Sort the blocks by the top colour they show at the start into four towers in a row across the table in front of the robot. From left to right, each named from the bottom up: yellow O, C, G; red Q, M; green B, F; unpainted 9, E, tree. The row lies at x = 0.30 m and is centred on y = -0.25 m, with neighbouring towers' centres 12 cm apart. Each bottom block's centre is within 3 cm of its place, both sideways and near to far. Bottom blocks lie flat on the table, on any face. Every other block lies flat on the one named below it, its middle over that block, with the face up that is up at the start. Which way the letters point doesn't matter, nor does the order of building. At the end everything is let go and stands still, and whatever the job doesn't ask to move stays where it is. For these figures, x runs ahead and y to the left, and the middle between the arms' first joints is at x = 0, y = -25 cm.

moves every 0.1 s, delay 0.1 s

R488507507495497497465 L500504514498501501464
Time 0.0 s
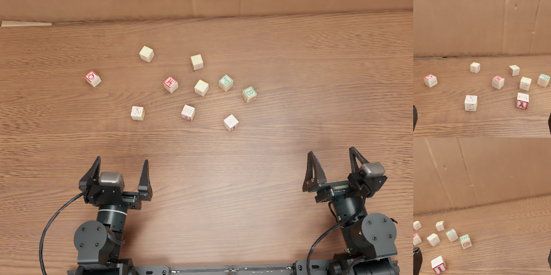C571 R559679308482503598596524516098 L448682305508510599600502492098

R477515514490494493465 L500508527496502501464
R466526522481491487483 L500523545487504502484
R463525526477490483500 L500531556482506504500
R462516528476487481500 L501527566480510506500
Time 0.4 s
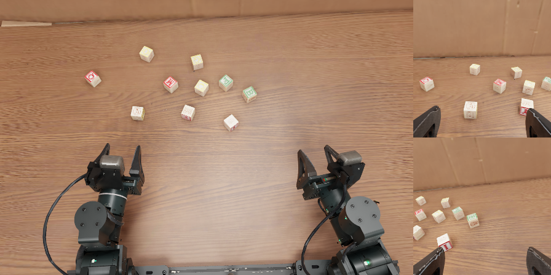C571 R550688312473523594595519523063 L448686315509516598600501491063

R461512529477485480500 L502512574484512508500
R460511529477483480500 L503504578486515508500
R457512528476481480500 L503504580486516509500
R454512528476479481500 L502506580485516509500
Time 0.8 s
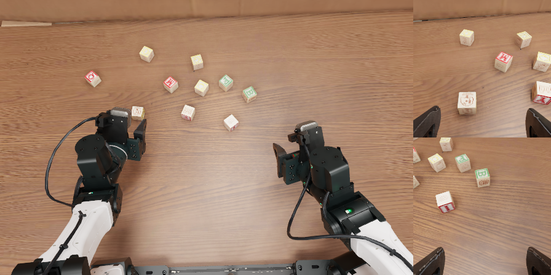C571 R539698320471561574594505532063 L447698338517546587598500480063

R451510530476478483500 L502506581486516509500
R449513532478479485500 L500505582487516508500
R448515532479480487500 L500506583488515508500
R453514528484484490500 L500506579492514507500
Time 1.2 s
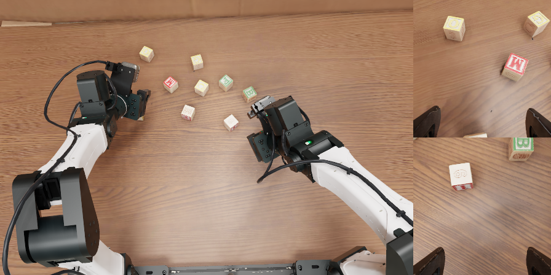C571 R526706328477588541586498551063 L447705363526569568594498466063

R458512525489487494500 L500506574494512506500
R472505516495492498500 L501504561497510505500
R483501510498495501500 L502503552500508504500
R490498504 L502499533502506502500
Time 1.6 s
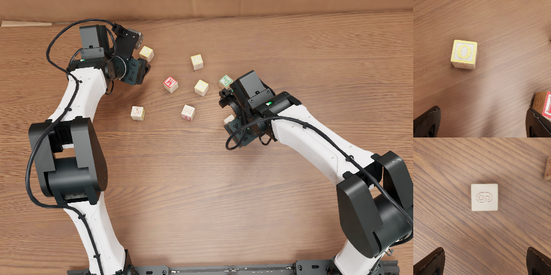C571 R516710334482595527579498561063 L445710384528578556591497459063

R491498503 L503497519503505501500
R492499502 L504496509503504501500
R493499502 L504496508503503500500
R494500502 L504497507502503500500
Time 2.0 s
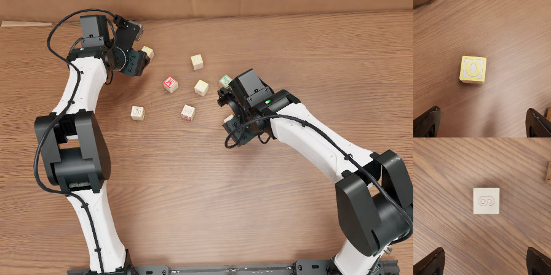C571 R515710335481595526579499562063 L445711389528579555590498457063

R495500501 L504497507502503500500
R497500500 L504498505502503500500
L504500502
L503501501
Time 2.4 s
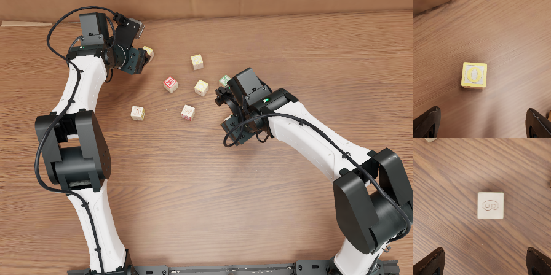C571 R514710335480595526578500563063 L445710390529578556589499455063

L502500501
L502500501
L501499501
L501499501
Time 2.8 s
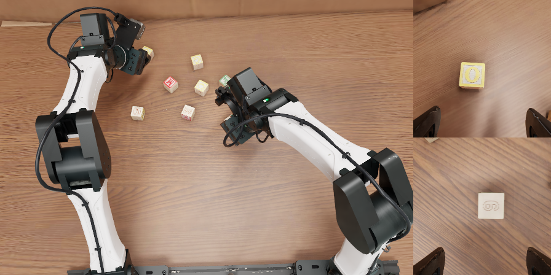C571 R513710335479594526578500563063 L446710390530578555589499454063

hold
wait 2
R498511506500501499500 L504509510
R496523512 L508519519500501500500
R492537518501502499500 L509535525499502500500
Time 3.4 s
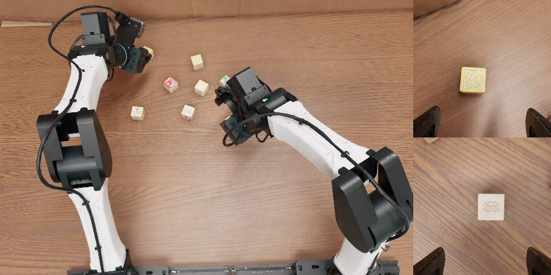C571 R513711336480595525578500563063 L446711392530577557589500453063

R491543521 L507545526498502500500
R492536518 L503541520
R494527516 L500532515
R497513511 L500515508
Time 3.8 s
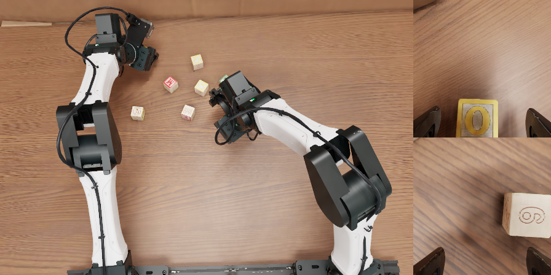C571 R509725341480595524578501563063 L448725401531577555588499452063

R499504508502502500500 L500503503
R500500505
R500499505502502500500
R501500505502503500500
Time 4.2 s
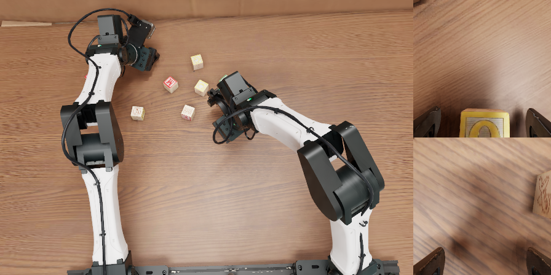C571 R509727342480595524578501563063 L448727403531577555588499452063

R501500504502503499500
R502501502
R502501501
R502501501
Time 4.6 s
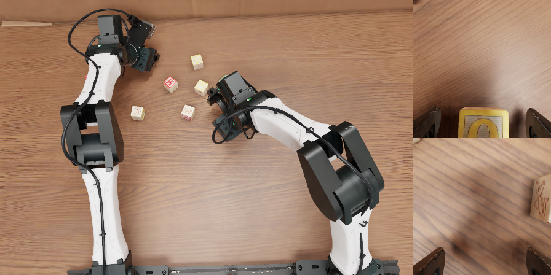C571 R508727343480594526579500562063 L448727403531578555588499452063

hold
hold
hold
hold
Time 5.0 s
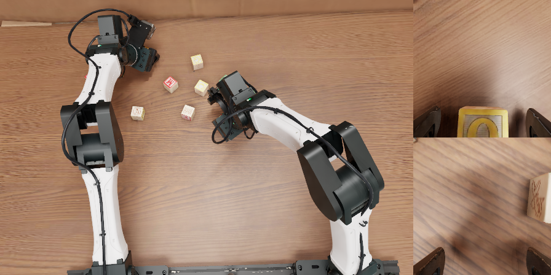C571 R509727344481594526579499561063 L448727402531578555587499452063

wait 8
R497477504502499502500 L500499501500500500460
R494453509504500503500 L500499501500500500460
R497437518499502499500 L499499501501500500460
R500426528495504497500 L500501500500500500471
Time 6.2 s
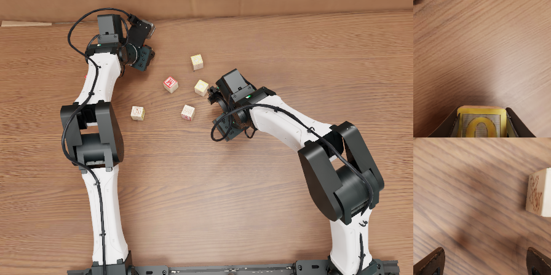C571 R509723343483596522579500561063 L448727403531578555587499452029

R504447548495506496500 L500476502503500500472
R513486558493508494500 L499449505506499501472
R518525539491507493500 L502441484504496500490
R516540518493504495500 L504435467505493500490
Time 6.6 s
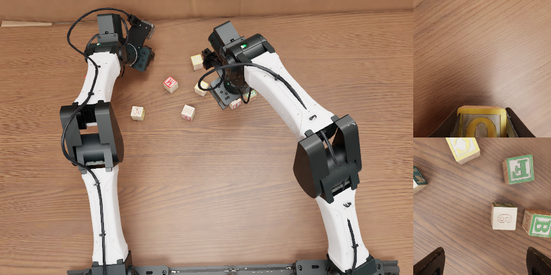C571 R509708356490598515582500557063 L449725401531579554587498452029

R510522503497501497500 L507448442503488500490
R505504500 L507470427500484499490
R504499500 L506496417496481499490
R504499498 L504509414495478499490
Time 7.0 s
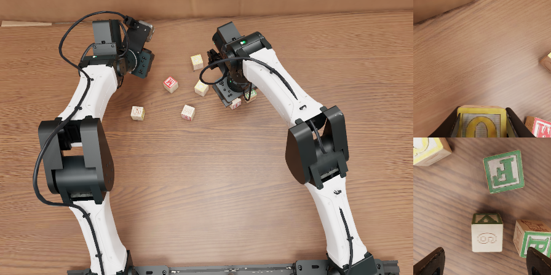C571 R512716359493599511584500554063 L453706384527574562591502458029

R504499498 L502511415496476499490
R504499498 L501509416497475499490
R504499499 L500508417498475499490
R503497500 L498510418498475499490
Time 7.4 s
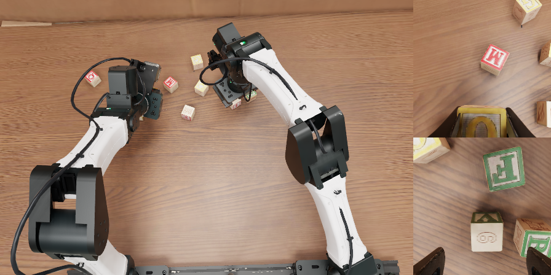C571 R512717359494599510584499554063 L458708355517576563596501474029

R501496500 L497517419499476499490
R500496500 L496522421499476499490
R500496500 L493538435498479500490
R501496500 L490549451497481501490
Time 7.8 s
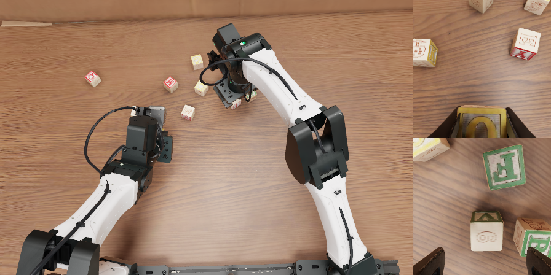C571 R512717359494599510584499555063 L463712328508575565599500489029

R500496500 L486549470496484501490
R500496500 L485546479495488502490
R500496500 L486530487496491502490
R500496500 L488520488496494502490
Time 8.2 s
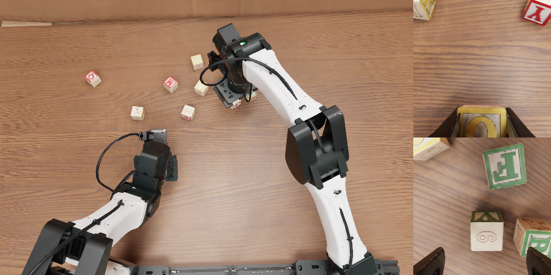C571 R512717359494599510584499555063 L463723321502575566600498499029

R500496500 L490512490497495502490
R499496501 L490511491497495502490
R500497501 L490511490497495502490
L490511490497495502490
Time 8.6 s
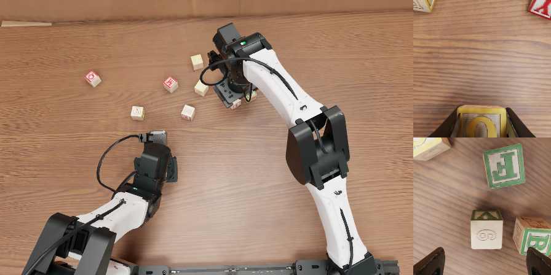C571 R512716359494599510584499555063 L462725321501576565600499501029

L492509492498496502490
L495505496
L498502498
hold
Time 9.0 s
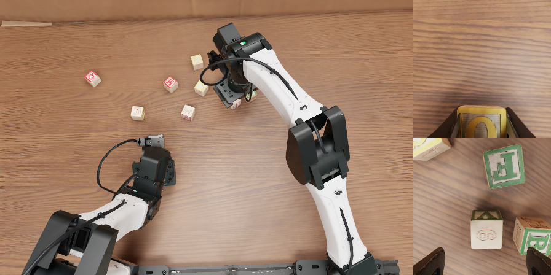C571 R512716359494599510584499555063 L460727318497577563600500504029

hold
hold
hold
R499499500500500501479 L500500500500501500534
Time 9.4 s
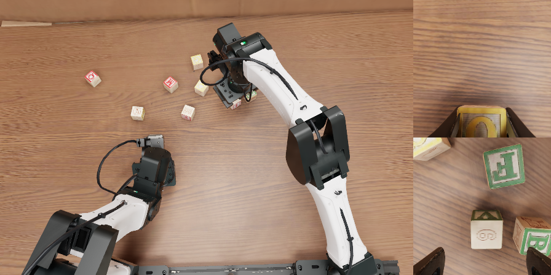C571 R512716359494599510584499555063 L460727318497577564600500505029

R499499500500500501479 L500500500500501500534
R500499500500500500491 L500500500499501500526
hold
hold
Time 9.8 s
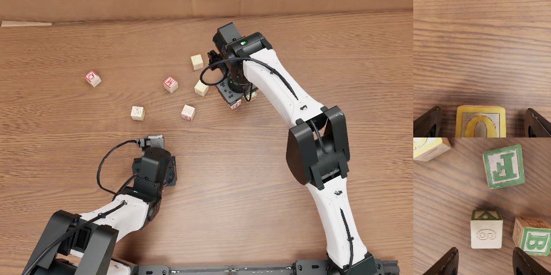C571 R512716359494599511584499555043 L460727318497577564600500505061

hold
R499507503 L503478506502501499500
R498514506500501501500 L505456513506501498500
R498523506 L504430524509498496500
R499532505 L500417527509496496500
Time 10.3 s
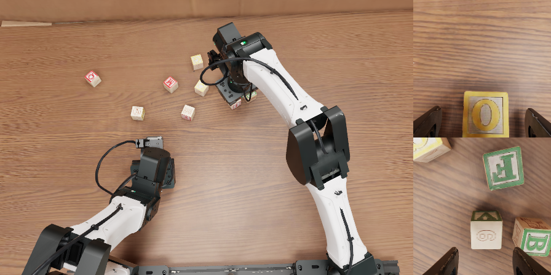C571 R512716360493599512584499555043 L460723316496580560600502504061

R502539498496501499500 L482433540504490496500
R505543494494501498500 L464451554501483496500
R505537494495501498500 L452475564496478495500
R505534494494501497500 L449491564494477495500
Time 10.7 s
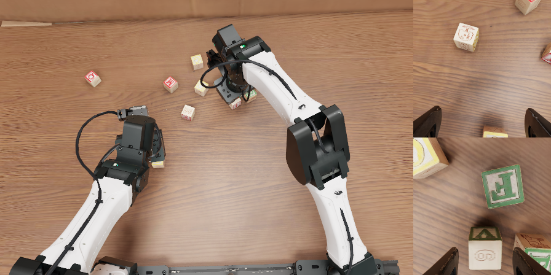C571 R511719362491598516584499555043 L452705329490580559599500517061

R505529493494501497500 L448499565495475494500
R504527495495501498500 L448501565495474494500
R504527495494501498500 L447502565496473494500
R504527494494501498500 L445502566497473495500
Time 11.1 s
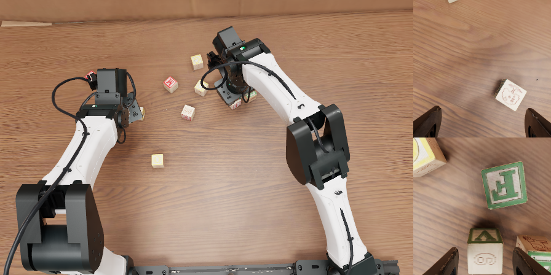C571 R511721361492599515584499555043 L435707348479587545591500541061

R504523495495501498500 L447501561499476496500
R502513497 L450501556500479498500
R501504499 L459505541499484499500
L467508529499487500500
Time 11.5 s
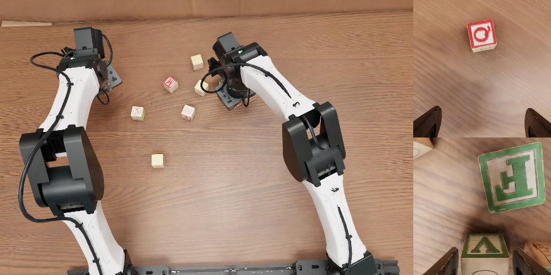C571 R512727360494599511584499555043 L419710367475591533580500560061

L479506515500491500500
L487501509501494501500
L491496505502496501500
L491494505502496501500
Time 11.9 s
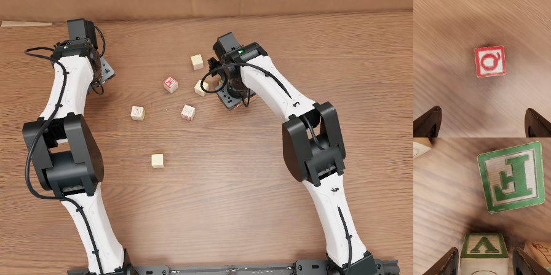C571 R512727360494599511584499554043 L415714371474592529576501565061

L492496504502497501500
L492495505502497502500
L492497503501497502500
L494498502
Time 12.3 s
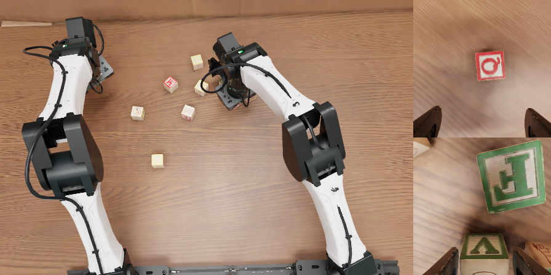C571 R512727360494599511584499554043 L414712372473591530575500566061

L497500500
L499502499
hold
hold
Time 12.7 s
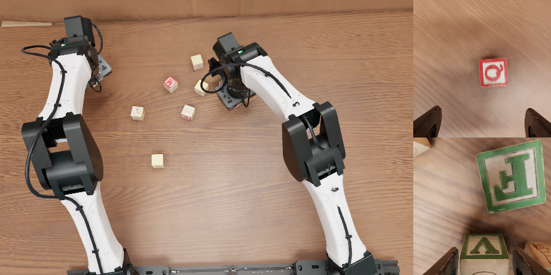C571 R512727360494599511584499554043 L412712372471591530574501568061

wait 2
L496509506500498499500
L491518512500495499500
L489531517500493499500
L490539518500491500500
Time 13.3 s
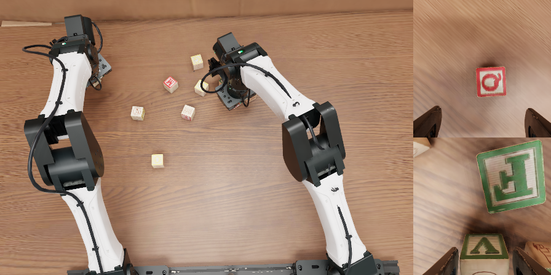C571 R512727360494599511584499554043 L411716375471591529572501569061

L493533516500494500500
L496524514501496500500
L497508511
L498499508
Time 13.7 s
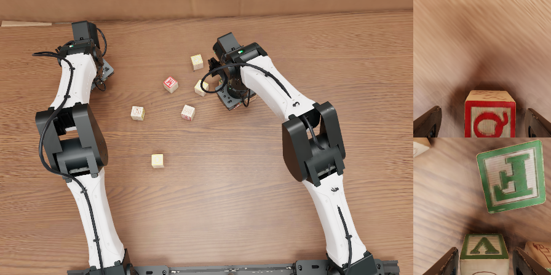C571 R512727360494599511584499554043 L409728379470592525568502574061

L499496505
L499497503
L499498503
L500498502
L500499502
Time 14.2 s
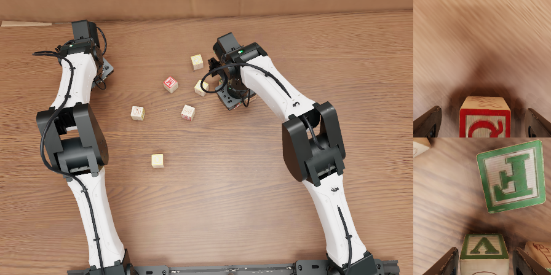C571 R512727360494599511584499554043 L408728380469592526567501574061

hold
hold
hold
R500500500500499500460 L500499500500500500460
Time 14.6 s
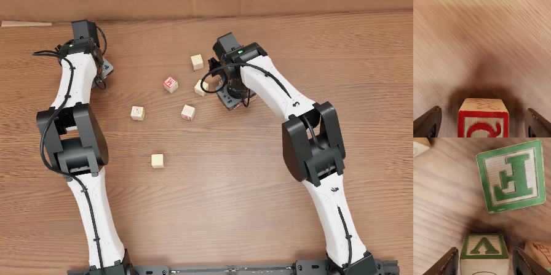C571 R512727360494599511584499554043 L408728380469591527567501574061

R500500500500499500460 L500500500500500500460
R500500500500500500472 L500499500500500500460
R500500500500500500472 L500500500500500500472
R500500500500499500472 L500499500500500500472
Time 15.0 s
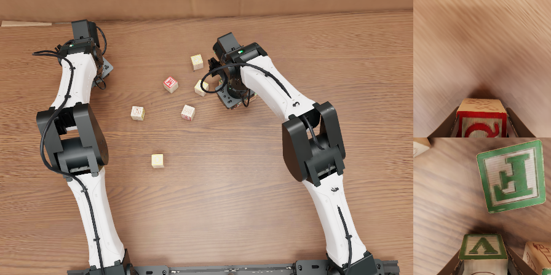C571 R512727360494599511584499554029 L408728380469591527567501574029

L500499500500500500472
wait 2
R498476503503501501490 L501474504503501501490
R497452507506502503490 L501449507506502501490
R508439495505507502490 L517442492505506501490
R518428486507511503490 L533438477504510500490
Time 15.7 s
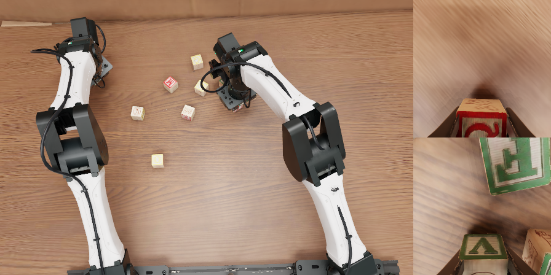C571 R513725358496600507584500554029 L408724380469591526567501574029

R535434467507518503490 L553448460502515500490
R548448455507523503490 L570464455502519500490
R555471449506526502490 L581484449500523500490
R557487447505527501490 L580496445498525499490
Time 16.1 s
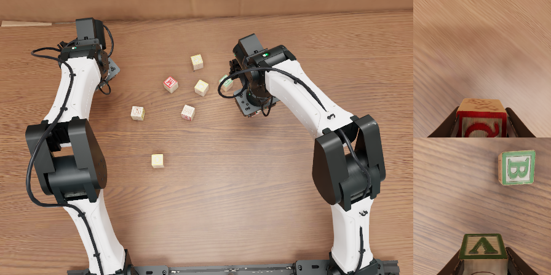C571 R525711345495599509592500540029 L422710369471590534575499566029

R556501447504527500490 L576499443498525499490
R555507448505526500490 L574498443499526499490
R544518462505521499490 L575498444500526499490
R534526474505517499490 L575499443500526499490
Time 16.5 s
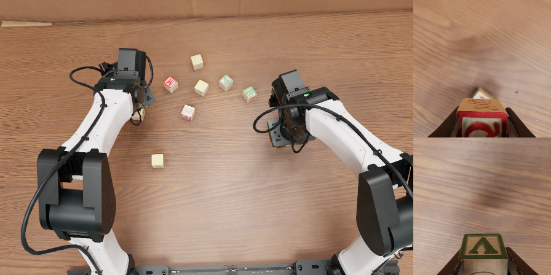C571 R544716325497599510599502515029 L446710351480590538589500546029

R519529488503510498490 L574501442499525499490
R511527493501506497490 L572503442499524499490
R504513503503504497490 L570508443499521499490
R504506502502503497490 L568514443500518499490
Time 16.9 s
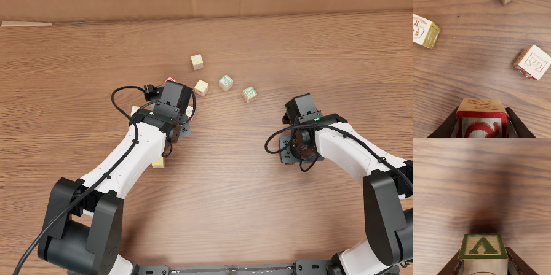C571 R550726319497599511600502506029 L471711335491590542598500521029

R504501503502503497490 L552530451499513500490
R504501502502502497490 L536543459498508501490
R504501502502502497490 L514544473497503502490
R504501502502502497490 L501544480495501503490
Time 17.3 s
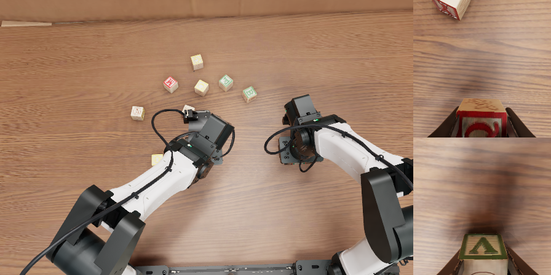C571 R550727319498599511600502505029 L490719323500590545600498504029

R504501502502501497490 L495528486496500503490
R504501502502501497490 L495516488497501503490
R504500502502501497490 L496509489498501502490
R504501502502501497490 L497508489498501502490
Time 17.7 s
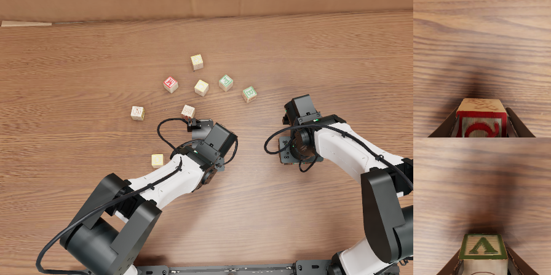C571 R550727319498599511600502504029 L491726321499590543600499505029

R504501502502501497490 L496508489498501502490
R504501502502501497490 L496508489498501502490
R504501502502501497490 L498506491
R504500501502501497490 L500503495
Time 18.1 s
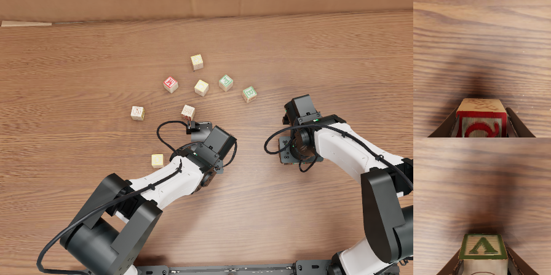C571 R550727319498599511600502504029 L490727319498591542600500505029

R504500502502501497490 L501501498
R504501501502501497490 L500501498
R504500502502501497490 L500501498
R504500501501501497490 L500501498
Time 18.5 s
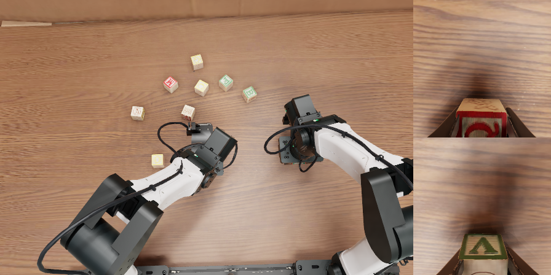C571 R550727319498599511600502504029 L490727319497591542600501505029

R504500501501501497490 L501501498
R504500502502501497490 L501501498499501500534
R504501502502501497490 L500501498499501500534
R504500501501501497490 L501500498499501500526
R504500501501501497490 L502499501
R504500501502501497490 L501498501
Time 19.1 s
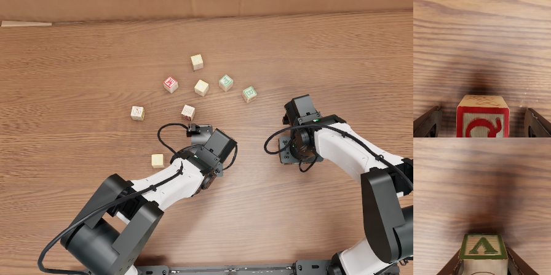C571 R550727319498599511600502504029 L490728318497591541600501504061

R504500502502501497490 L501498502
R504500501501501497490 L505477507503500498500
R504500501501501497490 L509457512505500496500
R504500501502501497490 L511437524507503495500
R504501501501501497490 L511427534507506494500
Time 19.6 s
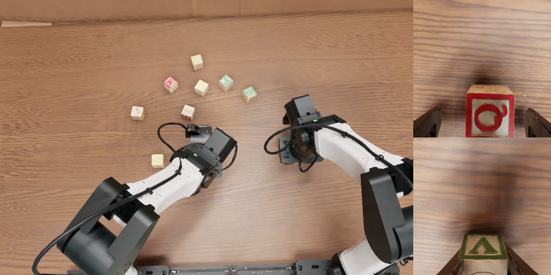C571 R550727319498599511600502504029 L489724317496592539600503504061

R504501501501501497490 L505448554504516497500
R504500501501501497490 L498471572500524499500
R504500501501501497490 L494491581497532503500
R504500501501501497490 L494503578495539504500
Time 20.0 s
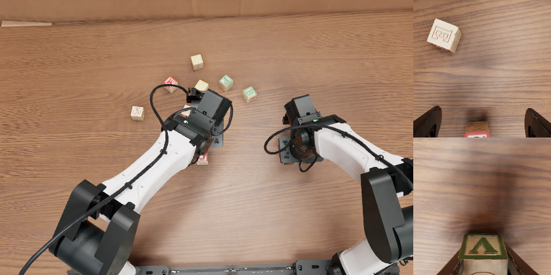C571 R550727319498599511600502504029 L490708335504591541600499492061

R504500501501501497490 L498503571496538503500
R504500501501501497490 L501499566499535501500
R504500501502501497490 L501502548499527500500
R504500501501501497490 L499506534499520499500
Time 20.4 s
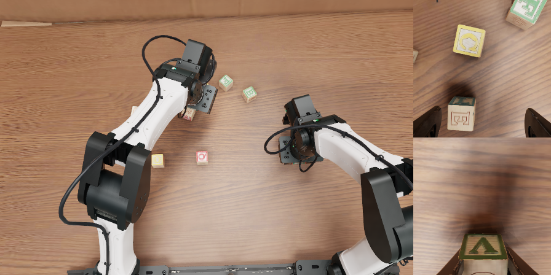C571 R550727319498599511600502504029 L488711357512594531592501462061

R504500501 L498505518499513499500
R504500501 L498501512500508499500
R504500501 L498497508501504499500
R504500501 L498496509502502499500
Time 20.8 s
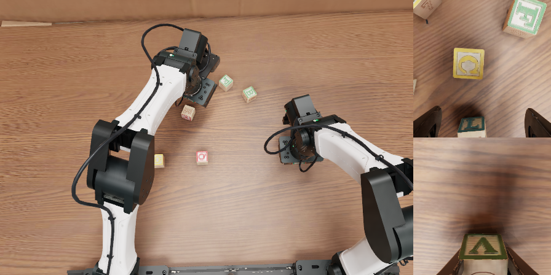C571 R550727319498599511600502504029 L488714361515595527587500450061

R504500501 L497497508
R504500501 L497498508
R504500501 L497498507
R504500501 L498500505
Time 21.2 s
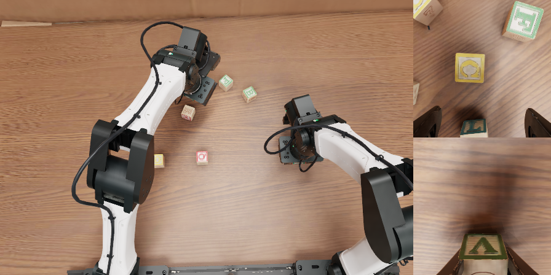C571 R550727319498599511600502504029 L488713363516595528586500449061

R504500501 L499500502
R504500501
R503500501
R503500501
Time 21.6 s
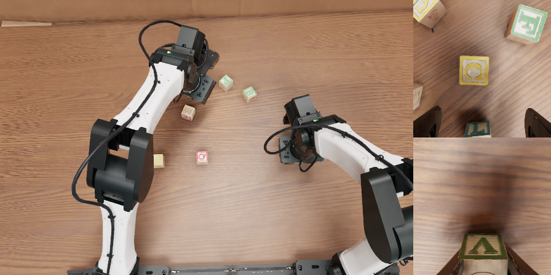C571 R550727320499599512600501503029 L487713363517595528586500449061

hold
hold
hold
hold
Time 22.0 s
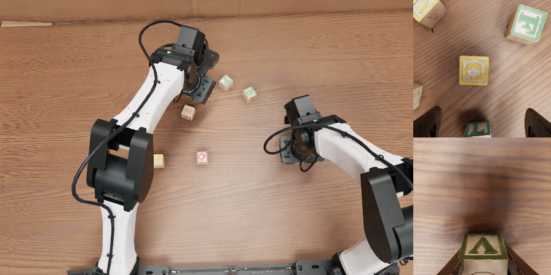C571 R551727320501599512600499503029 L487713363517595528586500449061

L501510506
L502520511500501499500
L504532517
L505538519499502500500
L505531517
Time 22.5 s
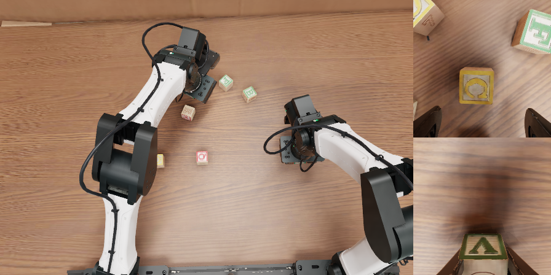C571 R551727320501599512600499503029 L488720367517595528586500449061

L505523514
L504509510
L503501507
L502498504
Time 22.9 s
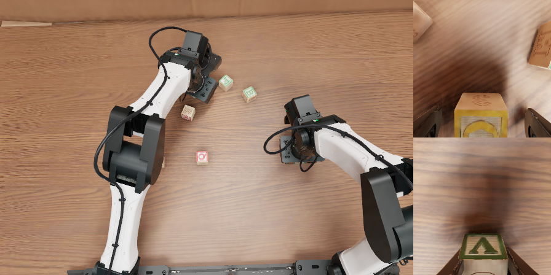C571 R551727320501599512600499503029 L489728371517595526585499448061

L501498503
L501499502
L501499502
hold
hold
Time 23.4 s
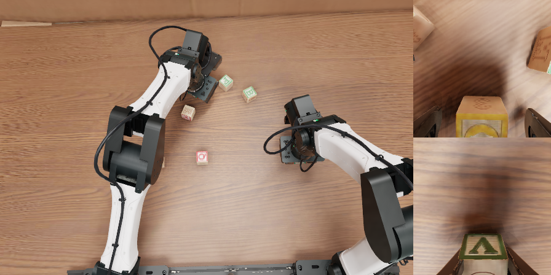C571 R551727320501599512600499503029 L489728371517595527585499448061

hold
R499500500500500501534 L500500500500500500460
R499500500500500501534 L500500500500500500460
R499500500500499501526 L500500500500500500460
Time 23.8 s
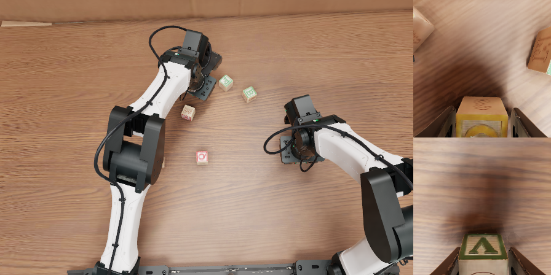C571 R551727320501599512600499503048 L489728372517595527585499447035

L500500500500500500472
L500500500500500500472
L500500500500500500472
R497477506504499501500
R496454513507499502500
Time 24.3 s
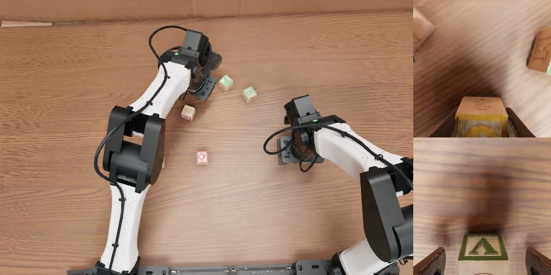C571 R551727320501599512600499503062 L489728372517595527585499447029

R484442532510492503500 L501476504503499499490
R471438554514484504500 L502453508506498498490
R459456569515475504500 L494445489504494499490
R451476572513468504500 L485441470502489499490
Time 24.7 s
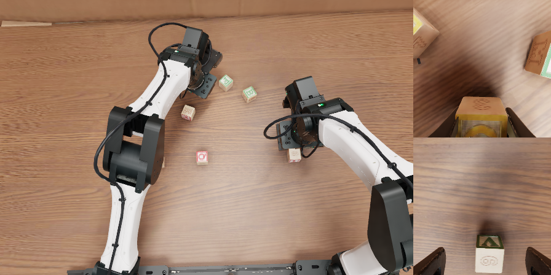C571 R547713329498598520599499511062 L489724372518594528585500447029

R450493568511468503500 L473446448501482499490
R452497565511469503500 L465459435501477499490
R461499548507476502500 L459477429501473500490
R470503533504482502500 L456488426500470501490
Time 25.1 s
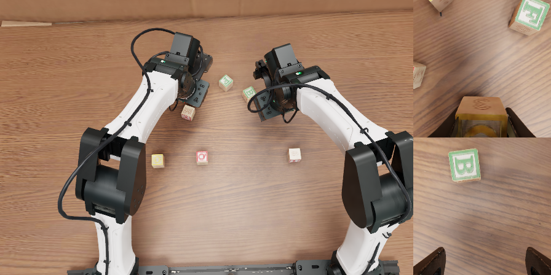C571 R533712351489595528592499539062 L483710356516594532591498459029

R481501517502489501500 L456494426499469501490
R487497508501494501500 L456497427500470501490
R490492506502496502500 L459499435501473501490
R491491505502497502500 L462501441501477501490
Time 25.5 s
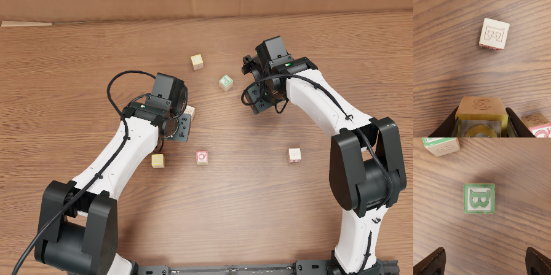C571 R529714356486595528587499549062 L472708332508594533599498484029

R492492504501498502500 L469508455500482502490
R493492504 L475515465499486502490
R494494503 L483514478499491503490
R496498501 L488509485499493503490
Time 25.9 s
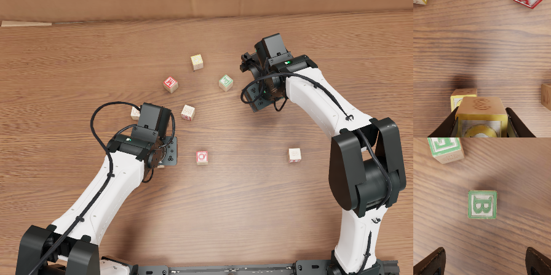C571 R528713357485595529587499550062 L464711319503594533600498498029

R498500500 L491502492501495502490
L492500493501496502490
L493501492500497502490
L493501492500497502490
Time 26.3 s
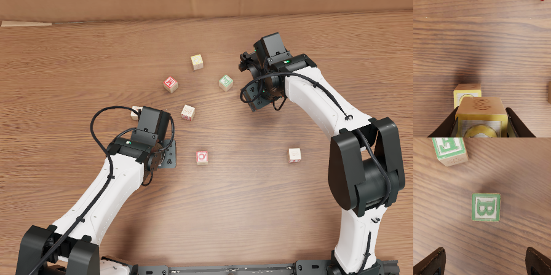C571 R527712357484595528586500550062 L463712318502594533600498500029

L494501493500497502490
L495501495
L497500497
L499500498
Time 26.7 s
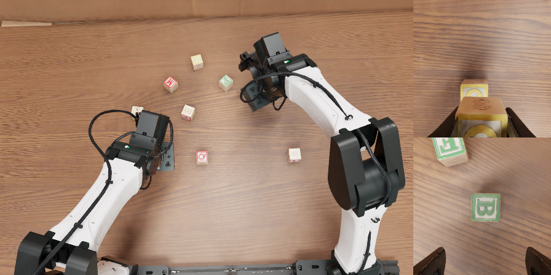C571 R527712357484595528586500550062 L462712316499594533600500503029

hold
hold
hold
hold
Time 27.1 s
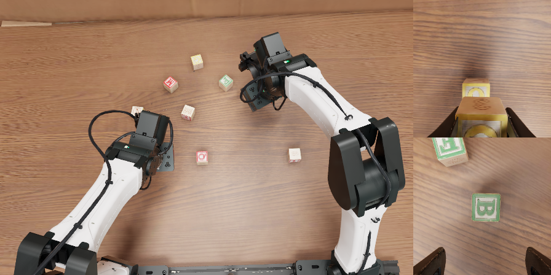C571 R527712357484595528586500550062 L462712316499594533600500504029

R496509505 L497509502
R491519511500502500500 L494517504
R489531517 L495524503
R489536520500503500500 L497530500
R494530518501504500500 L499524498497503500490
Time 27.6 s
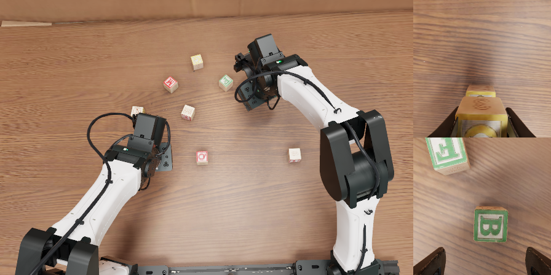C571 R524720361484595527586500551062 L460716317499593535600499506029

R496523516501504500500 L500515498497503500490
R498510511502503500500 L501507500498503500490
R500502508503503500500 L502506501
R501498505502503499500 L502506501
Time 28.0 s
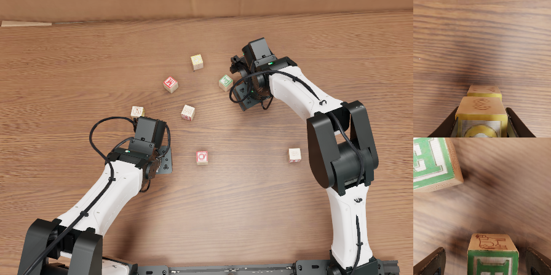C571 R522728364484595527587501550062 L460719316498594534600500505029

R501498503502503499500 L502506501
R501498503 L502504500
R502499502 L502502500
R502499502
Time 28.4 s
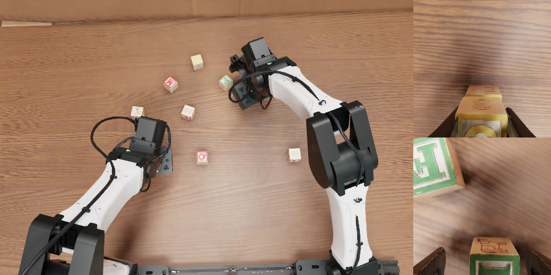C571 R522727365483595528587501549062 L460720316499594533600500503029

R503499501
R502499501
hold
hold
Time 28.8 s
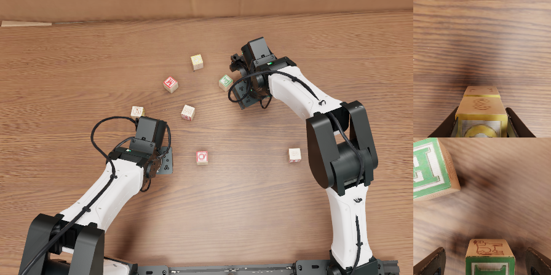C571 R522727366484594529588500548062 L460720316499594533600500503029

hold
hold
R500500499500499500460 L500500500500499500534
R500500499500499500460 L500500500500499500534
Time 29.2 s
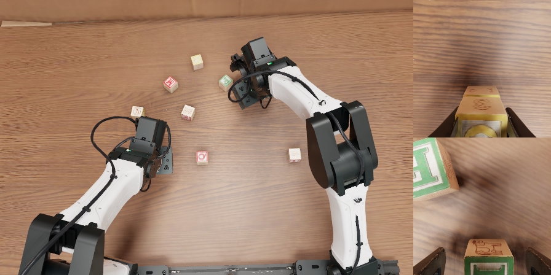C571 R522727366485595529588500548051 L460720316499594533600500503032

R500500499500499500460 L500500500500499500526
R500500499499499500471
R500500499499499500472
R500500499500499500472
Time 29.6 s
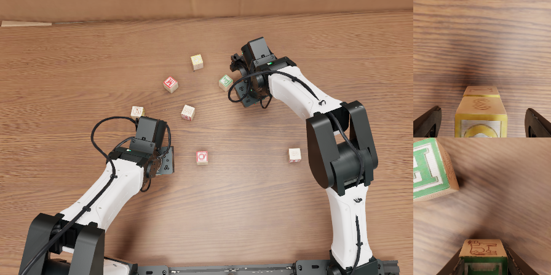C571 R522727366485594529588500548029 L460721316499595533600500503061

L502479506503500499500
L503458512506500498500
R499475503502501501490 L506437520509499498500
R497450507505502502490 L509423530512498498500
R497440486505508502490 L516443548512496499500
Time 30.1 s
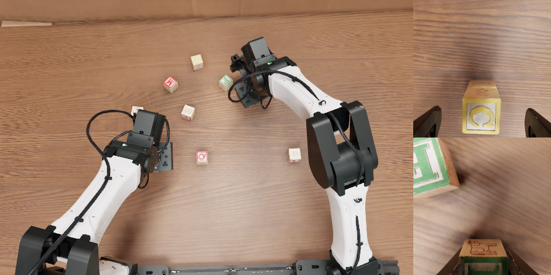C571 R523727364486595527588500548029 L460711317499595532600500503061

R495434469506514503490 L521467564511494500500
R496450440504521502490 L525491573510492502500
R497475424502527502490 L527503574511491503500
R500500419500531501490 L527503575514490503500
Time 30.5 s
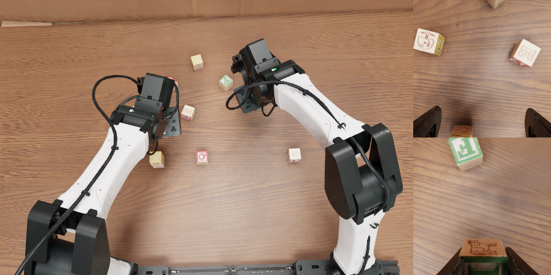C571 R521710350487594531592500539029 L466703338497591542600499509061

R502512420500533502490 L526502576515489503500
R505528439501530501490 L525503576515488503500
R506542455501527500490 L525504576515488503500
R508541478501520499490 L524504569513490503500
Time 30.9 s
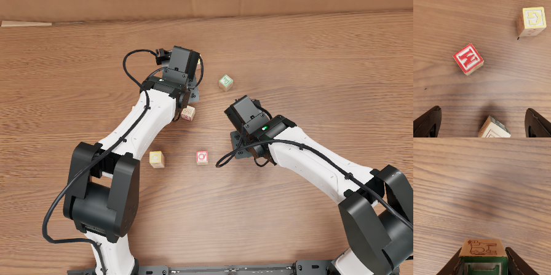C571 R520717324494595532598500518029 L475707364491584553598499519061

R509535490500514499490 L522502563511492503500
R507522500501509498490 L517504547508494503500
R507514499500506498490 L512507532504495504500
R505507500500504498490 L508505515501497503500
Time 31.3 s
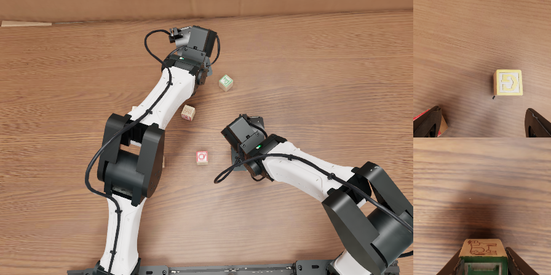C571 R521726320498595533600500506029 L480712384485579560597499526061

R504505500500504498490 L507499508502498502500
R504505500500503498490 L506493504
R504505500500503498490 L506491503503500501500
R503504500 L507492503
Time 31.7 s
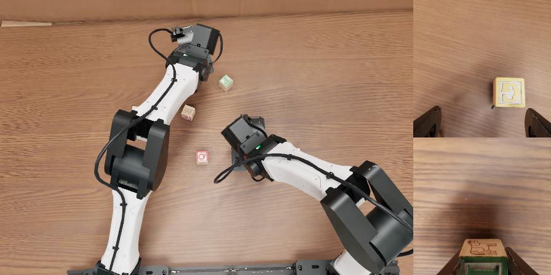C571 R521726320499594533600500504029 L480715386483579559596500528061

R502502500 L507492503
L506493503
L503496501
hold
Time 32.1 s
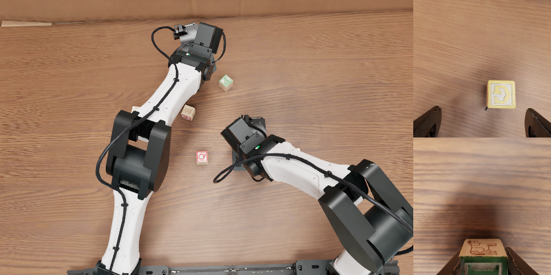C571 R522727320500594533600499503029 L482713387483578561596500527061

hold
hold
hold
L503510504
L507520509
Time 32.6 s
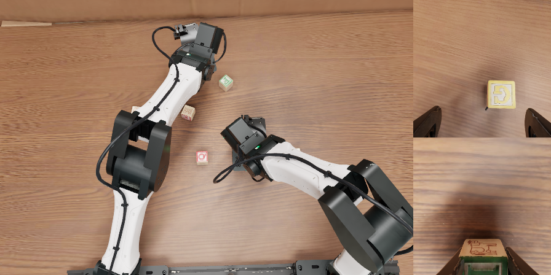C571 R522727320501594533600498503029 L482713387482577561596500528061

L509533514
L509541518
L507535516
L505525514
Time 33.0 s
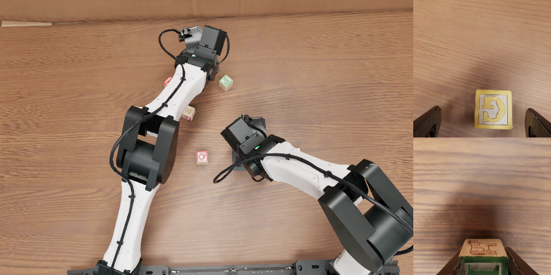C571 R522727320501594533600498503029 L484723391482578560596501528061

L503510509
L502501506
L502498504
L501499503
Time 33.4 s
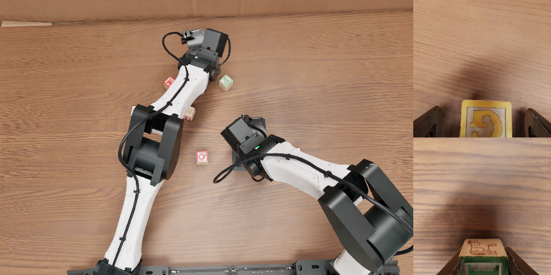C571 R522727320501594533600498503029 L485728393482578560596501528061

L501500503
L500501502
hold
hold
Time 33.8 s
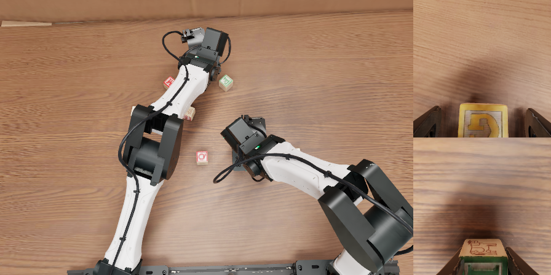C571 R522727320501594533600498503029 L485727394482577561596501528061

hold
hold
hold
hold
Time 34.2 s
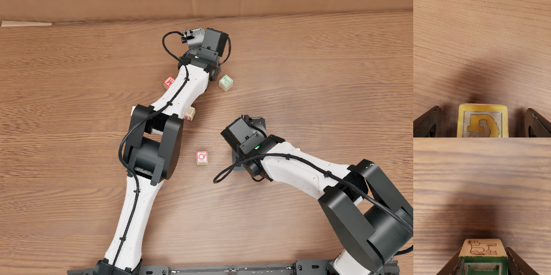C571 R522727320501594533600498503030 L485727394482577561596501528061

hold
R499500500500500500534 L500500500499500501460
R499500500500500500534 L500500500499500501460
R499500500500500500526 L500500499499500500460
L499500499499500500472
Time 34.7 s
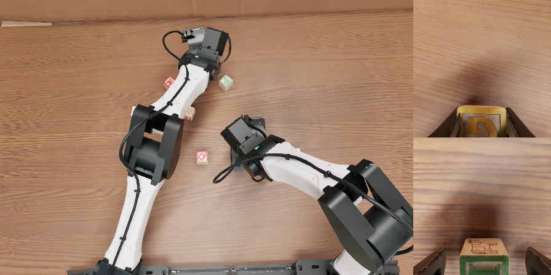C571 R522727320501594533600498503062 L485727395482577561596500528029

L499500498499500500472
L499500499499500500472
hold
hold
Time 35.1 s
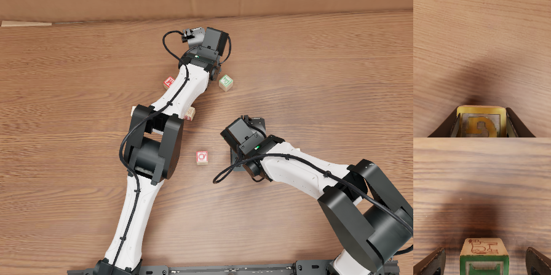C571 R522727320501595533600498503062 L485727394482578561596501528029

hold
L501473502503501499490
L503447505506501498490
L496437484504503498490
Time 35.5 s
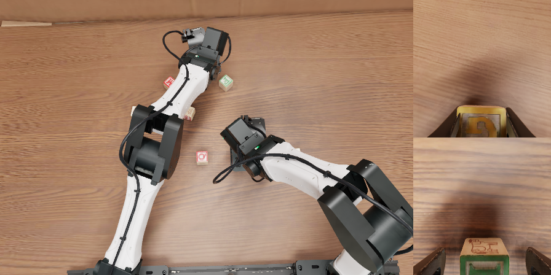C571 R522727320501595533600498503062 L485727394482578559596502528029

L489428466505504498490
L482430444505506498490
L478442432505508499490
L475464423503509500490
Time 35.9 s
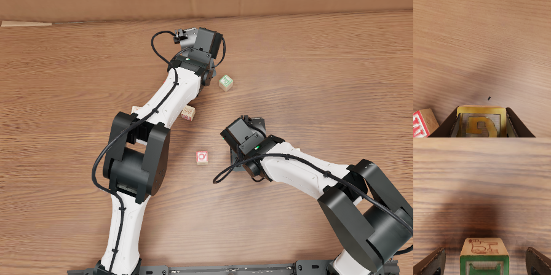C571 R522727320501595533600498503062 L481711380484578561597500525029

L474478419502510501490
R496478506503500502500 L475485418501511501490
R492456511505499504500 L475485418501511500490
R486434515506488505500 L476484419502511500490
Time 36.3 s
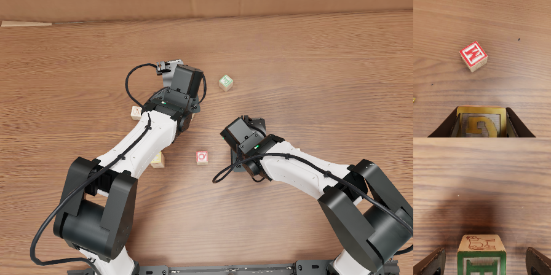C571 R522726319502595531600497503062 L472705353489578562599500517029

R482419518508477506500 L475485420503510500490
R471434523505465505500 L477490427503509500490
R463455526502457502500 L478495432502508500490
R457479529500453500500 L483506447499506501490
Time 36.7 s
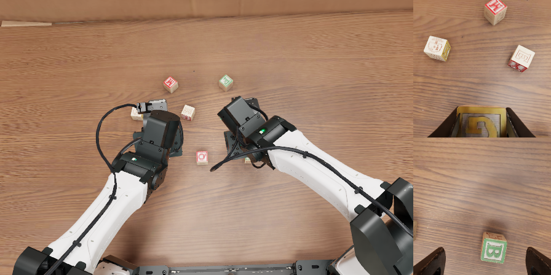C571 R516705325493593535597499523062 L465700326495576564600499508029

R455497528499451499500 L487514460498505501490
R454508527499450499500 L492514477498503501490
R453511528500449500500 L495511486
R453513528500452501500 L497505494
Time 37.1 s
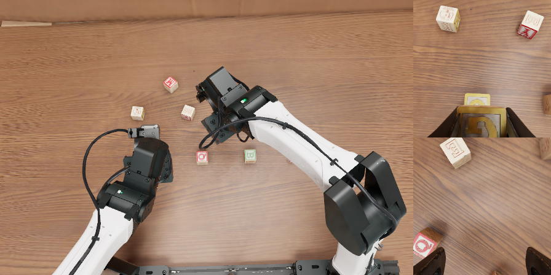C571 R501704336481594528577497563062 L461703315497577563600500505029

R454515528500455502500 L497504495
R463517521499465502500 L497504495
R472518513498473502500 L497504495
R485510505498483503500 L498502497
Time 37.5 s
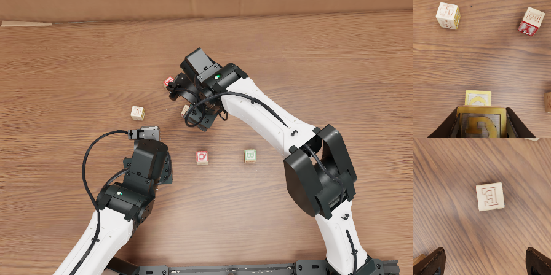C571 R488711344474595517547498588062 L461704314497578563600500504029

R491502502499489504500
R495497500499493504500
R496496501500496504500
R497498500499497503500
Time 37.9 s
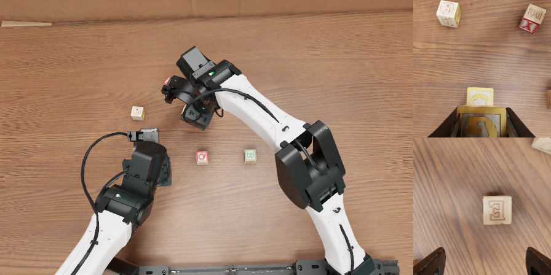C571 R485713345472595513538498592062 L461704313497578563600501503029

R497499500499497503500
R498499501499498503500
hold
R500499502
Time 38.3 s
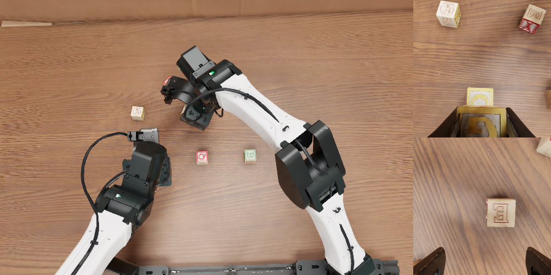C571 R485712344470595512536500593062 L461704313498578563600500503029

hold
hold
hold
hold
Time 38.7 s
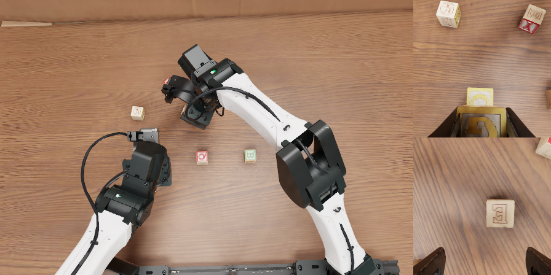C571 R485712345469594511536501593062 L461704313498578563600500503029

R496510505 L499503507
R492520509500502500500 L499506514
R489532513 L499515512
R488538514499503499500 L500522508
R489532512500503499500 L500523503
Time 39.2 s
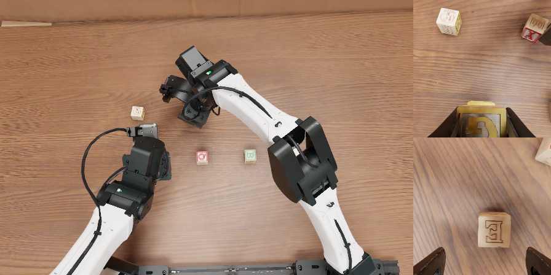C571 R482719348469594512536500593062 L460705318498576565600499505029

R491523510500503499500 L499526498497501501490
R495510506 L500518497497501501490
R497502504 L500511497497501501490
R499498501 L500506498
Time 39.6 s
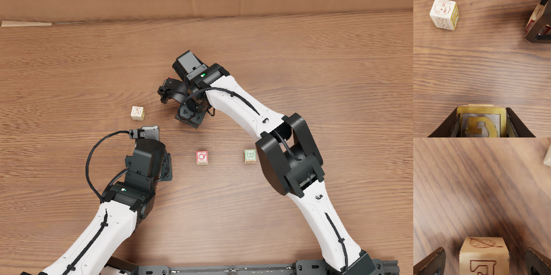C571 R479727351469594511537501593062 L460711318498576565600499504029

L500505499
L500505499
L500504499
L500503499
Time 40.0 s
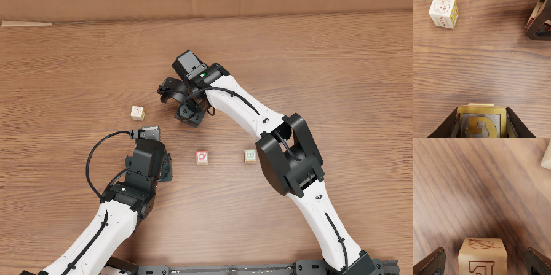C571 R479727352469594512537501593062 L460711318498577564600500504029

L500502499
hold
hold
hold
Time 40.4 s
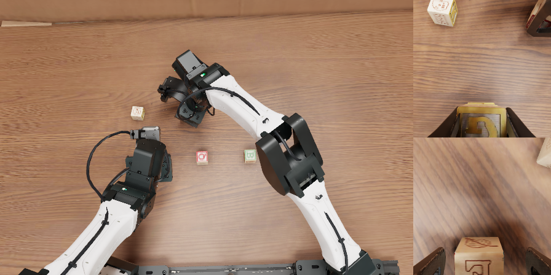C571 R480727352470594512539500592062 L460712318498577564600500503029

hold
hold
R499499499500499500460 L500500500500500500534
R499499499500499500460 L500500500500500500534
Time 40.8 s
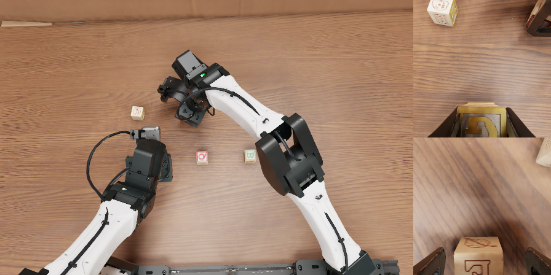C571 R480727352470595513539500592052 L460712318498577564600500503032

R500499500500500500460 L500500500500500500526
R500500500500500500471
R500500500500500500472
R500500500500500500472
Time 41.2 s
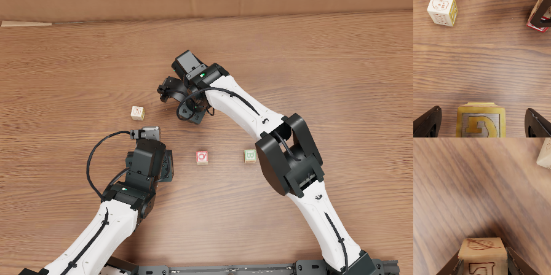C571 R480727352470595513539500592030 L460712318498577564600500503061

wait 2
R498476503502501502490
R497452506504503504490
R514444497504510503490 L502477504502500499500
R531442487503516502490 L503453508505501499500
R554449476502526502490 L507435530504509499500
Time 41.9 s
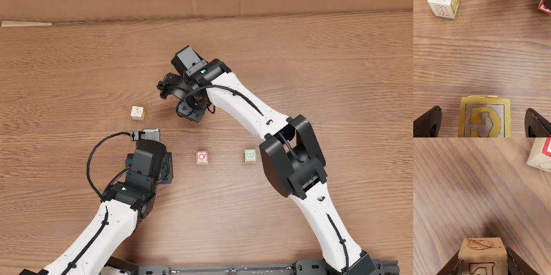C571 R482720350471595514543500590030 L459712315497580560600502503061

R566461473502533502490 L510427550502517500500
R579479470500540501490 L513457568495528503500
R583490470499544500490 L517487578490538505500
R583495468499545500490 L520511581487544506500
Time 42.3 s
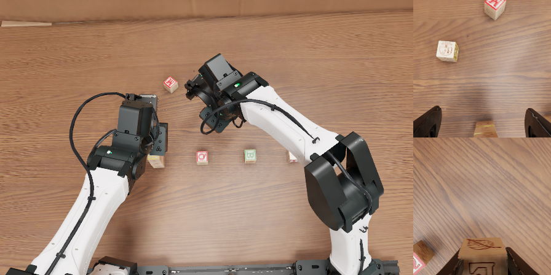C571 R500708340475594523567500574030 L459696332503583556599503490061

R582496468500546501490 L521518580487548505500
R582497469501545501490 L521517575491545503500
R582498469502543501490 L520516572495540502500
R575501471502537500490 L516517550498530501500
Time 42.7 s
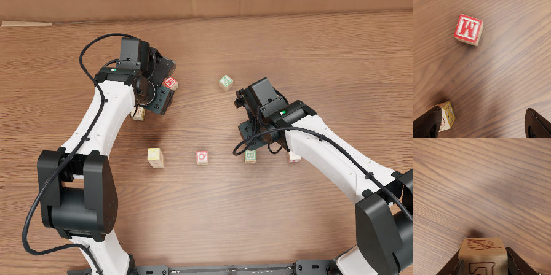C571 R526707329487594530592500538030 L462707356516594531587501450061

R567504473502531500490 L512520533499522500500
R551510479500522499490 L507511515499513499500
R540517482499516499490 L505501511501507499500
R524514489499509499490 L504493508503504498500
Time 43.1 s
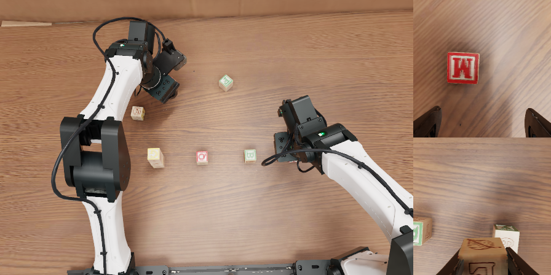C571 R545709321497594533600500510030 L465715365521596521574499433061

R515508492499505499490 L505491508503502498500
R509501496501503499490 L504492507503501498500
R508501496501503499490 L504492507503501498500
R508501496501503499490 L503494505
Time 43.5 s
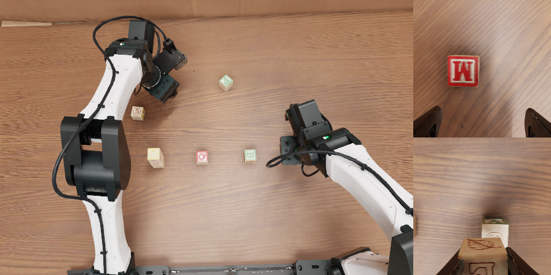C571 R548711320498595532600500506030 L465714366522595522573499432061

R508501496501503499490 L502496504
R506501498 L501498503
R504501499 L501499502
R502501499
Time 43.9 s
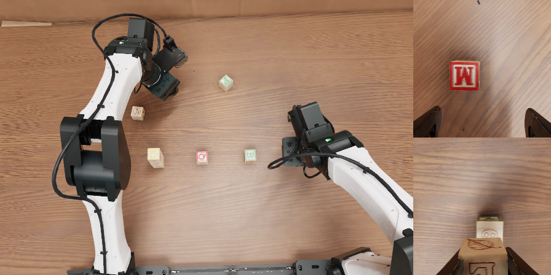C571 R549711319500595532600499504029 L466713367523595523572499431061

hold
hold
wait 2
R502508505 L501510505499499500500
R504516509 L502520510
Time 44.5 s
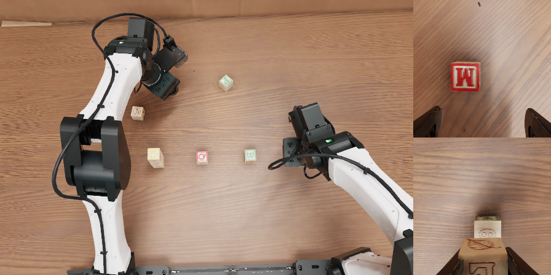C571 R550712319500594533600499503029 L466713367523594523572500431061

R504525506 L503532515499498500500
R503533498496498499490 L503539516498498500500
R501525494495497499490 L503534513498498500500
R500515494496497499490 L503525510
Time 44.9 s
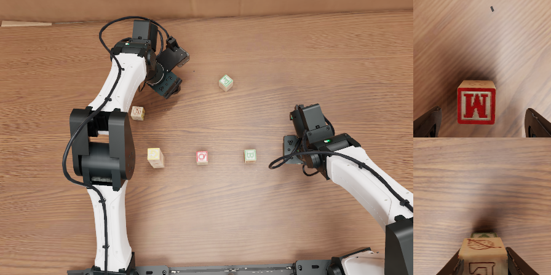C571 R551717322500593536600500501029 L466723373523594524572500431061

R498508497497497500490 L503512506
R498507498497497500490 L502503504
R498507497497497500490 L502500501
R498507497497497500490 L502501500
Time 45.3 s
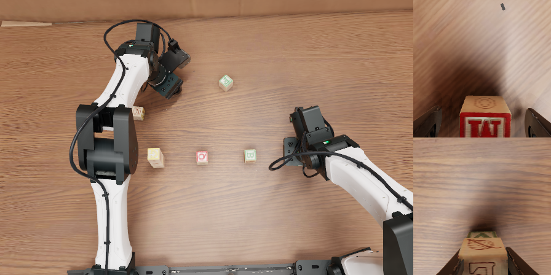C571 R551718321500594535600499501029 L466727375523594523573499431061

R498505498498497500490 L502501499
R498504499 L502501499
R499502499 L501501499
R499501499
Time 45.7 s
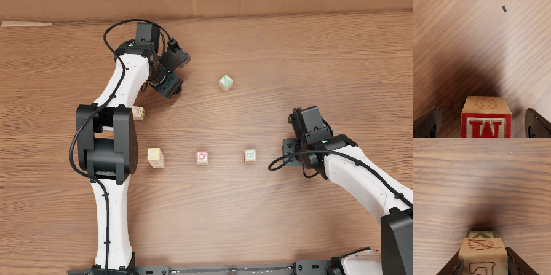C571 R551720321501594534600498503029 L466727375523594523573499432061

hold
hold
R499501499499500501534 L500501499500500501460
R499501499499500501534 L500501500500500501460
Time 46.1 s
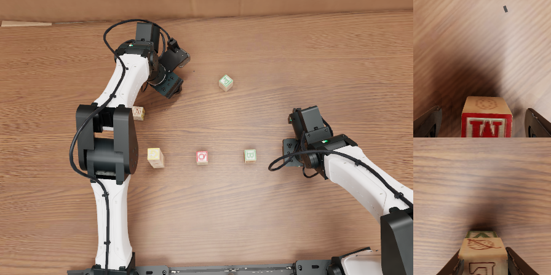C571 R551720321500594533600499504033 L466727375523594523574499433051

R499500499500500500526 L499501500500500501460
L499501499500500501472
L499501499500500500472
L499501499500500500472
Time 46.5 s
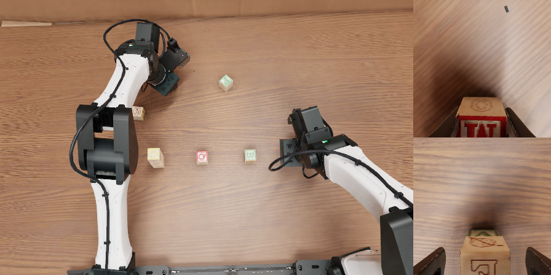C571 R551720321499594533600499504062 L466727375523594524574499433029

R499477506503501500500 L500502498
R497456512506501501500 L500502498
R491432520508497503500 L501478502502499500490
R485416529511494504500 L502455505505497500490
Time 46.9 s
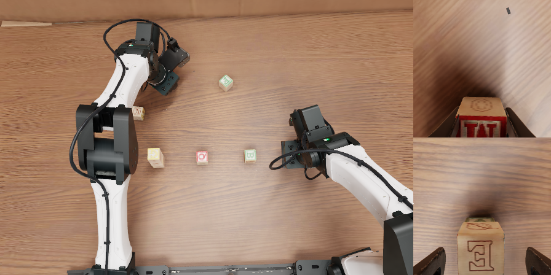C571 R552716319501596529600498504062 L466727376523594524574499433029

R469438544509485503500 L506445488504491499490
R454465557507477502500 L512436474504486499490
R444494563504470501500 L522438451504479499490
R441510560503466500500 L530450439504473499490
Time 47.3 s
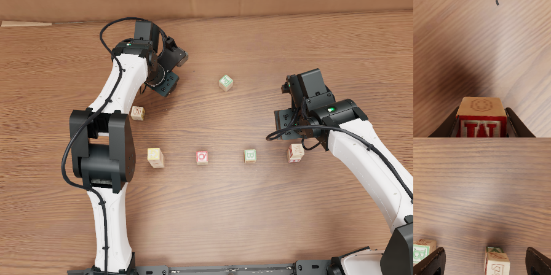C571 R543699334494593537599500517062 L467718369519595525580499440029

R440512561505464501500 L531469429502468498490
R438511563506463502500 L527481427501464498490
R441510558506466503500 L523488428501461498490
R444511553506470503500 L521490429502461499490
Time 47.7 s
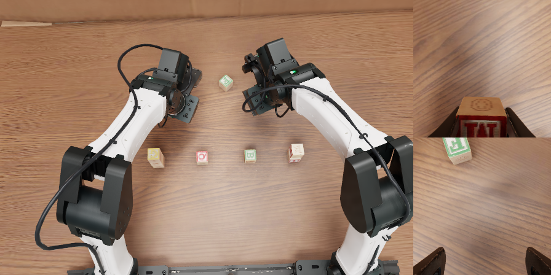C571 R525706355482592534588500548062 L479710345513595530593499462029

R456512536503477502500 L519491437503465499490
R465513523500483501500 L515493445504468498490
R478507510499489500500 L508500461503475499490
R485499506501493501500 L503507471502480501490
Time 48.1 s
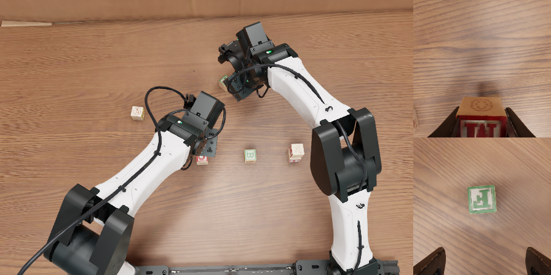C571 R514713366475592530576500565062 L488710323504595531599500490029

R490494503502495502500 L499505485502487501490
R490492504502497502500 L497499493502492500490
R491493503502497502500 L497495499503495500490
R491493504502498502500 L498494500503497500490
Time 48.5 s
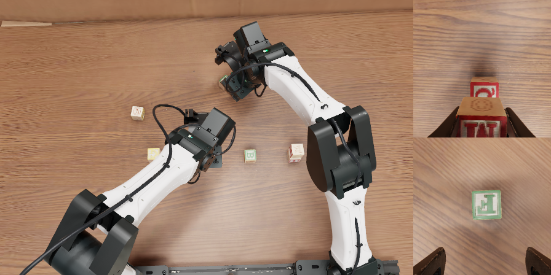C571 R513714367474592529573500568062 L489713317499595530600500502029

R493496502 L498494500503499500490
R495497501 L498494499
R497500500 L499494499
L500495500
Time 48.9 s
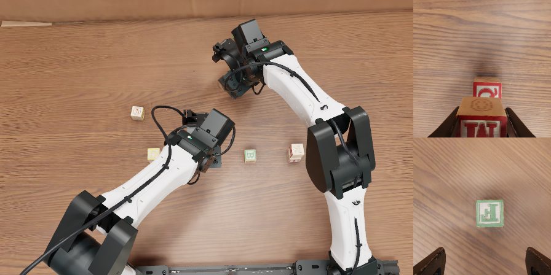C571 R511712368472591530572500569062 L488713317498595532600500504029

L500497500
hold
hold
hold
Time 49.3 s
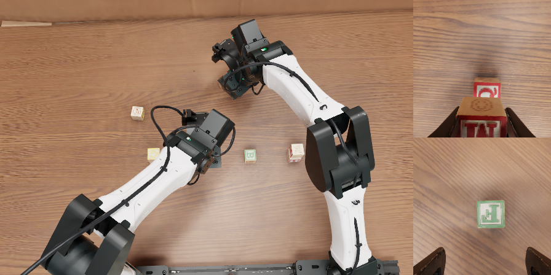C571 R510712368472591530572500569062 L488712317498594533600500504029

hold
R496510504 L504509502
R492519508 L507517505
R490531514499499500500 L505525504
R490537518 L500534499496499503490
R492531517 L497528496495499504490
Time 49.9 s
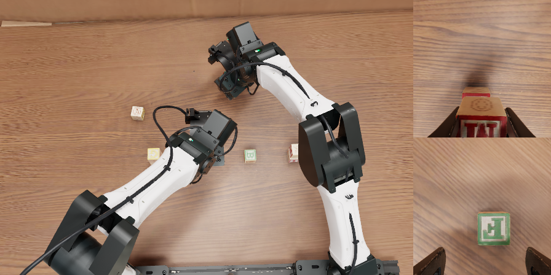C571 R508719371472592528572500570062 L491714320501593536600498503029

R494523514 L497518497496499503490
R496509510 L498510499
R497500507 L499509499
R499497504 L498509499
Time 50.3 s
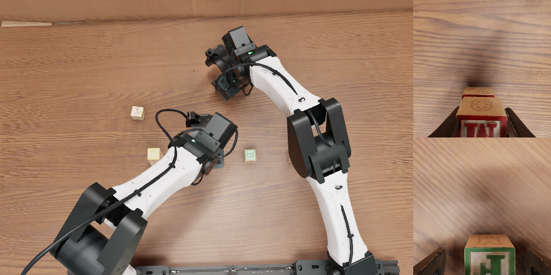C571 R506728374472592527572501570062 L490718319499594534600499504029

R499498503 L498509499
R499498503 L499508499
R500498503 L499505499
R500499502 L500502500
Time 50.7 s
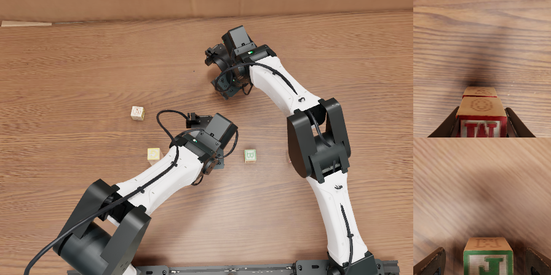C571 R506727374472592528572501570062 L490719319498594533600501504029

hold
hold
hold
hold
R501500500500500500460 L500500500500500500534
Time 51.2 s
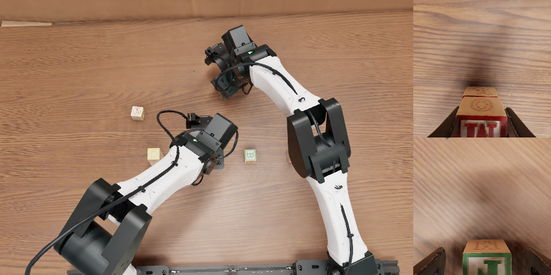C571 R506727375471591529572501570062 L490720319498595533600501504029

R501500500500500500460 L500500500500500500534
R501500500500500500460 L500500500500500500526
R501500499500500499472
R501500499500500499472
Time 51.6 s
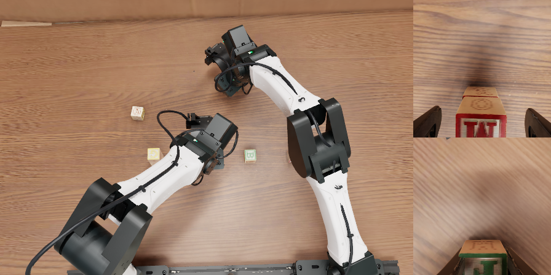C571 R506727375471591529571501570029 L490720319498595532600501504061

R501500500500500500472
L503479505503500498500
L507458509505500496500
R499474502503502501490 L503436512506502496500
R498447504506504502490 L501418518509503494500
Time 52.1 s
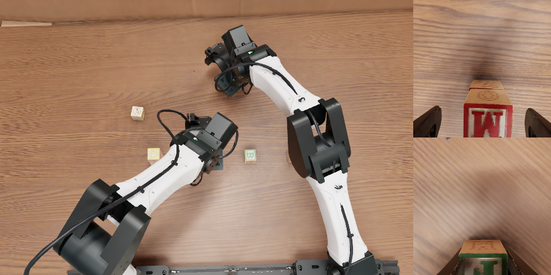C571 R506727375471591529571500570029 L489717318496595530600503504061

R506438481504512501490 L479426527510505495500
R513429460504520501490 L458441534510507496500
R520439437504529501490 L439480534504509500500
R525458426503536501490 L435509529500512502500
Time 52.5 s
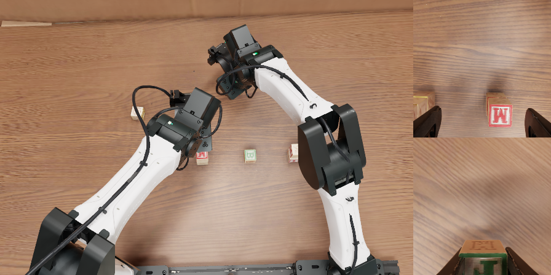C571 R508714365474591531577501563029 L480698326499593538600499505061

R531481418501541501490 L439525529500515501500
R536493417500544500490 L440535524499517501500
R535496425501542500490 L448530526500516501500
R533495434503539501490 L456521528502516500500
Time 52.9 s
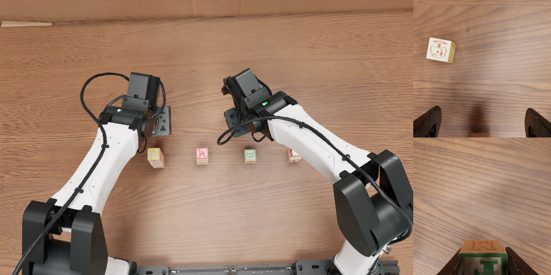C571 R515709336486592536593501536029 L457704338499591542600501501061

R528502452504531500490 L469519518500514499500
R524509466503524499490 L477520509498512498500
R517508483503517498490 L490510505500510498500
R513502494503511498490 L497501504501507498500
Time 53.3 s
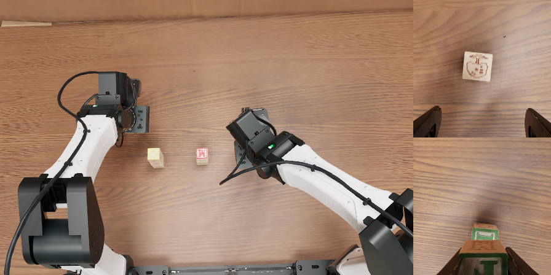C571 R522712319496593537599500511029 L444713342501592539600502493061

R508495501504508499490 L502496503501506498500
R507494502504505499490 L502497502501504498500
R507494501504504499490 L501497502501503498500
R507494501504504499490 L501497502501503498500
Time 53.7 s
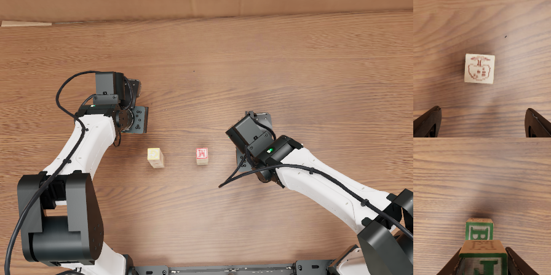C571 R523712318498593538600500506029 L444714343502592540599502489061

R505495501503503499490 L500497502501502498500
R503498501 L500497502
L500497502
L500497502
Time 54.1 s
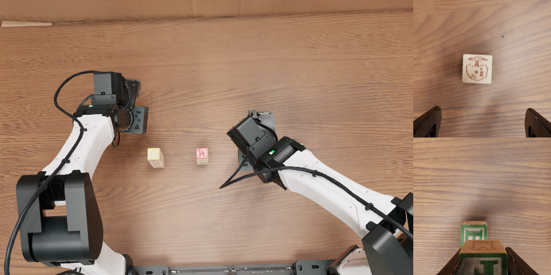C571 R524711318500591541600499503029 L444714343505592540599500487061

L499497502
L499497502
L499497502
L500497502
L500498502
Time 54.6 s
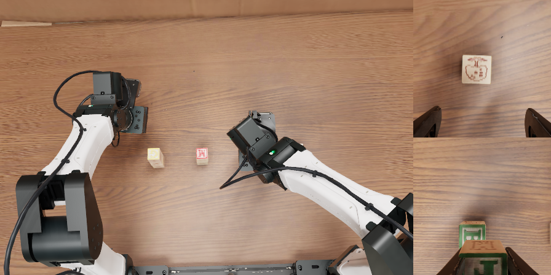C571 R525711318500591541600498503029 L444713343505592540599500487061

hold
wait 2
R495503503 L499509507
R490507507 L499518513
R490514507 L499531519
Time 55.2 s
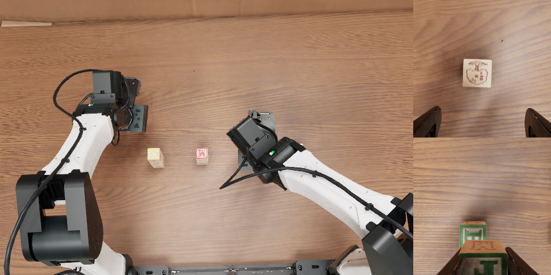C571 R524711319500591541600499503029 L444714345505591541599500487061

R492522507 L499540520498501500500
R495522505 L499536516
R499524501 L500528512
R502520498497501498490 L500515507
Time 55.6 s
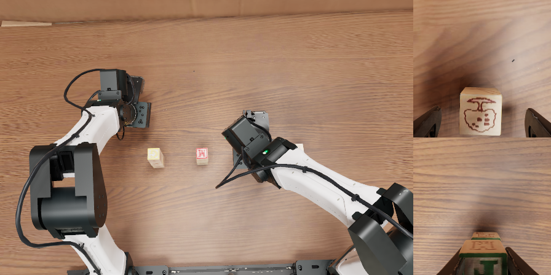C571 R521715321498590543600501504029 L444725351505591540599500487061

R503516497497501498490 L500507505
R502511498 L500504502
R502510498 L500504501
R502509498 L500505500
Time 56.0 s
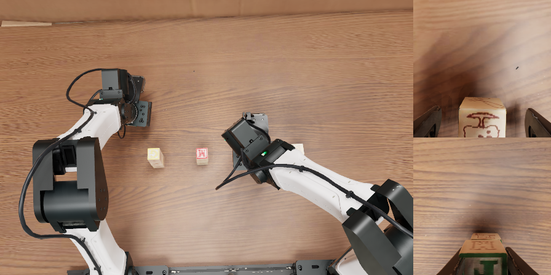C571 R521717321498590543600500503029 L444726353505591540599500487061

R502509498 L500505500
R501508498 L500505499
R501505499 L500503499
R500502500
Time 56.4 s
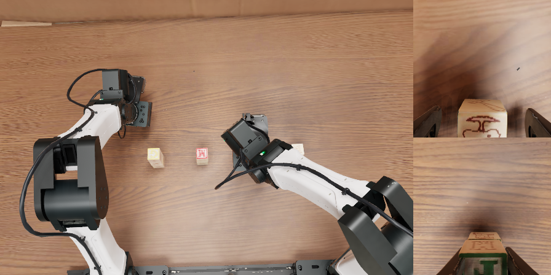C571 R521719320499591541600499503029 L444727353505591540599500486061

hold
hold
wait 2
R500500500500500500534 L500501499500500500460
R500500500500500500534 L500501499500500500460
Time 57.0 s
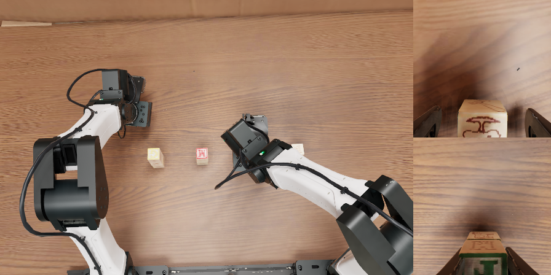C571 R522720320500591541600499503033 L444727353506591540599500486051

R500500500500500500526 L500501498500500500460
L500502498500500500471
L500502498499500500472
L500502497499500500472
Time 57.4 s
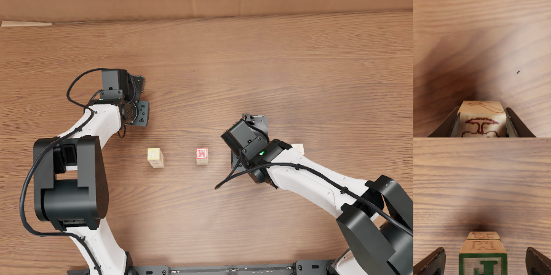C571 R522720320500591541600499503062 L444727354506591541599500486029

R496478505503500502500 L500502497
R493457509505500504500 L500502497
R497434511506500504500 L501479502502500500490
R500416515508500506500 L502456508505499500490
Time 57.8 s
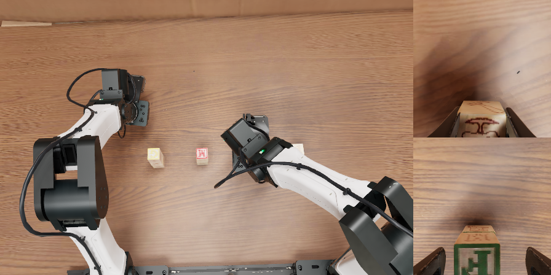C571 R522716319502592538600497503062 L444727353506591541599500486029

R521418519507499505500 L520438504506499500490
R540427523506499504500 L537424505510498500490
R560453523503498502500 L558432496509496500490
R567473520501495501500 L572450485506495499490
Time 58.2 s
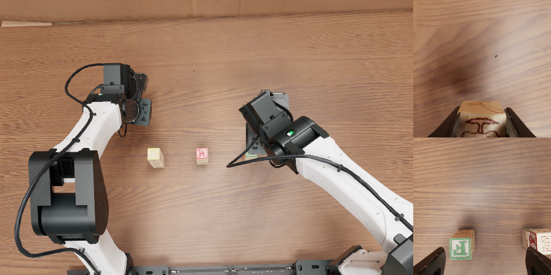C571 R532694325501590543600499498062 L450716349506592538599499485029

R570492519498493500500 L578462483506492498490
R569503518497491500500 L579463487507489498490
R567502523499490500500 L578470485506487499490
R566499527501489501500 L578474486506486499490
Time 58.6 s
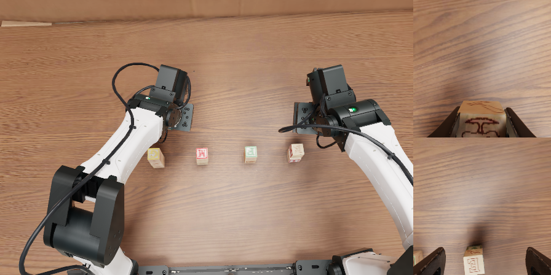C571 R558691333504591542600498493062 L478709341507592537599499484029

R566499528501488501500 L577478485506485498490
R566495532504488501500 L576484483505485499490
R560495530504489501500 L576484481505485499490
R554496527504489501500 L579482482506486498490
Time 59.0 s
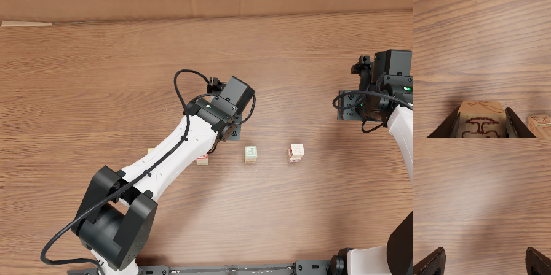C571 R584694342504592540600498494062 L505705333504593538599500489029

R540500519502490502500 L580481483506486497490
R530503512501491503500 L580482482506487496490
R514500507501492503500 L573485484507488496490
R504496505502494502500 L568487484507489496490
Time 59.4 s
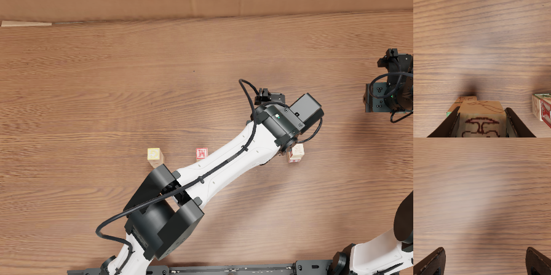C571 R599698346503592539600498498062 L531703325500593537600501495029

R499491505503495502500 L549495488506490498490
R499490505504496502500 L534504491505492499490
R499490505503497502500 L517502496504493500490
R499490505503497502500 L508497500505495500490
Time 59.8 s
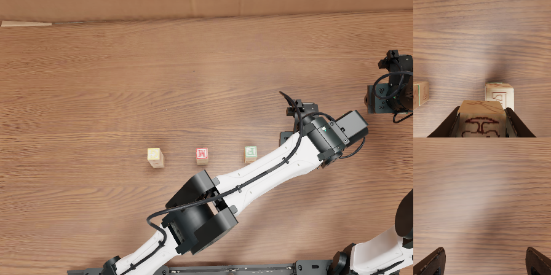C571 R599699347501592538600498501062 L546705320498593537600502500029

R500492504503498502500 L506491502506496498490
R500496501 L506488502506498498490
L506489502505498498490
L506489501505499498490
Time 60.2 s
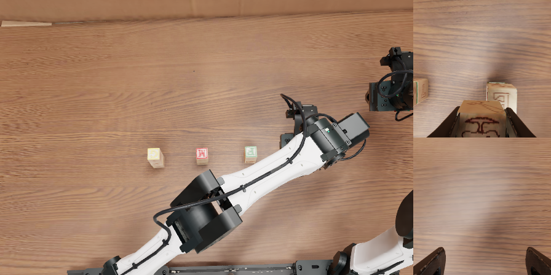C571 R599697348499591540600500503062 L546706320496593537600503503029

L506489501504499498490
L505492500503499499490
L503493501
hold
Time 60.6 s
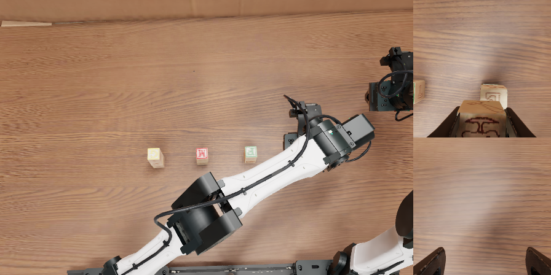C571 R599697348498591541600500504062 L548703320498591541600501504029

L498502500
L498502499
L499502500
L499502500
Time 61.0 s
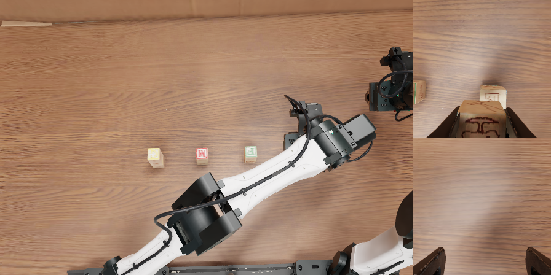C571 R599697348498591541600500504062 L548703320497591542600501505029

L499502500
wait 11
L506504503
L511507507
L511514507
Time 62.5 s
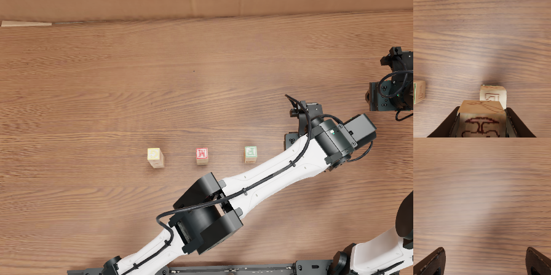C571 R599696348498591541600500503062 L549704321496591541600502505029

L508519505
L505518503
L502519501
L498517499
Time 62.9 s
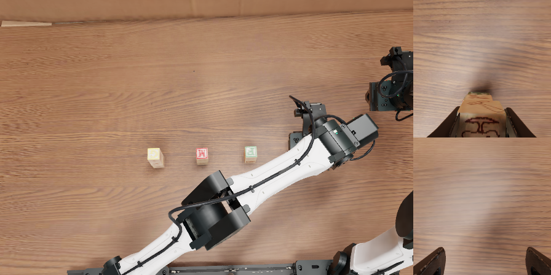C571 R599696348498591541600500503062 L552708323498591542600500505029

L496512498
L497508498
L497507498
L497506498
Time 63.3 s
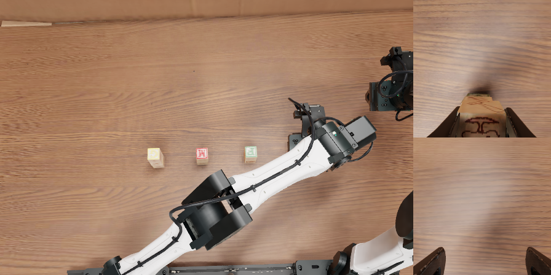C571 R599696348498591541600500503062 L552711323497591542600501505029

L498505498
L499503499
L499502499
L498502499
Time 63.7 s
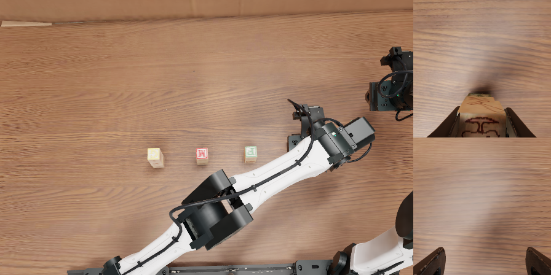C571 R599696348498591541600500503062 L552712323497591542600501505029

L498502499
L498502499500501500534
L499502499500501500534
L498500499499501501526
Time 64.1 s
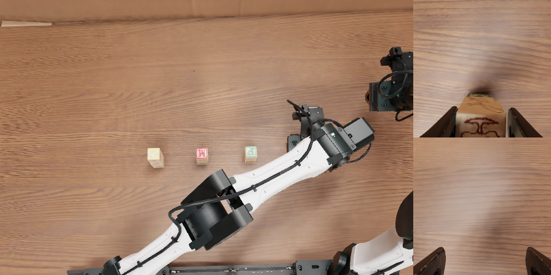C571 R599696347498591541600500503062 L552713322497591541600501505049

L502493501
L503492501
L505492502
L506475503502500496500
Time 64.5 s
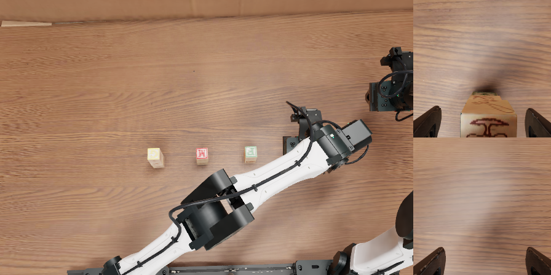C571 R599696347498591541600500503062 L551714322496591541600503504062

L507459504502500496500
L501442503503500496500
L496433503503500496500
L471438497
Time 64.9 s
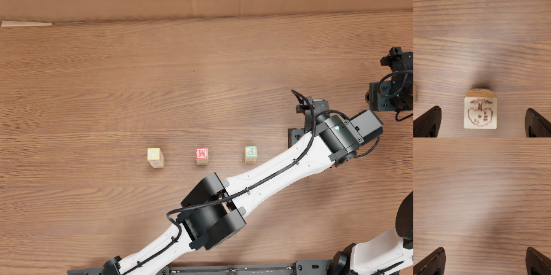C571 R599696347498591541600500503062 L551699322498591541600501503062

L455439495502500498500
L432453493
L421460495
L416476493
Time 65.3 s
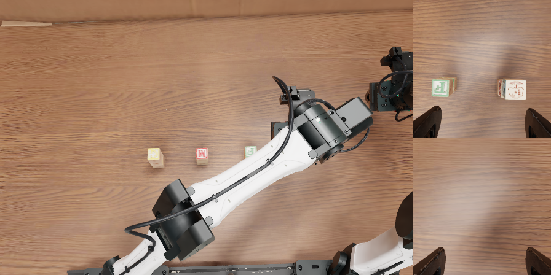C571 R599696347498591541600500503062 L536683319499591542600500504062

L415490491
L415499488
L416502488499502502500
L417501488500503501500
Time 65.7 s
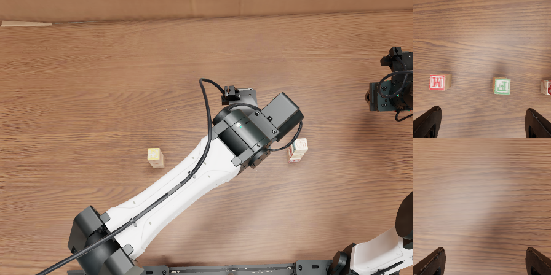C571 R599696347498591541600500503062 L507678317499590543600499506062

L418501488500504501500
L419502487499504501500
L421503487499505502500
L423505486499506502500
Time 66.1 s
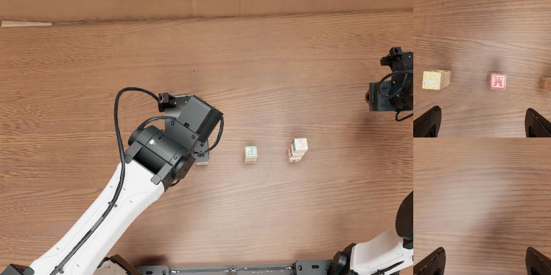C571 R599696347498591541600500503062 L478677313497590544600499509062

L424506486499507502500
L426510486499508501500
L428514487499510501500
L440524488498511501500
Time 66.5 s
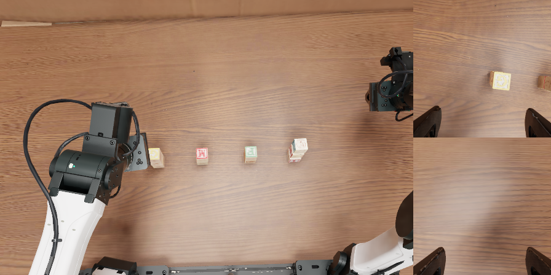C571 R599696347498591541600500503062 L448677309494589544599500513062

L451531490498512501500
L473538493497512499500
L489540495496511498500
L501530496496509497500
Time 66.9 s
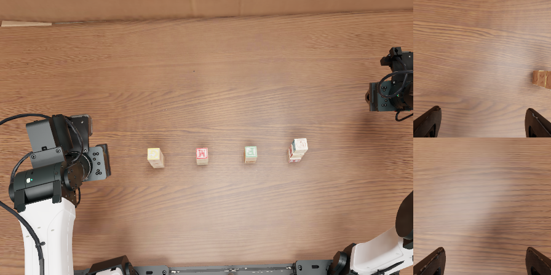C571 R599696347498591541600500503062 L430685307494590543599502510062

L504520496497506497500
L504510498499503498500
L503508498
L502508498
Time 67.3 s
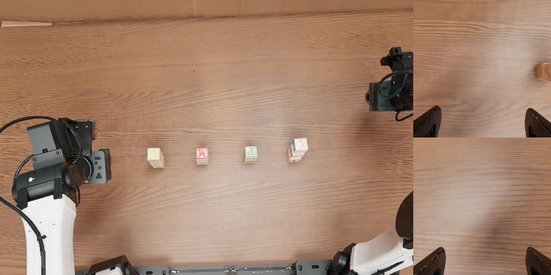C571 R599696347498591541600500503062 L430689307497591542600502504062

L502508498
L502506498
L501503499
hold
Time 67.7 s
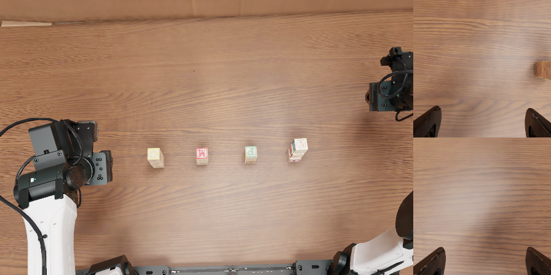C571 R599696347498591541600500503062 L431691306498591541600501503062

hold
hold
hold
hold
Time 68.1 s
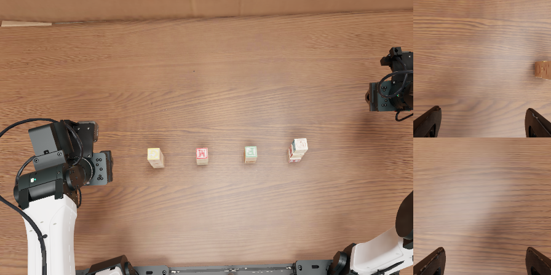C571 R599696347498591541600500503062 L431691306499591541600500503062

hold
hold
hold
hold
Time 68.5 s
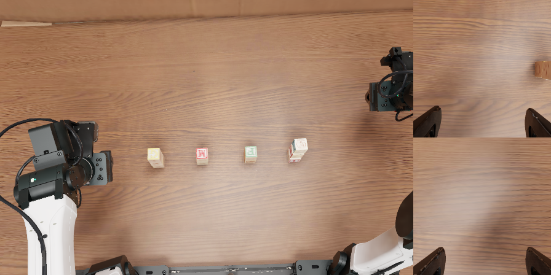C571 R599696347498591541600500503062 L431691306499591541600500503062

hold
hold
hold
hold
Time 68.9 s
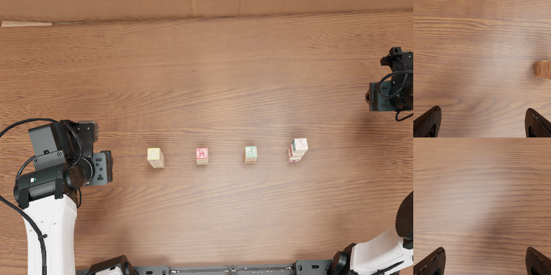C571 R599696347498591541600500503062 L431691306499591541600500503062

hold
hold
hold
hold
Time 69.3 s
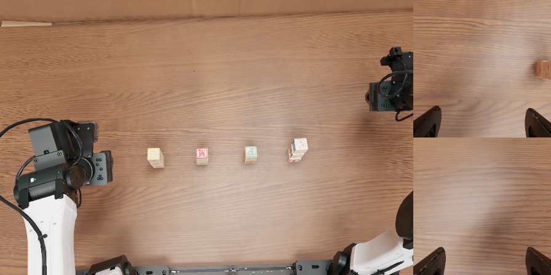C571 R599696347498591541600500503062 L431691306499591541600500503062

done
